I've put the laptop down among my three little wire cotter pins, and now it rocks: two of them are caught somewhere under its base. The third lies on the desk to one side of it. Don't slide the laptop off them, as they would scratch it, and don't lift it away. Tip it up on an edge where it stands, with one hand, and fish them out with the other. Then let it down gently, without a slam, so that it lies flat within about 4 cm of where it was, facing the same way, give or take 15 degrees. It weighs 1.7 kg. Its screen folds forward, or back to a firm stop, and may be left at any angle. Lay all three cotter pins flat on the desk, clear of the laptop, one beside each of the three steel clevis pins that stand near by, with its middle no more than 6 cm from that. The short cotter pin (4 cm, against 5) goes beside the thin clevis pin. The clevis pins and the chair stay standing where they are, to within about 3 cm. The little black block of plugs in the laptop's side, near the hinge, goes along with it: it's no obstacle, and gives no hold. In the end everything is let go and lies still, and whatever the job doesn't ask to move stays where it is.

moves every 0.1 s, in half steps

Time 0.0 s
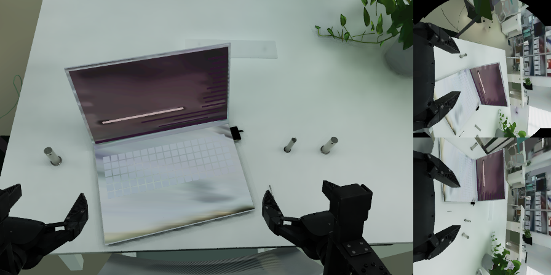C564 R556655308485557581598499519108e593641188 L446655304512556582599499487108e424646185

L519496517498508504500
L538492533496516506500
L552482548498522506489
L554480552499524508489e458498611
L547482547501520508491e443484596
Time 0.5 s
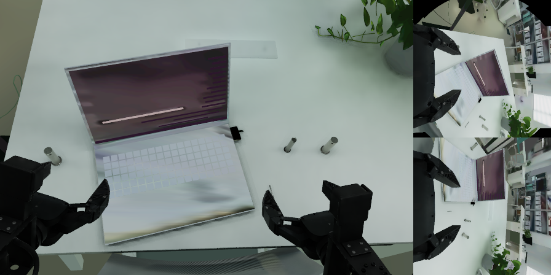C564 R556655308485557581598499519108e593641188 L457653312522560577596503471100e420648206

L539486547499520510488
L551488546497522508492
L552486552497522510494
L552486550497524510490e467456601
L552486550499524510492e473452594
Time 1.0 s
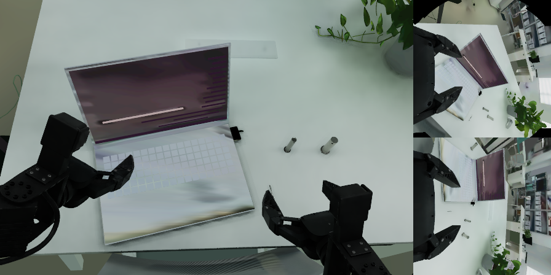C564 R556655308485557581598499519108e593641188 L470650324532564570587509452088e411640230

L554486550499524510494
L556486548497524510490
L554484548497522510492
L554482550497522508494e484426583
L554484548497524508490e480414580
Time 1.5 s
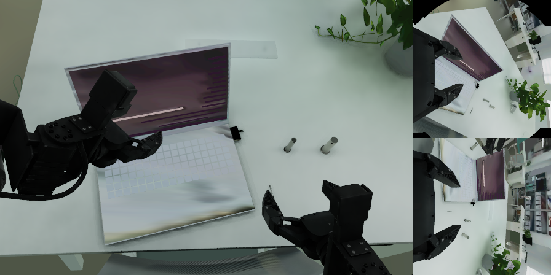C564 R556655308485557581598499519108e593641188 L485647336541569560574512434077e410626252

L546488551499522512492
L552486548499522512494
L552486550497524510490e509410568
L544486557497526510492e509402564
L526490556499522512494
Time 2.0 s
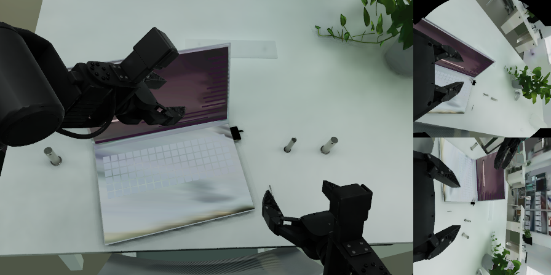C564 R556655308485557581598499519108e593641188 L497644347547574549559515420065e411607267

L520492559499522512500
L515496567497524512500
L502496562499518510500
L492500559499518510500
L486504555497518508500
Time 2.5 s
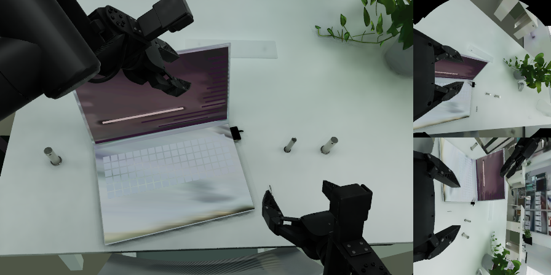C564 R556655308485557581598499519108e593641188 L501643362550579535538517409063e419590276

L482502551499512508500
L485502541500510506500
L492502523500506504500
L491504519498504504500
L495502518498506504500
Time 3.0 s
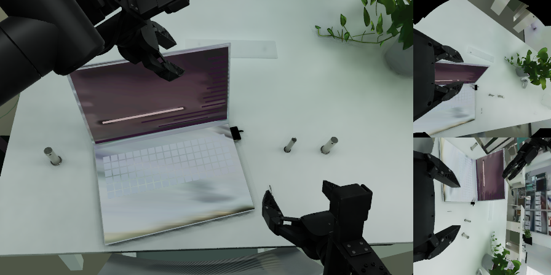C564 R556655308485557581598499519108e593641188 L498644370549581531530517406063e425586279

L493500521500506504500
L493500517
L495502514500504502500
L497502514
L495502514498504502500
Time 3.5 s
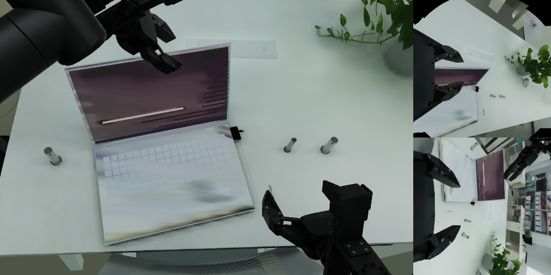C564 R556655308485557581598499519108e593641188 L497644374549582528525517405063e429584281

L495500512
L497500508
hold
hold
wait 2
R502526504496500500493 L506510504
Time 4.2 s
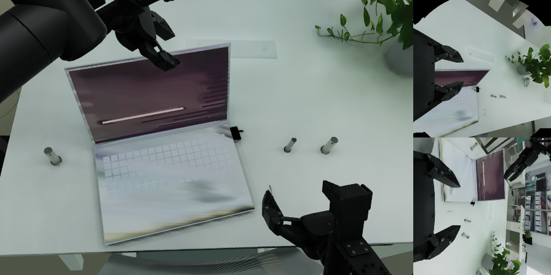C564 R556655309485557581598499519108e593641188 L497644376549583528525517405063e431584281

R507552508492500499493 L513520507
R506572506488500499480 L516530505500502500492
R504574506488500499482 L514532505500500500492
R504568506488500499488e519492511 L512528505500500500494
R504566506490500499481e517494515 L514526505500500500494
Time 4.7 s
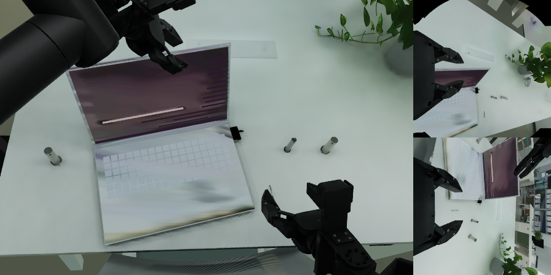C564 R558671311486564575598500518086e596639190 L501650377550582528524518404056e436587282

R509570509490502497485 L515526507
R505576508488502499488 L515528507
R502542506494500500495 L508518503
R503544508492500499484 L504516502
R505560512490500497485 L506516506
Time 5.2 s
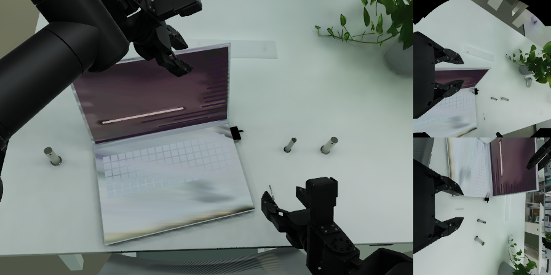C564 R560686313488570570598500517065e596640194 L504654379549582528524518405052e441589282

R507570514490500499489 L510520503
R503558518490500499481 L506512502498500500460
R501548520490502499484 L500506500498500500460
R498534522494502500489 L498502500500500500460
R499528518494500498500 L498502502500500500474
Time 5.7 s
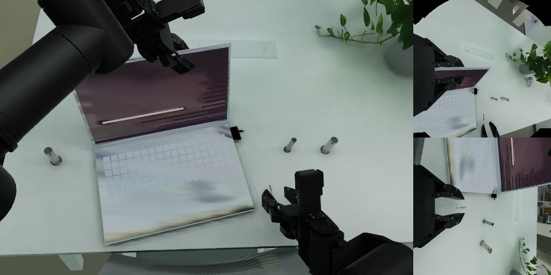C564 R561699317489576564599500516044e595643201 L505656379550583526524516404028e444589282

R499518510 L498502502500498502474
R497510512498500500492 L498502502502498502474
R497512512496500500492
R497510514498500500494
R495506512
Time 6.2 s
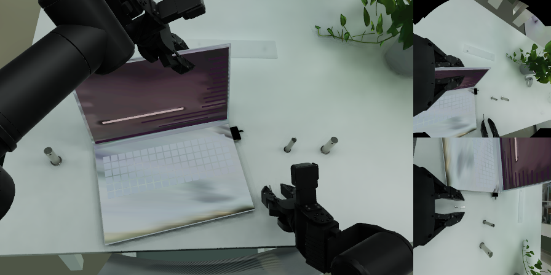C564 R561702320490578562599500516037e594644206 L505656379549583527524517404028e444589282

R495508510498500500500
R497508510
R497508512496500500500
R496506506
R498500504
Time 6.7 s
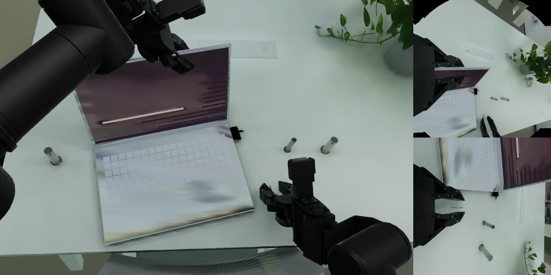C564 R560704322490579561599500516037e593645209 L505656379549583527524517404028e444589282

hold
hold
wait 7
R500504498500500500488
R502508494500500500488
R503512492500500500491
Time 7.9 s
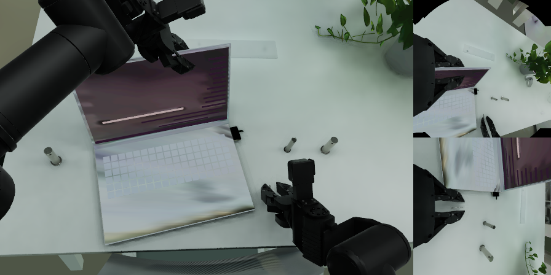C564 R560704321490579561599500516028e593645208 L505656379549583527524517404028e444589282

R504510494
R502510496
R500512500
R500510500
R500508500
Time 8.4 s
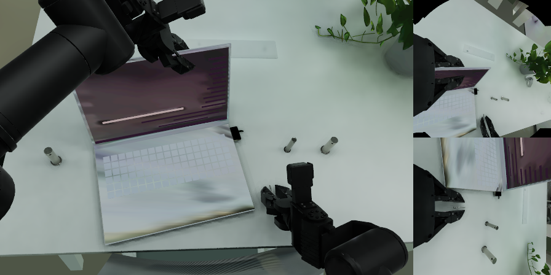C564 R560707321490579560599500516025e593644207 L505656379549583527524517404028e444589282

R502508500
R502510500
R502510498
R500500500
R500500500500500500500
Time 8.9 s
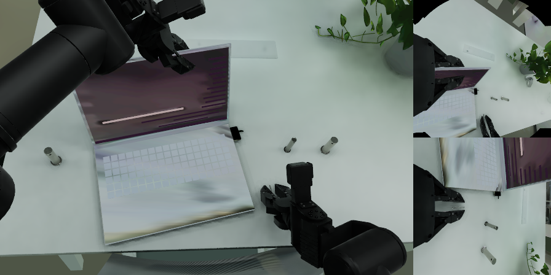C564 R560708321489578561599500516025e593644208 L505656379549583527524517404028e444589282

hold
hold
R500502500500500500475
R500502500500500500475
R502502498500500500484
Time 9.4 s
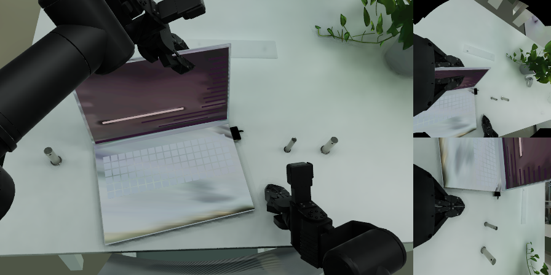C564 R560708322489578562599501516001e593644207 L505656379549583527524517404028e444589282

hold
hold
hold
R505470484
R506438472
R505446488
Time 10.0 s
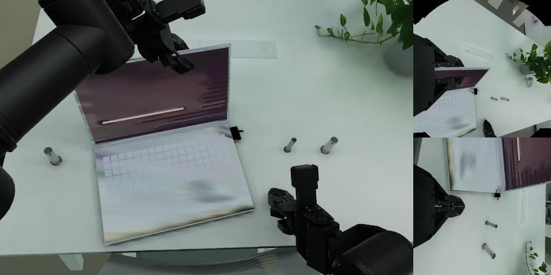C564 R561702317489579560599501517002e594644205 L505656379549583527524517404028e444589282

R502476504
R500494502
R498494504
R498494504
R498494504
R498494504
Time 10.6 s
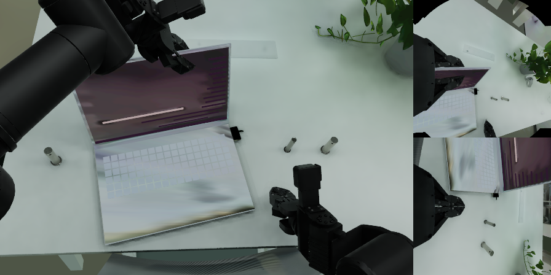C564 R561700317489578561599501516002e594644205 L505656379549583527524517404028e444589282

R500496504
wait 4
R508498522 L500500496
R515498543 L501498492
R522496561 L505494480504500502490
R525496566498500498499 L508492467506500502490
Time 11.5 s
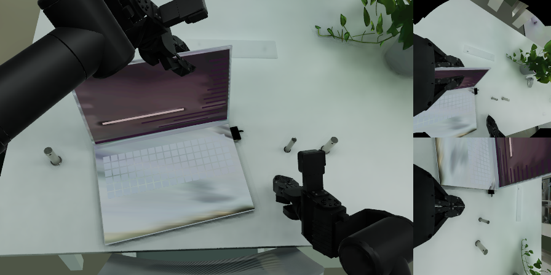C564 R564700326489579561599501516002e594644212 L506655376548583530524520405027e439589282

R518496551 L508492471
R514504553 L511492459506502500490
R514518559 L514492445510500501476
R513514547 L513494453506502502477
R507516536 L514498447506502502478
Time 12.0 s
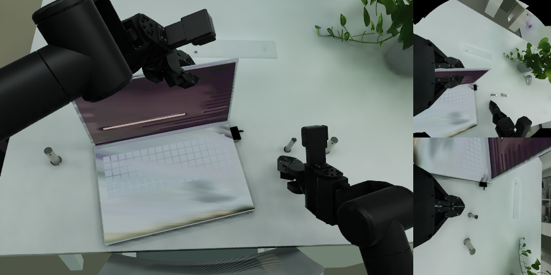C564 R568701340490579561599501516002e595643224 L508652366547581536524528407021e427591279

R504526532 L518500437510500503480
R500500500 L500500500500500500480
R500500500 L500500500500500500482
R500504506 L498498496506496502484
R502508502 L499500492502500502482
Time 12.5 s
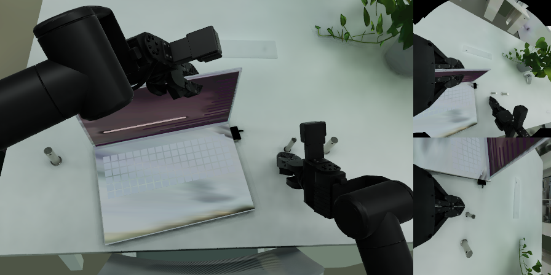C564 R568703342490579561599501516002e594642227 L509652362546580539524531408019e424592278

L498500500500500500482
R500504498 L496500500500500500483
R500504498
R500504498
hold
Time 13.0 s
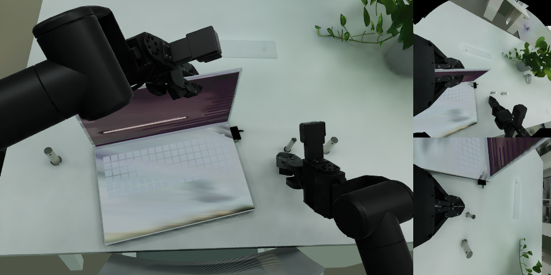C564 R568703342490579561599501516002e594642227 L509652361546580539523531408018e423592278

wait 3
R500506502 L502502494
R500512506 L503504484498500500490
R500514506 L509506459502500500490
R498514506 L514508441508500501490
R498514506 L519514428510502503490
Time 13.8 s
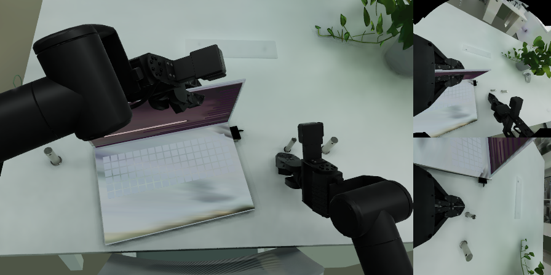C564 R568706343490579561599500516002e594642228 L510652355545579542524535409015e420594276

R498512504 L521518424510502503486
R498508502 L516516445506502502488
R498504500500500500514 L511512451506502500489
R498502498500500500514 L506508449510500497491
R497484492500500500514 L497492452508500493492
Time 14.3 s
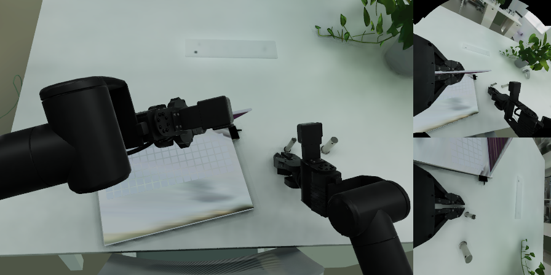C564 R568707344490579561599500516012e594642228 L513656340544575549523543413007e415602271

R499466486500500500507 L488474467507500487494
R505442480500500500522 L475450484509500481500
R508430473500500500520 L469436490508502477500
R507454485502500500515 L459432493508500475500
R506484498502500500505 L455432493510500473496
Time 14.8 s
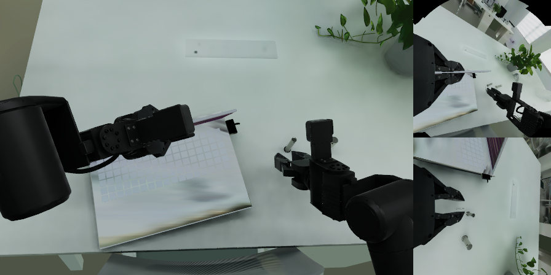C564 R569696339489579560599500517035e595642225 L503648334555565552530543415005e399603260

L464442495508500477496
L463446491509500479496
L457442487510502475496e443498426
L459446489508502477496e451496429
L455452489508500477496
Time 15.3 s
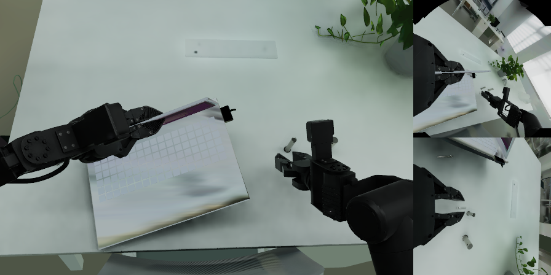C564 R569696339490579560599500517035e596642225 L492639332565553555537541417005e386602244

L449450488508502475496
Re512494499 L453456489508502477496
Re512492499 L451460489508500477496
L445460486508500475496
L449466488507500479496
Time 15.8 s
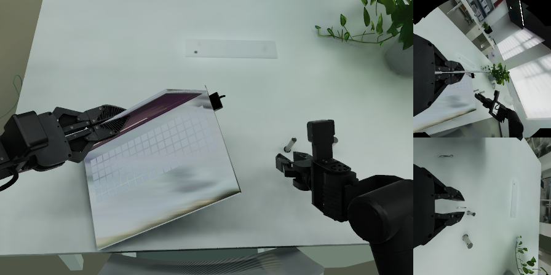C564 R569696339490579561599500517035e597641225 L476631328574534558546537419005e376594225

L447470488507500479496
L441470486508500475496
L447474488509500479496
L445482488507500479496
L437482484506500475496
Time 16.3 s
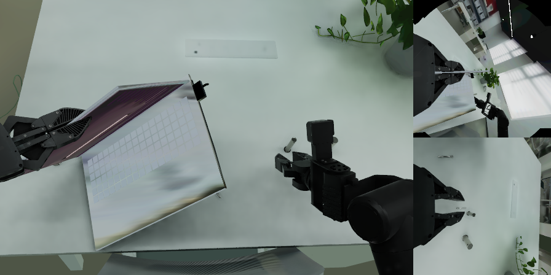C564 R569696339489579560599500517035e597641225 L461626324579517559552532421005e373589216

L443488488507500479496
L443494488507500479496
L437496486506500477496
L439500488505498480496
L449504492503498484496
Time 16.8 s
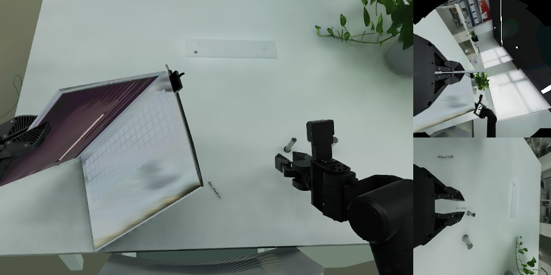C564 R569696339489579560599500517035e597641225 L447625320581499559557526422005e373590214

L460506495503498486496
Re510494499 L466506496501498488496
Re510494499 L472508498499498490496
L476508500500498494496
L480508501500498494496
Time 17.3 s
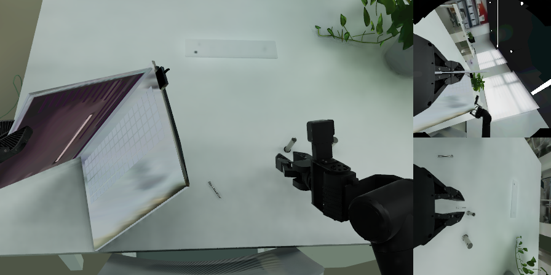C564 R569696339490579561599500517035e598640226 L441625318581491559559523423005e373593214

L486506503
L486508503500498496496
L484508501
L484508501500498496496
L482510501500498494496
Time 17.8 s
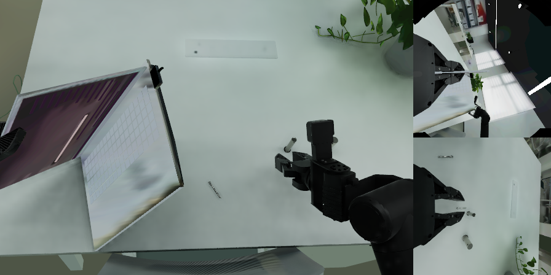C564 R569696339489579560599500517035e598640226 L437625318580488558559522423005e374594215

L486508503
L492508505
L494508504
L494508504
L496508504
L496508504
L494508504
L494508504
L496508504
R475504486498494500500 L496508504
R452506473498488498500 L496508504
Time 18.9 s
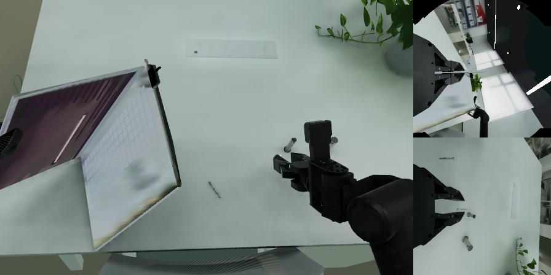C564 R566696338488579560598500519035e598640225 L437625317580486558560522423005e374595215

R435506464496484498500 L496508504
R433508461494484498500 L494508504
R437506466496486500500 L496508504
R435506466496484500500 L496508504
R435508462496484498500 L496508504
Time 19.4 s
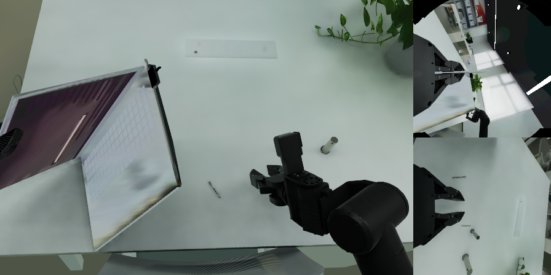C564 R551698329482582554595500532035e596642225 L437625317580486558560522423005e374595215

R431506463496484498500 L496508504
R454502477498488500500e507494510 L496508504
R452502479498488500500e509492515 L496508504
R450506473496486496500 L496508504
R435508466494482498500 L496508504
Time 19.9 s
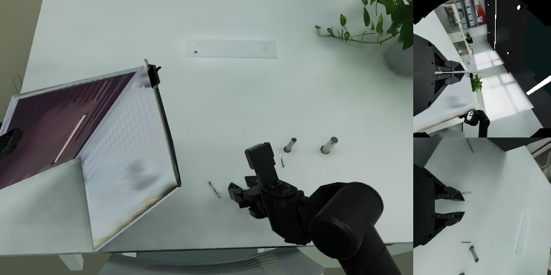C564 R539700322477584549591500542035e596642227 L437625317580486558560522423005e374595215

R459502483498490500500 L496508504
R464504495498490498500 L496508504
R462510497498488498500e502490532 L496508504
R460508497498488500500e506488534 L496508504
R476510498498490498500 L496508504
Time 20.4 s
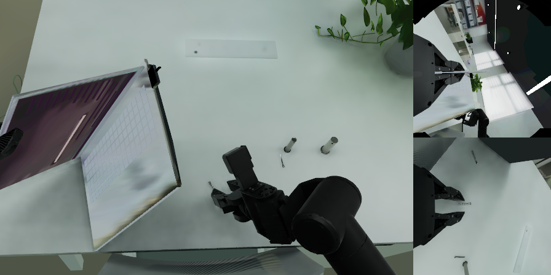C564 R528702319473585544585500552035e594641233 L437625317580486558560522423005e374595215

R482504499498494498500 L496508504
R488504505498496498500 L496508504
R487506509498496500500 L496508504
R487506509500496500500e508488524 L496508504
R486506507500496500500e510486521 L496508504
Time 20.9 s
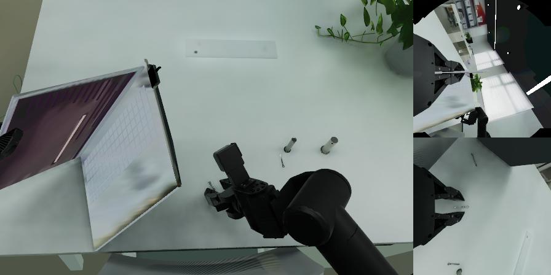C564 R524703320471586542584501555035e594639237 L437625317580486558560522423005e374595215

R494506506500494498500 L496508504
R490506507 L496508504
R492504507498496500500 L496508504
R494502502 L496508504
R498498504 L496508504
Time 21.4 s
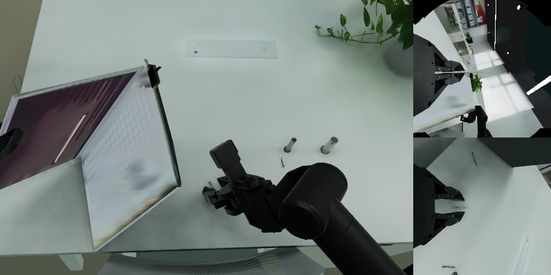C564 R523704322471587540582501558035e594638240 L437625317580486558560522423005e374595215

L496508504
L496508504
L496508504
L496508504
L496508504
L496508504
R498506500500500500489 L496508504
R496512500500500500489 L496508504
R496512500500500500491 L496508504
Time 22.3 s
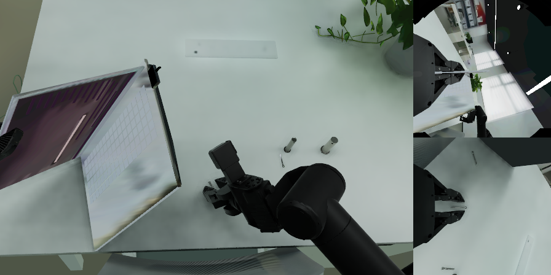C564 R522706322471587540581501558027e594638240 L437625317580486558560522423005e374595215

R498510500 L496508504
R500512500 L496508504
R500508500 L496508504
R502508498 L496508504
R502510500 L496508504
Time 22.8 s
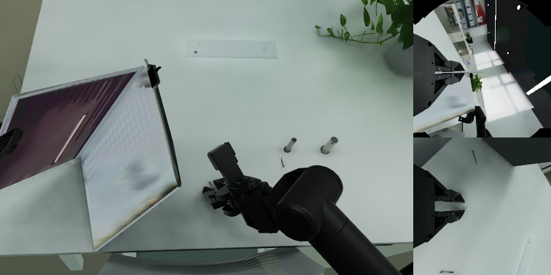C564 R522708322470586541581501558025e593638240 L437625317580486558560522423005e374595215

R502512498 L496508504
R502514498 L496508504
R500500500 L496508504
R500500500500500500500 L496508504
L496508504
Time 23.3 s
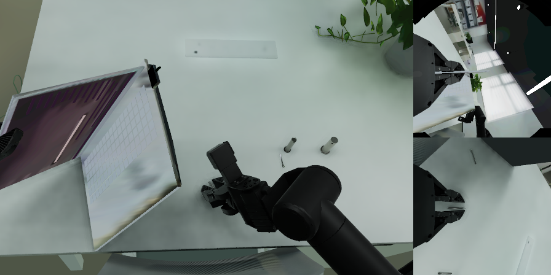C564 R521708323470586541581501558025e593638241 L437625317580486558560522423005e374595215

L496508504
R502502498500500500476 L496508504
R502502498500500500476 L496508504
R502502498500500500484 L496508504
L496508504
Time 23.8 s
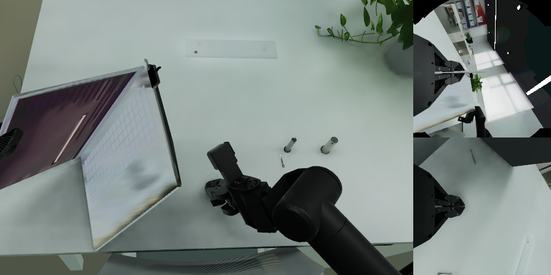C564 R521708323469586542581501558003e594638240 L437625317580486558560522423005e374595215

L496508504
L496508504
R509470487 L496508504
R518438477 L496508504
R510446493 L496508504
R500476506 L496508504
R498494502 L496508504
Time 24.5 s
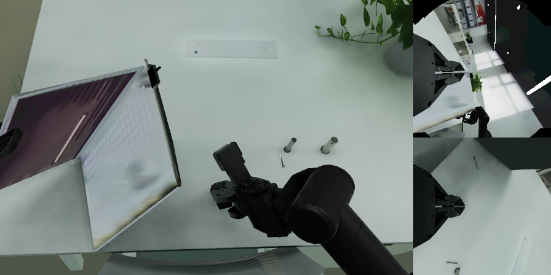C564 R524701319470586541581501558003e596638238 L437625317580486558560522423005e374595215

R496494504 L496508504
R496494504 L496508504
R496494504 L496508504
R496494504 L496508504
R498496504 L496508504
R498496502 L496508504
L496508504
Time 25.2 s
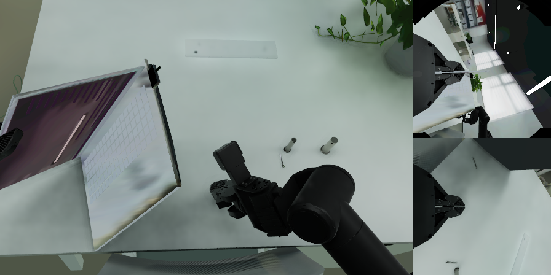C564 R524700320470586541581501558003e595638238 L437625317580486558560522423005e374595215

L496508504
L496508504
L496508504
R506500494500510500499 L496508504
R509500487498520500499 L496508504
R512502475496528500498 L496508504
R516500475498534500499e477528454 L496508504
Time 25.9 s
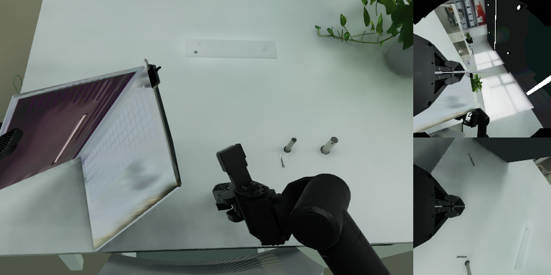C564 R526699318478586546590500544003e591642232 L437625317580486558560522423005e374595215

R516502471498536502499e480524449 L496508504
R520504469498538500499 L496508504
R518504467496538502499 L496508504
R516502465496538502499 L496508504
R520502469498538502499 L496508504
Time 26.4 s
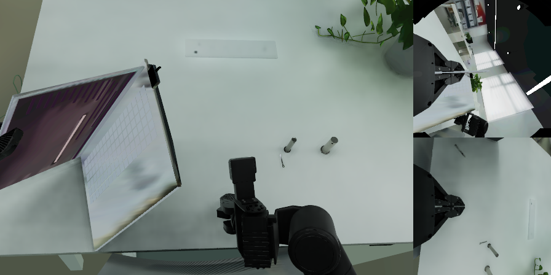C564 R532699312493587550599500514003e583648221 L437625317580486558560522423005e374595215

R516502467498538502499 L496508504
R520502467498540500499 L496508504
R516502467498538502499e477506460 L496508504
R516502467496538502499e485502465 L496508504
R516502467496536500499 L496508504
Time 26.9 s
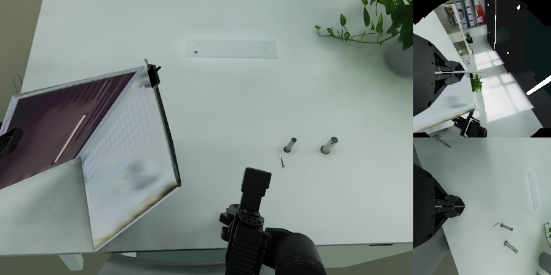C564 R538698304512587548597500474003e575651208 L437625317580486558560522423005e374595215

R512502467498536500499 L496508504
R514502465498538500499 L496508504
R514510471498534502499e482500477 L496508504
R514518477498532502499e495500486 L496508504
R519532487498522498499 L496508504
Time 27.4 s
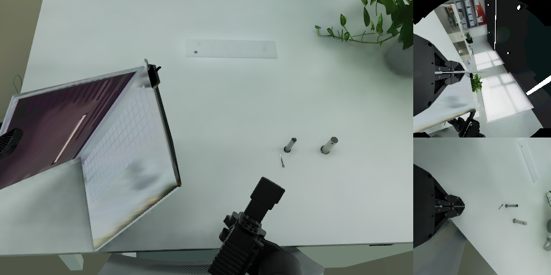C564 R543700299526587541584500445003e569651202 L437625317580486558560522423005e374595215

R512540495498514500498 L496508504
R510540499498508500498 L496508504
R506538504e519498511 L496508504
R504524502498500500514e521498513 L496508504
R502508502500498498513 L496508504
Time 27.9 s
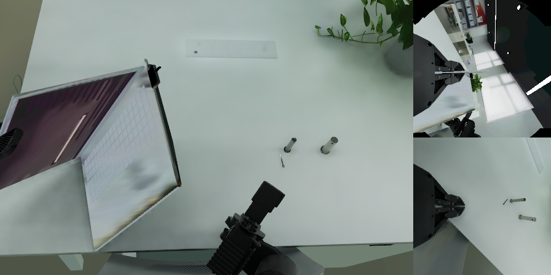C564 R545708299528588539581500441008e570651203 L437625317580486558560522423005e374595215

R498500500500500500511 L496508504
L496508504
L496508504
L496508504
L496508504
L496508504
R498482496 L496508504
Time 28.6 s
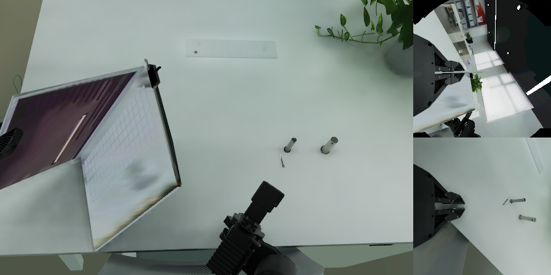C564 R545707299529588538581499441015e569651203 L437625317580486558560522423005e374595215

R493464492 L496508504
R487440489502498500521 L496508504
R485428481502498500521e412498450 L496508504
R491456483500504504516 L496508504
R501488492498504502506 L496508504
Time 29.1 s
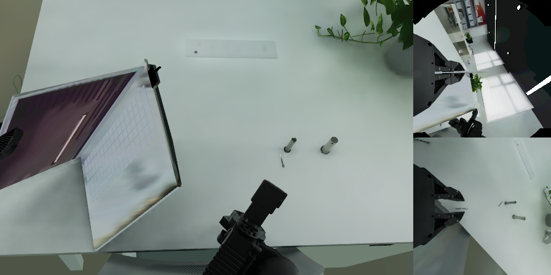C564 R542695296528587540581501442035e559651197 L437625317580486558560522423005e374595215

R504500498 L496508504
L496508504
L496508504
L496508504
L496508504
L496508504
R498500502502490500500 L496508504
R494500506504482500500 L496508504
R495498508506474500500e571498511 L496508504
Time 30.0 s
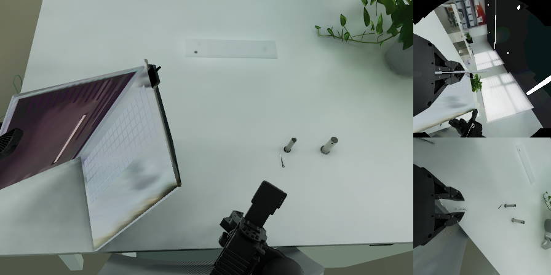C564 R542695296525587543585502447036e562651197 L437625317580486558560522423005e374595215

R491498511506468500500e585494516 L496508504
R495496514508464497500 L496508504
R491496515508462499500 L496508504
R491498513508462499500 L496508504
R493496515508462497500 L496508504
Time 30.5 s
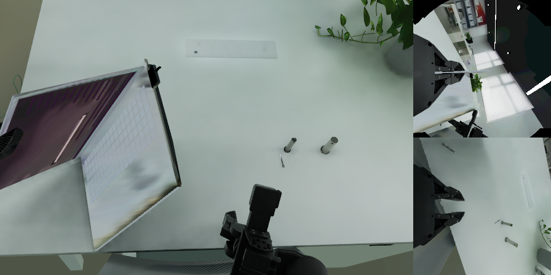C564 R538695299506584554598505480036e582648201 L437625317580486558560522423005e374595215

R495496514508462497500 L496508504
R495496516508464499500 L496508504
R495496514508464499500 L496508504
R493496515508464499500 L496508504
R493496515508462497500 L496508504
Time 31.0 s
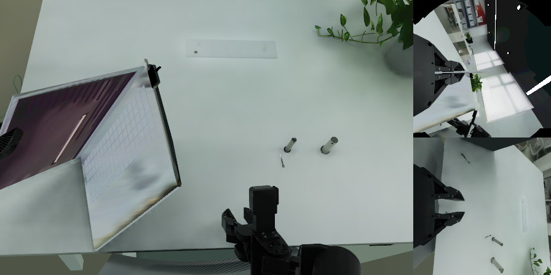C564 R535695302486580558599506515036e598642206 L437625317580486558560522423005e374595215

R493498513508462497500 L496508504
R493496513508462499500 L496508504
R493498511508462499500 L496508504
R493498513510464497500 L496508504
R493500513508464497500 L496508504
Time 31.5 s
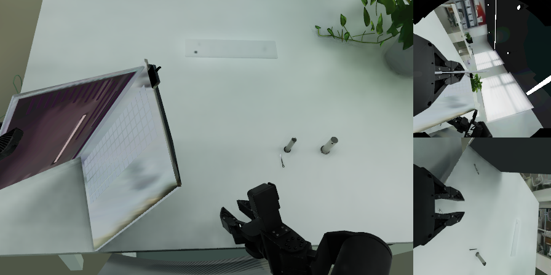C564 R532694305466575556588504548036e611632213 L437625317580486558560522423005e374595215

R491500511506462500500 L496508504
R493500513508462499500 L496508504
R487502511506464500500 L496508504
R480506507504464502500 L496508504
R471504510506464504500 L496508504
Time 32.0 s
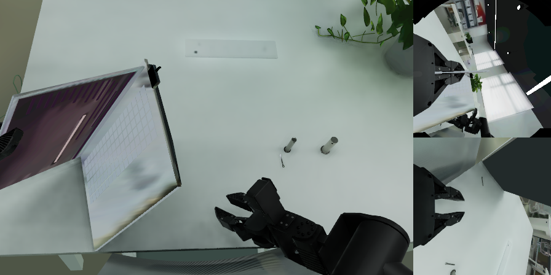C564 R526694307446571545566502575036e617624222 L437625317580486558560522423005e374595215

R466508506504464506500 L496508504
R460508505503464508500 L496508504
R461510509502464506500 L496508504
R459510509502464506500 L496508504
R457508509503464508500 L496508504
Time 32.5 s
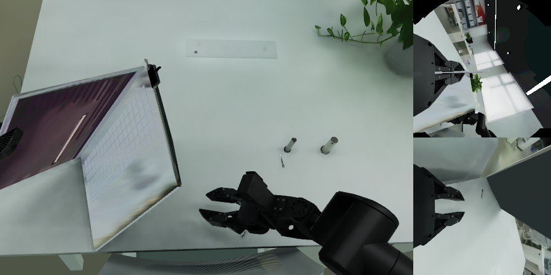C564 R516695308431567527540504592036e615625229 L437625317580486558560522423005e374595215

R458508507503464508500 L496508504
R456508507503464508500 L496508504
R457508509503464508500 L496508504
R457508509503464508500 L496508504
R459508511503464508500 L496508504
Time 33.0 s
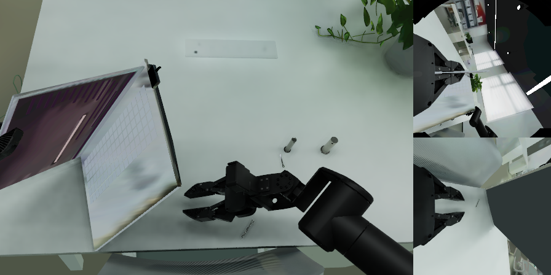C564 R504697308420559500503504600036e604629242 L437625317580486558560522423005e374595215

R459508511503464508500 L496508504
R455508509505466508500 L496508504
R452508507502468506500 L496508504
R444512500500470506500 L496508504
R438514496502472506500 L496508504
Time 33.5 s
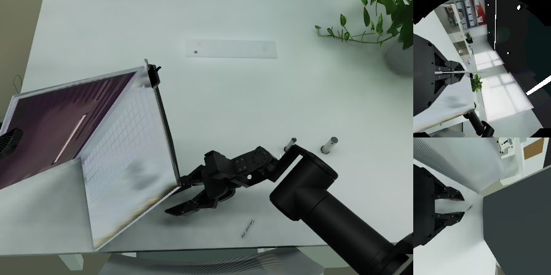C564 R491699308419554476472501596036e587633254 L437625317580486558560522423005e374595215

R460512495502484502500 L496508504
R468510494500492500500 L496508504
R467512490500492500500 L496508504
R459510485500490500500 L496508504
R469508488500492500500 L496508504
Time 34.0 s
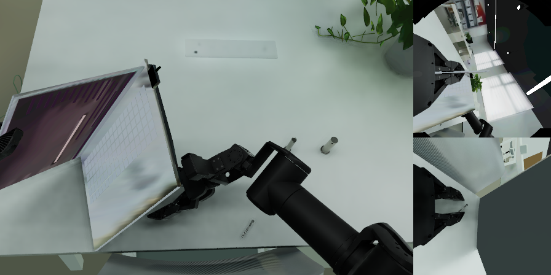C564 R481701306421553469464500593036e576634259 L437625317580486558560522423005e374595215

R484506495 L496508504
R488506495500496498500 L496508504
R488506495 L496508504
R485504493500496500500 L496508504
R490506495500496500500 L496508504
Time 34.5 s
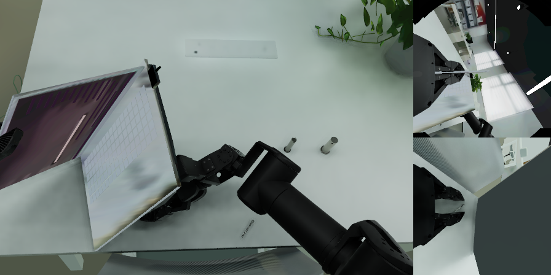C564 R477702305422552467461500592036e572634260 L437625317580486558560522423005e374595215

R490506497 L496508504
R490504497500496500500 L496508504
R490504495 L496508504
R494504496 L496508504
R498504498 L496508504
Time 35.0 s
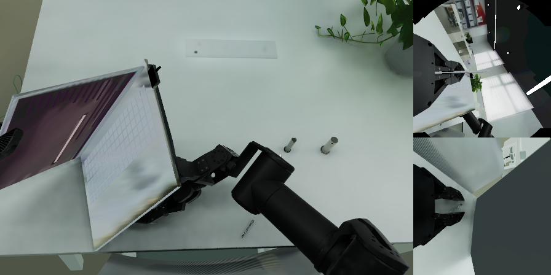C564 R474703304422552465459500591036e568634260 L437625317580486558560522423005e374595215

R502504500 L496508504
L496508504
L496508504
L496508504
L496508504
L496508504
L496508504
R500506502500498500488 L496508504
R502512502500498500488 L496508504
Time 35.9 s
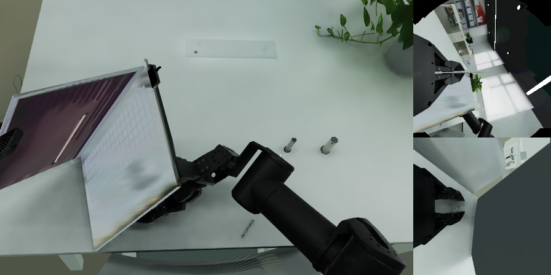C564 R475704304422552465459500591031e567634261 L437625317580486558560522423005e374595215

R500510502500500498491 L496508504
R500510500 L496508504
R498512500 L496508504
R498510498 L496508504
R498508498 L496508504
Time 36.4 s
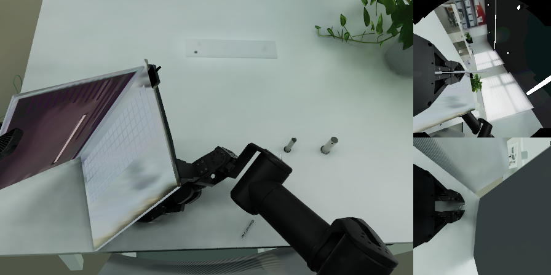C564 R475706304423553465459500591025e565634261 L437625317580486558560522423005e374595215

R498508500 L496508504
R500510500 L496508504
R500500500 L494508504
R500500500 L496508504
L496508504
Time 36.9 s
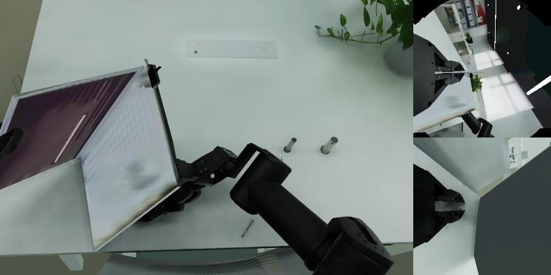C564 R475707304423553465459500591025e563633262 L437625317580486558560522423005e374595215

L496508504
R498500498500500502475 L496508504
R498500498500500502475 L496508504
R500502500500500500484 L496508504
L496508504
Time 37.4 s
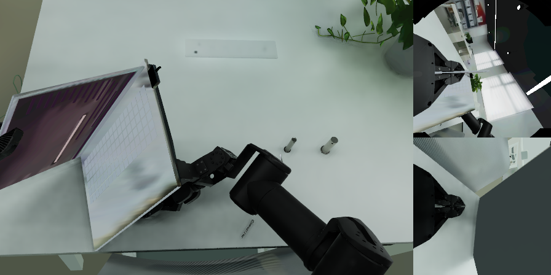C564 R474707304422552465459500591004e564633262 L437625317580486558560522423005e374595215

L496508504
L496508504
R514470505 L496508504
R527438510 L496508504
R519448511 L496508504
R502478504 L496508504
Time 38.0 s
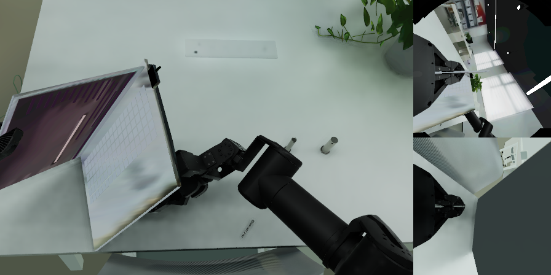C564 R478700306423553465459500591004e572633261 L437625317580486558560522423005e374595215

R496494498 L496508504
R496494498 L496508504
R498494498 L496508504
R498494498 L496508504
L496508504
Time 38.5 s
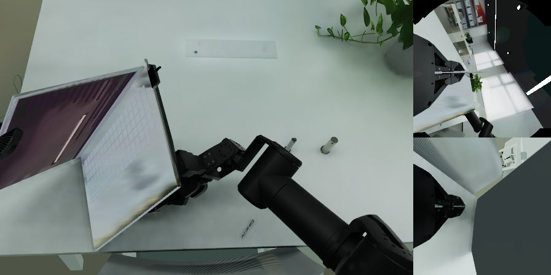C564 R478699306423553465459500591004e573633261 L437625317580486558560522423005e374595215

L496508504
L496508504
L496508504
R527500508500508500497 L502506506496498502496
R553498514500518500497 L511504507496498504496
R574500519500524498497 L523504510495498508496
R571498515500522498497 L531502514495498512496
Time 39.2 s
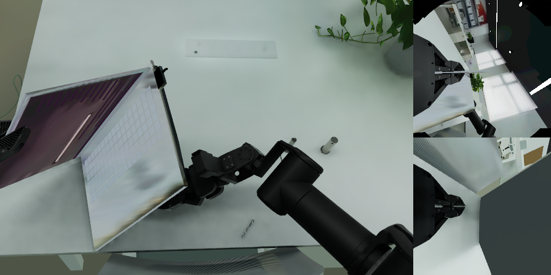C564 R488699309419553475470500596004e584633256 L441625319581491559559524423005e374593215

R567498513500522498497 L531502514495500512496
R569498515500522498497 L537502515493500515496
R571498515498522498497 L547502517493500517496
R573498517500524498497 L551502516493500519496
R547498509500516500497 L533502512497500512496
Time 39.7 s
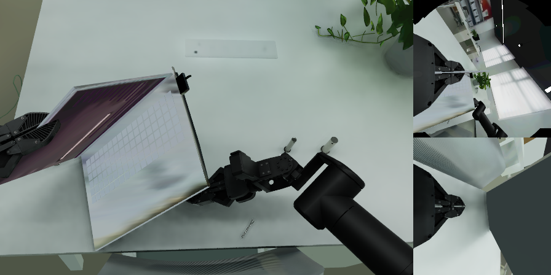C564 R504698313417554490489501599004e598631248 L451625322581504558555528421005e373590215

R549500509500514500497 L533502512497500512496
R559498516500520498497 L545504515495500516496
R576502519500524496497 L553504516495500518496
R547500509500514498498 L535502512497500512496
R547502509500514500498e520496473 L533504512497500512496
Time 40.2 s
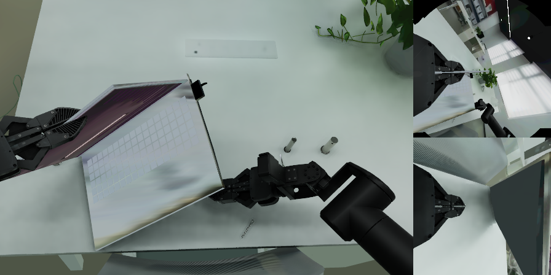C564 R518698316417555504505501600004e607627241 L462627325580517558551532420005e373590217

R559498516500520500498e526494468 L545508515495500514496
R576504519498524498498 L551508516495500516496
R549502511500516498498 L533504512497500512496
R547502511500516498498 L535506512497500512496
R559498514500520500498 L545510515495500516496
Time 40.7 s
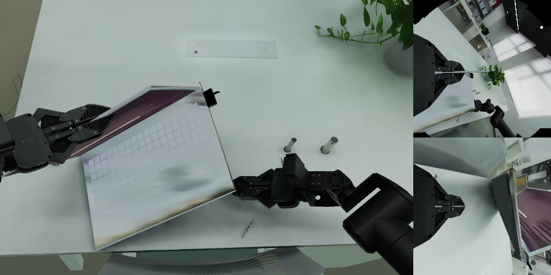C564 R531698319418556516521502598004e613625235 L472629328577529557547535419005e375593222

R576502519500522498498 L551512516495500516496
R549502511500514498498 L533506512499500510496
R547502511500516498498 L533508512499500510496e516530529
R559500516500520498498 L543516513497500514496e525538542
R575502517500522498498 L549518517495500516496
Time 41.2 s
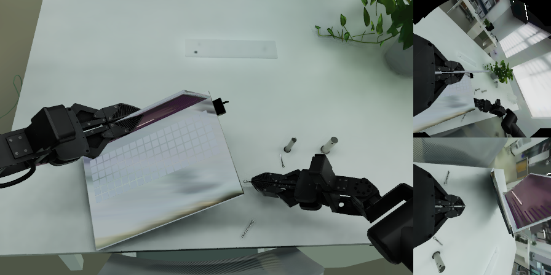C564 R548698324424557531539501592004e618620230 L484635331572542555541538417005e380601233

R549500511500516498498 L533510512497500512496
R551504510498516498498 L531510512497500510496
R559500514500520500498 L537518513497500514496
R576502519500524498498 L543522515495500516496
R551504510500514498498 L529512510497500510496
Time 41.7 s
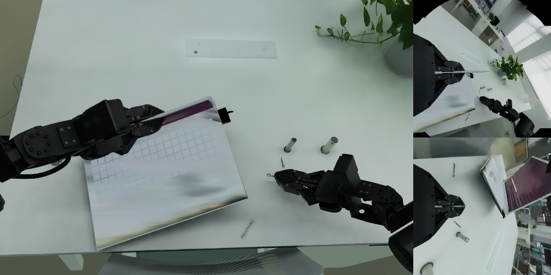C564 R562699327431558543554502584003e622617226 L493640333566553553537540416005e388605245

R551502510500514498498 L525510508499500508496
R563502516500520498498 L529516510499500510496
R578502519500524496498 L533520512497500512496
R551502510500516498498 L523512508499500508496
R551502510500516498498e503500486 L519508507498500506496
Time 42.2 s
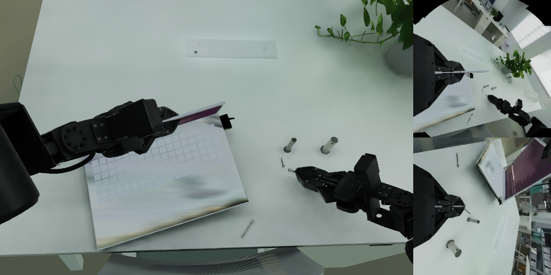C564 R577699331439559554567501575003e624614224 L499645335561560552533541415005e394607253

R563502516500520498498e503500484 L521512509499500508496
R574500519500524498498 L523514508497500510496
R549502511498516498498 L515508507498500506496
R549506515498516498498 L512504505500500504496
R560510526500522500498 L515508507498500506496
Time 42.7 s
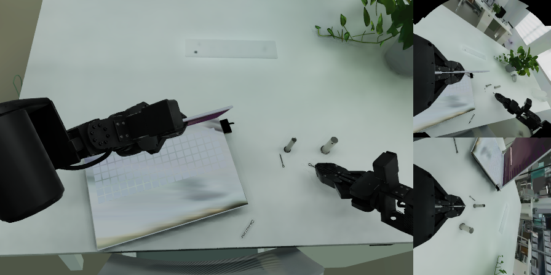C564 R591700335450560563578501562003e624614222 L503649336556565551530541414005e400608258

R556510524500518500498 L515506507
R536518526500514498498 L510502505
R528524534502514498498 L508500503500500502496
R510526529502508500498 L504498504
R497526520 L504496502
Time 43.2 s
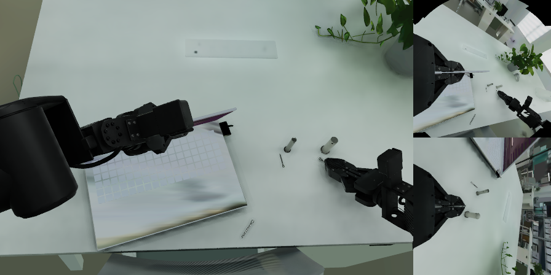C564 R599706341458560568585500553003e621619224 L504651337554567550529541414005e403608260

R495514512500500502514 L502494502
R496504506500500500513 L502494502
R500500502500500500510 L502494502
L502494502
L502494502
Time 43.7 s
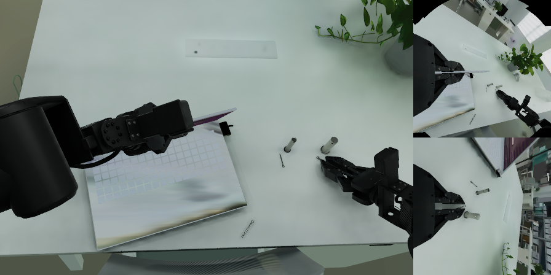C564 R598707342457560567585500553014e620620225 L504651337554567550529541414005e403608260

L502494502
L502494502
R504484494 L502494502
R507470487 L502494502
R509476489 L502494502
R509482487500500498522 L502494502
R507482485500500498522 L502494502
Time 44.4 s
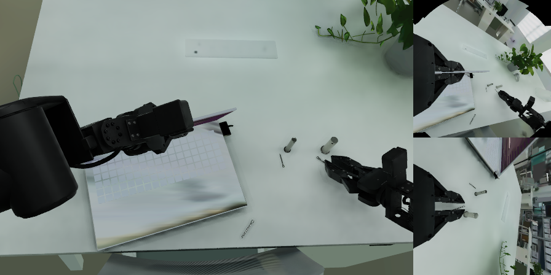C564 R599701340457560568585500553025e623616223 L504651337554567550529541414005e403608260

R509482489500500498516 L502494502
R507486489500500500505 L502494502
R505488492 L502494502
R506488494 L502494502
R506488494 L502494502
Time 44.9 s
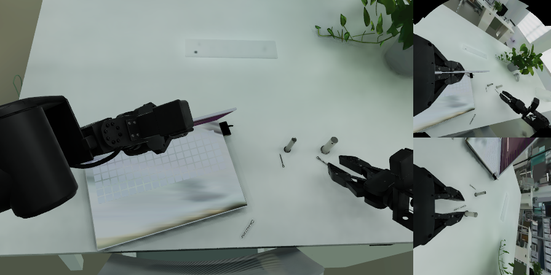C564 R601698338457560568585500553035e626612221 L504651337554567550529541414005e403608260

R506488494 L502494502
R504490494 L502494502
R502492496 L502494502
R502496500 L502494502
L502494502
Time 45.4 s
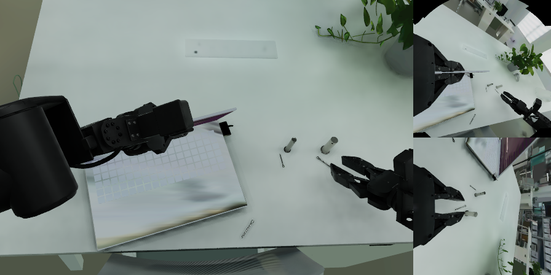C564 R601697337457560568585500553035e627610220 L504651337554567550529541414005e403608261

L502494502
L502494502
L502494502
L502494502
L502494502
L502494502
L506498504500500502496
L508502503
L506500504
L506500504500500502496
L508504503
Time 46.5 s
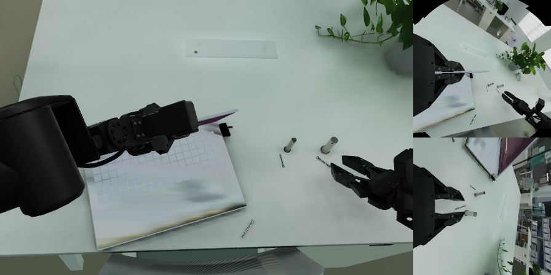C564 R602696337457560568585500553035e627610220 L505653337553568550528541413005e404608262

L508502503500500502496
L506504504
L506504504500500502496
L508506503498500504496
L506506504
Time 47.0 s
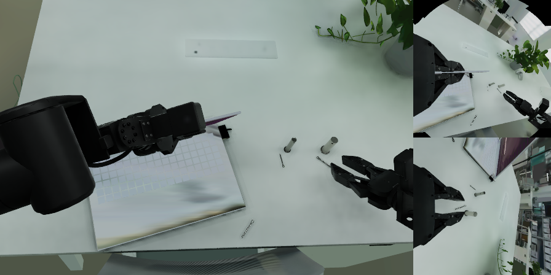C564 R602696337457560568585500553035e627610220 L507655338551570549527541413005e407608263

L504504502
L500500500
hold
L500500498
hold
L500502498
L500506500
L500504500
L500504498
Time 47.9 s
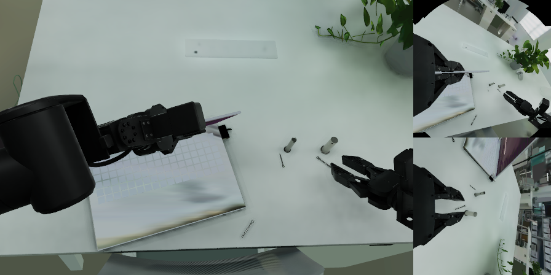C564 R602696337457560568585500553035e627610220 L507655338552570549527541413005e407608263

L500504498
L500504500
L500504500
L500504498
L500504498
L500504500
L500504500500500500526
L500504500500500500526
L502504498498500500521
L506500496498500500509
L506498496
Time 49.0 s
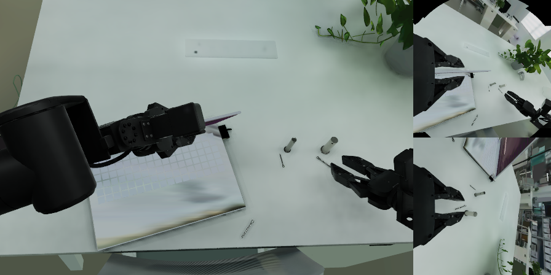C564 R602696337457560568585500553035e627609220 L506656338551571549527541413029e407608263

L504496500
L502496500
hold
R507484485 L491482489
R516468473 L478468477
R522460464 L468456476502500500508
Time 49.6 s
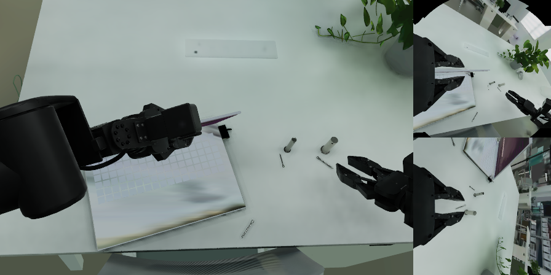C564 R604691334457559568585500553035e629603219 L504652334551571549527541413031e404607262

R521462458 L466454472502500500508
R521466458 L468458472502500500508
R519470457 L470460476502500500505
R510490469 L481476487
R501512480494498496500 L492492499
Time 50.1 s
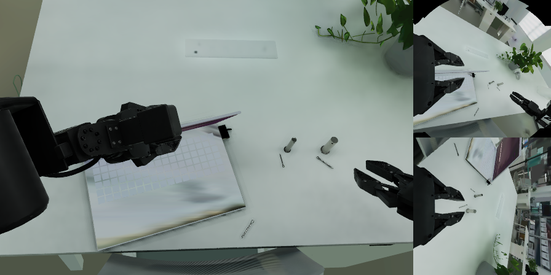C564 R608683327458560568585499553035e634584222 L498643329551570550527542413039e398604259

R497510490
R498502496
R498502496
R498504496
hold
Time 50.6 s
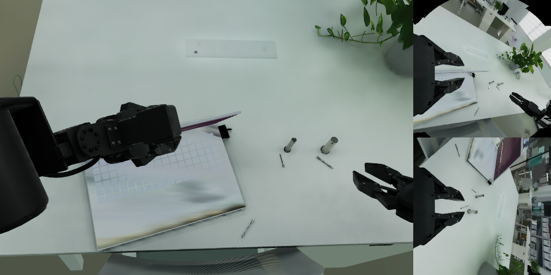C564 R608683327458560568585500553035e634583223 L498643329551570550527542413040e398604259

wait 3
L517504481496494500500
L535508461492490499500
L557512452490492495500
L553522454490488495500
L545520461492490495500
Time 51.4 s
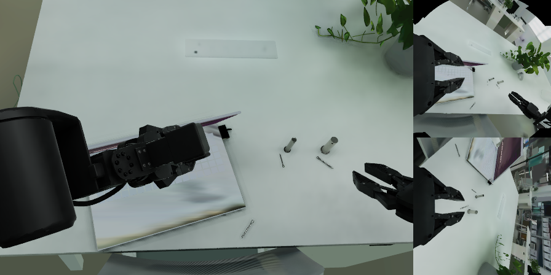C564 R608684327458560568585500553035e634583223 L507648320547573549536535413040e412616262

L546530465490490495500e547528509
L540540473490486497500e543520509
L540546473490486499500
L542552471488488497500
L542558471488488497500e537534489
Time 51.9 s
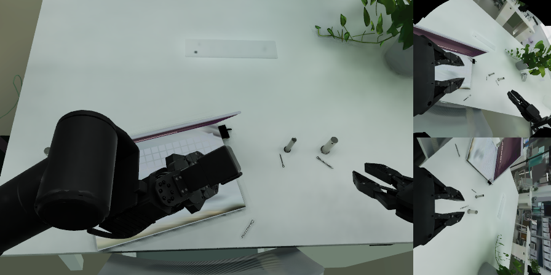C564 R608684327458560568585500553035e634583223 L516657313544576548545528415040e423624262

L538560473488488497500e527524490
L523540482492494499500
L525538480492492499500
L533546480492488499500e520512497
L544560469488488497500e520510497
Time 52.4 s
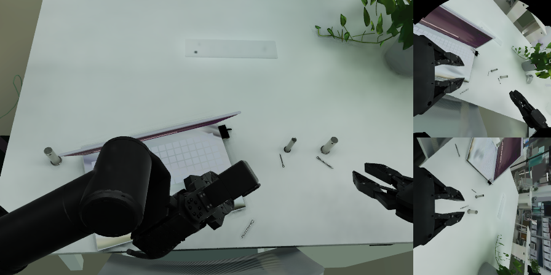C564 R608684327458560568585500553035e634583223 L525671307541579546555519419040e429630259

L521538484494494500500
L525538482492494499500
L533548480492488499500
L540560469488488499500e528514494
L527538478492494499500e508496505
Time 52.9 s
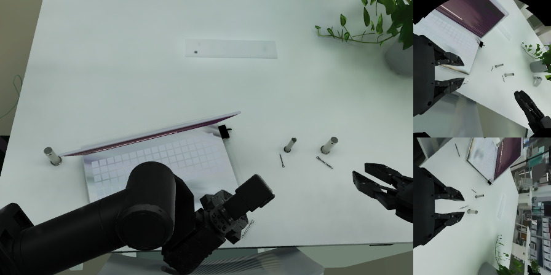C564 R608684327458560568585500553035e634583223 L532681302538582543562512422040e434633258

L521536488494492500500
L531548486492488499500
L538560475490488497500
L533556480490488499500
L527548486490490499500
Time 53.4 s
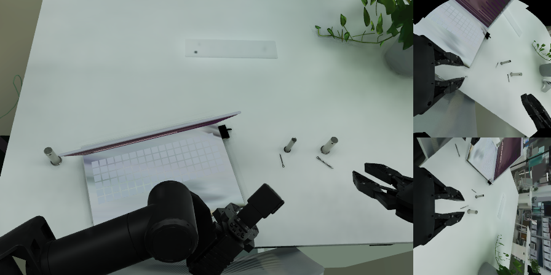C564 R608684327458560568585500553035e634583223 L540694299535584541570506428040e441636255

L524538492492492499500
L518530493494492498500
L514518493496496498500e509496507
L512516495496498500500e505492512
L506516506498496500500
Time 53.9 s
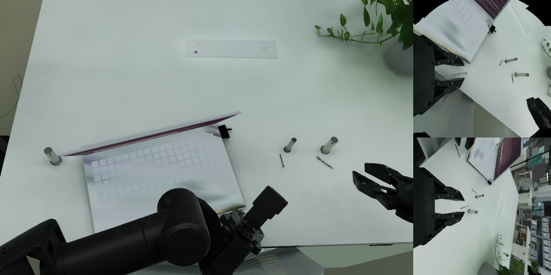C564 R608684327458560568585500553035e634583223 L543701298534586538573502432040e445637254

L510514503
L508512499498498500500
L508510497498498500500
L508510499498496498500
L510512499e505492510
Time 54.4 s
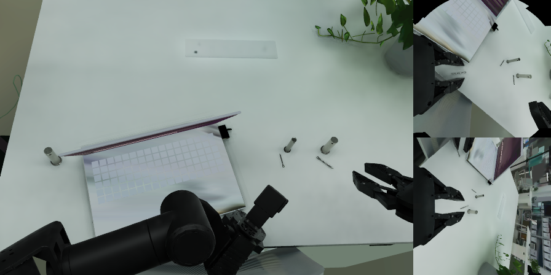C564 R608684327458560568585500553035e634583223 L544704298533586538575500434040e447637254

L508508497498498500500e503488514
hold
L500498504
hold
hold
hold
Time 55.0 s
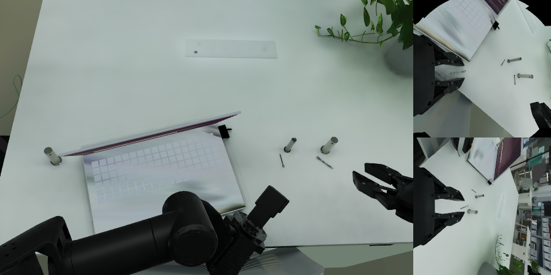C564 R608684327458560568585500553035e634583223 L545705298533587538576500434040e447636256

L502504498500500500485
L500508496500500500485
L500512494500500500488
L498514494498500500495
L498516496
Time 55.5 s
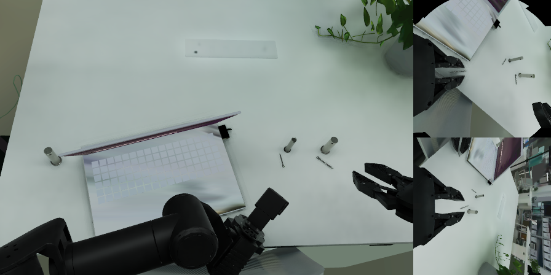C564 R608684327458560568585500553035e634583223 L545707298533587537576500435025e447636255

L498512498
L500510498e495494508
L500510498e495492508
L500500500
L500500500
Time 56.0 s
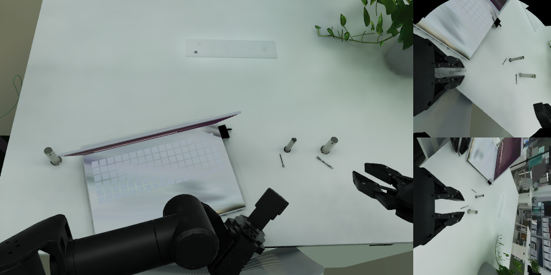C564 R608684327458560568585500553035e634583223 L546708298533587537576499435025e447635257

hold
hold
L498502500500500498475
L498502500500500498475
L498502498500500500484
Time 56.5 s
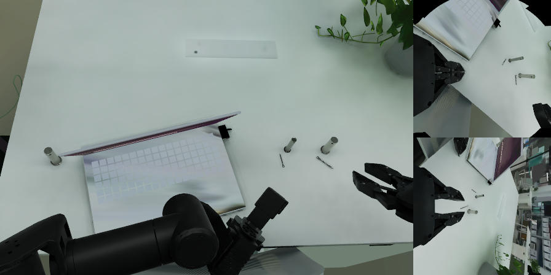C564 R608684327458560568585500553035e634583223 L546707298533586538576499435003e447635257

L500502496
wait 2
L491470487
L482438477
L491446493
L500478506
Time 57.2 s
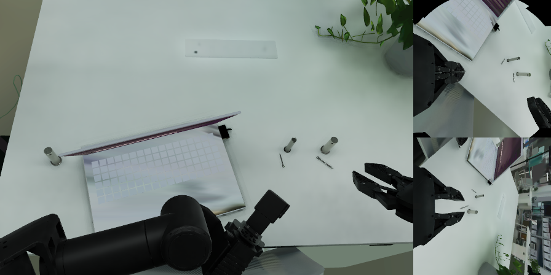C564 R608684327458560568585500553035e634583223 L544700294533587537575499434003e444635256

L498496506
L500496506
L500496506
L500494506
L500496506
L500496504
L500498504
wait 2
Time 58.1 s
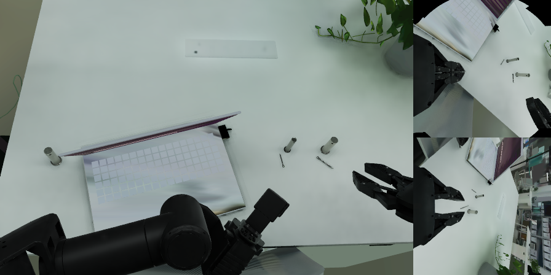C564 R608684327458560568585500553035e634583223 L544700295533587537576499434003e443635256

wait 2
L476486502500496500498
L454472503500494500498
L438470504500492500498
L436472503502492500498
L442476500502492500498
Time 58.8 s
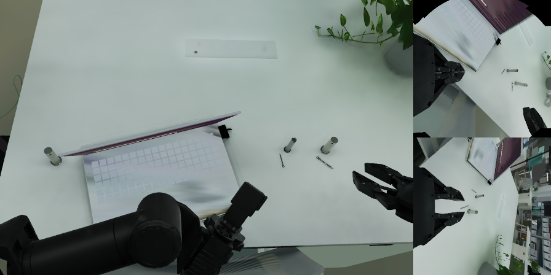C564 R608684327458560568585500553035e634583223 L532694296531586540579500439003e434635255

L440482498500492498498
L434486499500492498498
L426488501500492500498
L458492497
L456496499500494500498
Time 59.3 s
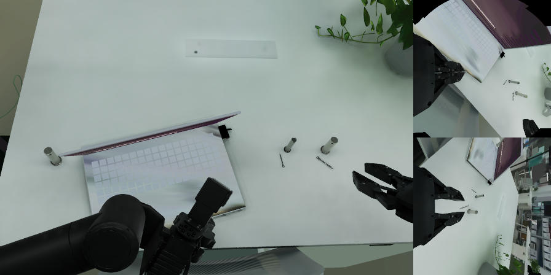C564 R608684327458560568585500553035e634583223 L516690297529586542583500445003e420633250

L442498496500494500498
L426500497500492500498
L456500495
L454500497500494500498
L442498498500492500498
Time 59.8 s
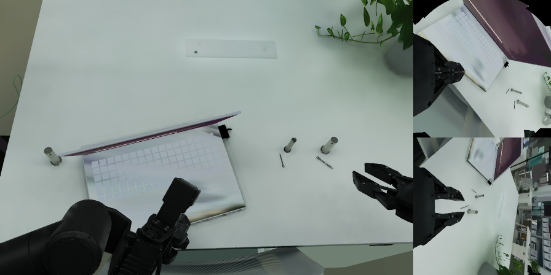C564 R608684327458560568585500553035e634583223 L502689297526586544586500450003e408631245

L426500499500492500498
L454498495e468494470
L452498497500494500498e470494468
L442498496500492500498
L426500499500490502498
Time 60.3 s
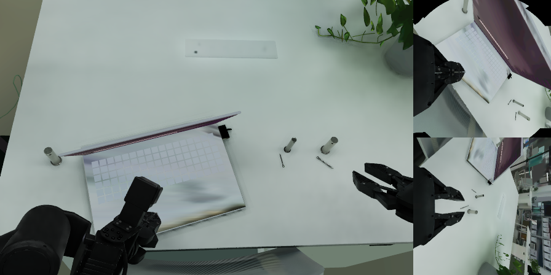C564 R608684327458560568585500553035e634583223 L488689297523585546589500455003e398627237

L456500495
L454500495500496500498
L442498496500494498498
L422498500500490500498
L454500497
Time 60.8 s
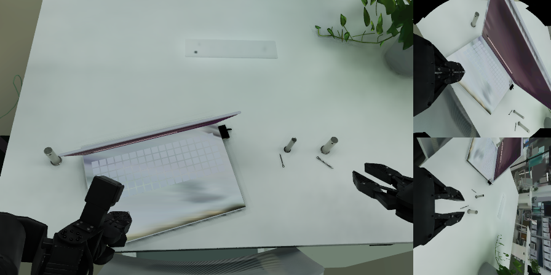C564 R608684327458560568585500553035e634583223 L471688297521585548592500461003e387618229

L454500497500496502498
L442498496500494500498
L422500500502490500498e465458456
L452502497e480476469
L454504497498494500498
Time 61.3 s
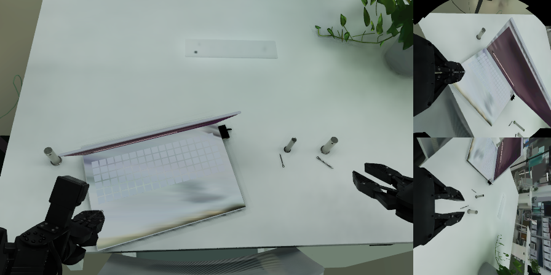C564 R608684327458560568585500553035e634583223 L458688297518585550594500466003e381611222

L442502502498494500498
L424504507500492502498
L452506503500494502498
L454510507500494502498
L445510516500492500498
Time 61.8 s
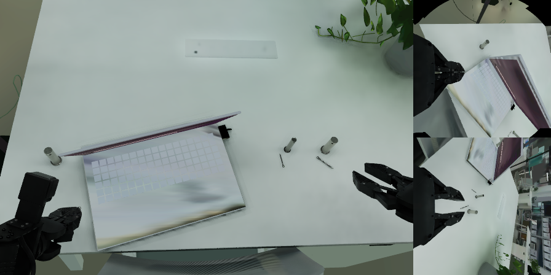C564 R608684327458560568585500553035e634583223 L444689300515584551596500472003e376602218

L425512521500490500498
L455508511
L455512517498494502498
L450516528500492500498
L436516537500490500498
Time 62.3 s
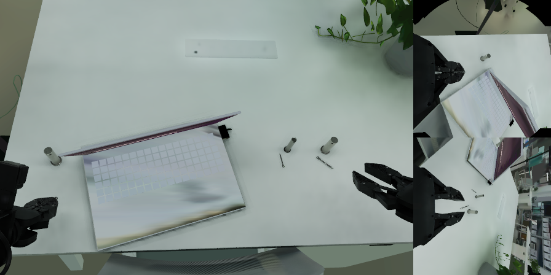C564 R608684327458560568585500553035e634583223 L431692306512584552598499478003e375599217

L443516542500492500498
L448516552500490502498
L454516553502490500498
L462520557502492500498
L466526559500492500498
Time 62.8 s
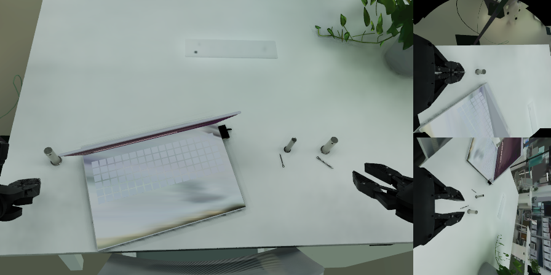C564 R608684327458560568585500553035e634583223 L418697319508584554599500486003e378604220

L476524558500492498498e526550526
L478532554500494500498e528550526
L485544549500494500498
L492544531
L501538514
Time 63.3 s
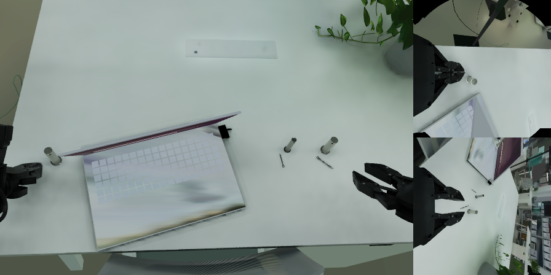C564 R608684327458560568585500553035e634583223 L414705331505584555600500490003e384614227

L500522504498500498514
L504510498500500498513
L500502498500500500511
L500504496498502500505
L500504496
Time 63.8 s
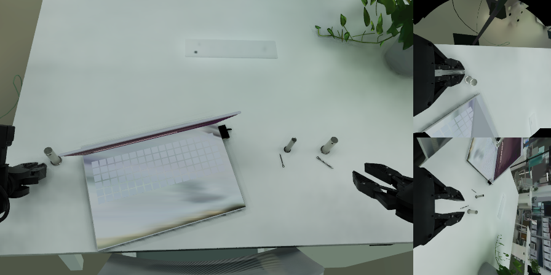C564 R608684327458560568585500553035e634583223 L414707332506584555599499490015e385615227

L500504496
L502504496
hold
L499482492
L499464488
L497440484502500500521
L498428478502500500521
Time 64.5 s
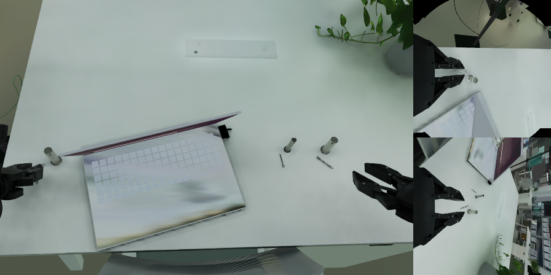C564 R608684327458560568585500553035e634583223 L414699328506584554599499490025e382611225

L497454486500500502516
L500484498500500502506
L504498500
L504496502
L502498502
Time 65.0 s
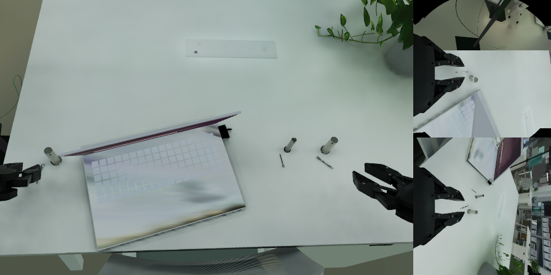C564 R608684327458560568585500553035e634583223 L414695327505584554600500490035e379607223

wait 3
L501482492
L499466480
L494458474
L494458472
L496460472
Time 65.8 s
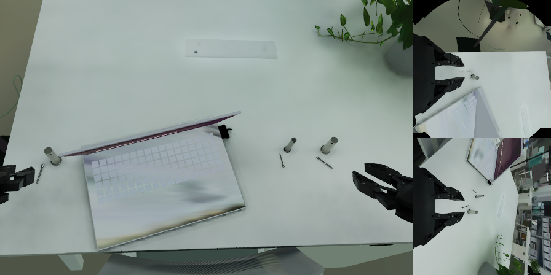C564 R608684327458560568585500553035e634583223 L414686321506584554600500490035e376600220

L494460474
L495476484
L496492494
hold
hold
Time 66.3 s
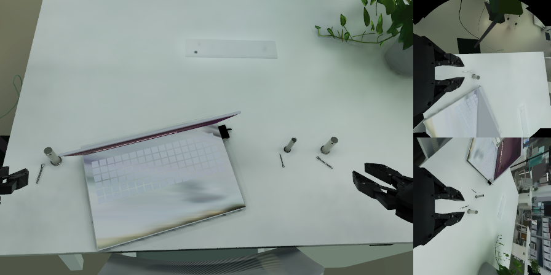C564 R608684327458560568585500553035e634583223 L413682319505584554599500490035e374595217

hold
hold
hold
hold
hold
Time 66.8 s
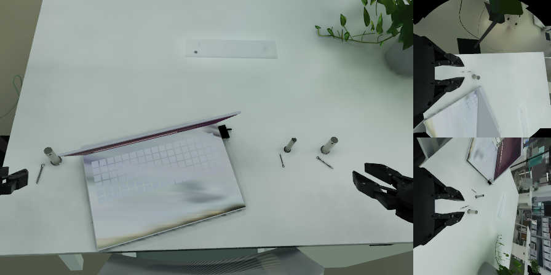C564 R608684327458560568585500553035e634583223 L413682319505584554599500490035e374595217

hold
hold
hold
hold
hold
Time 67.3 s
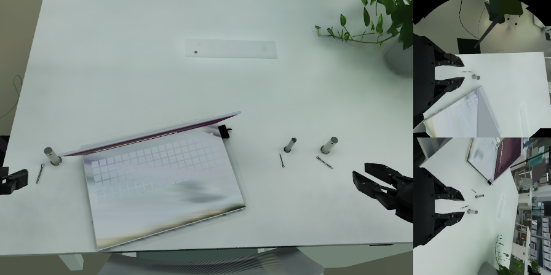C564 R608684327458560568585500553035e634583223 L413682319505584554600500490035e374595217

done
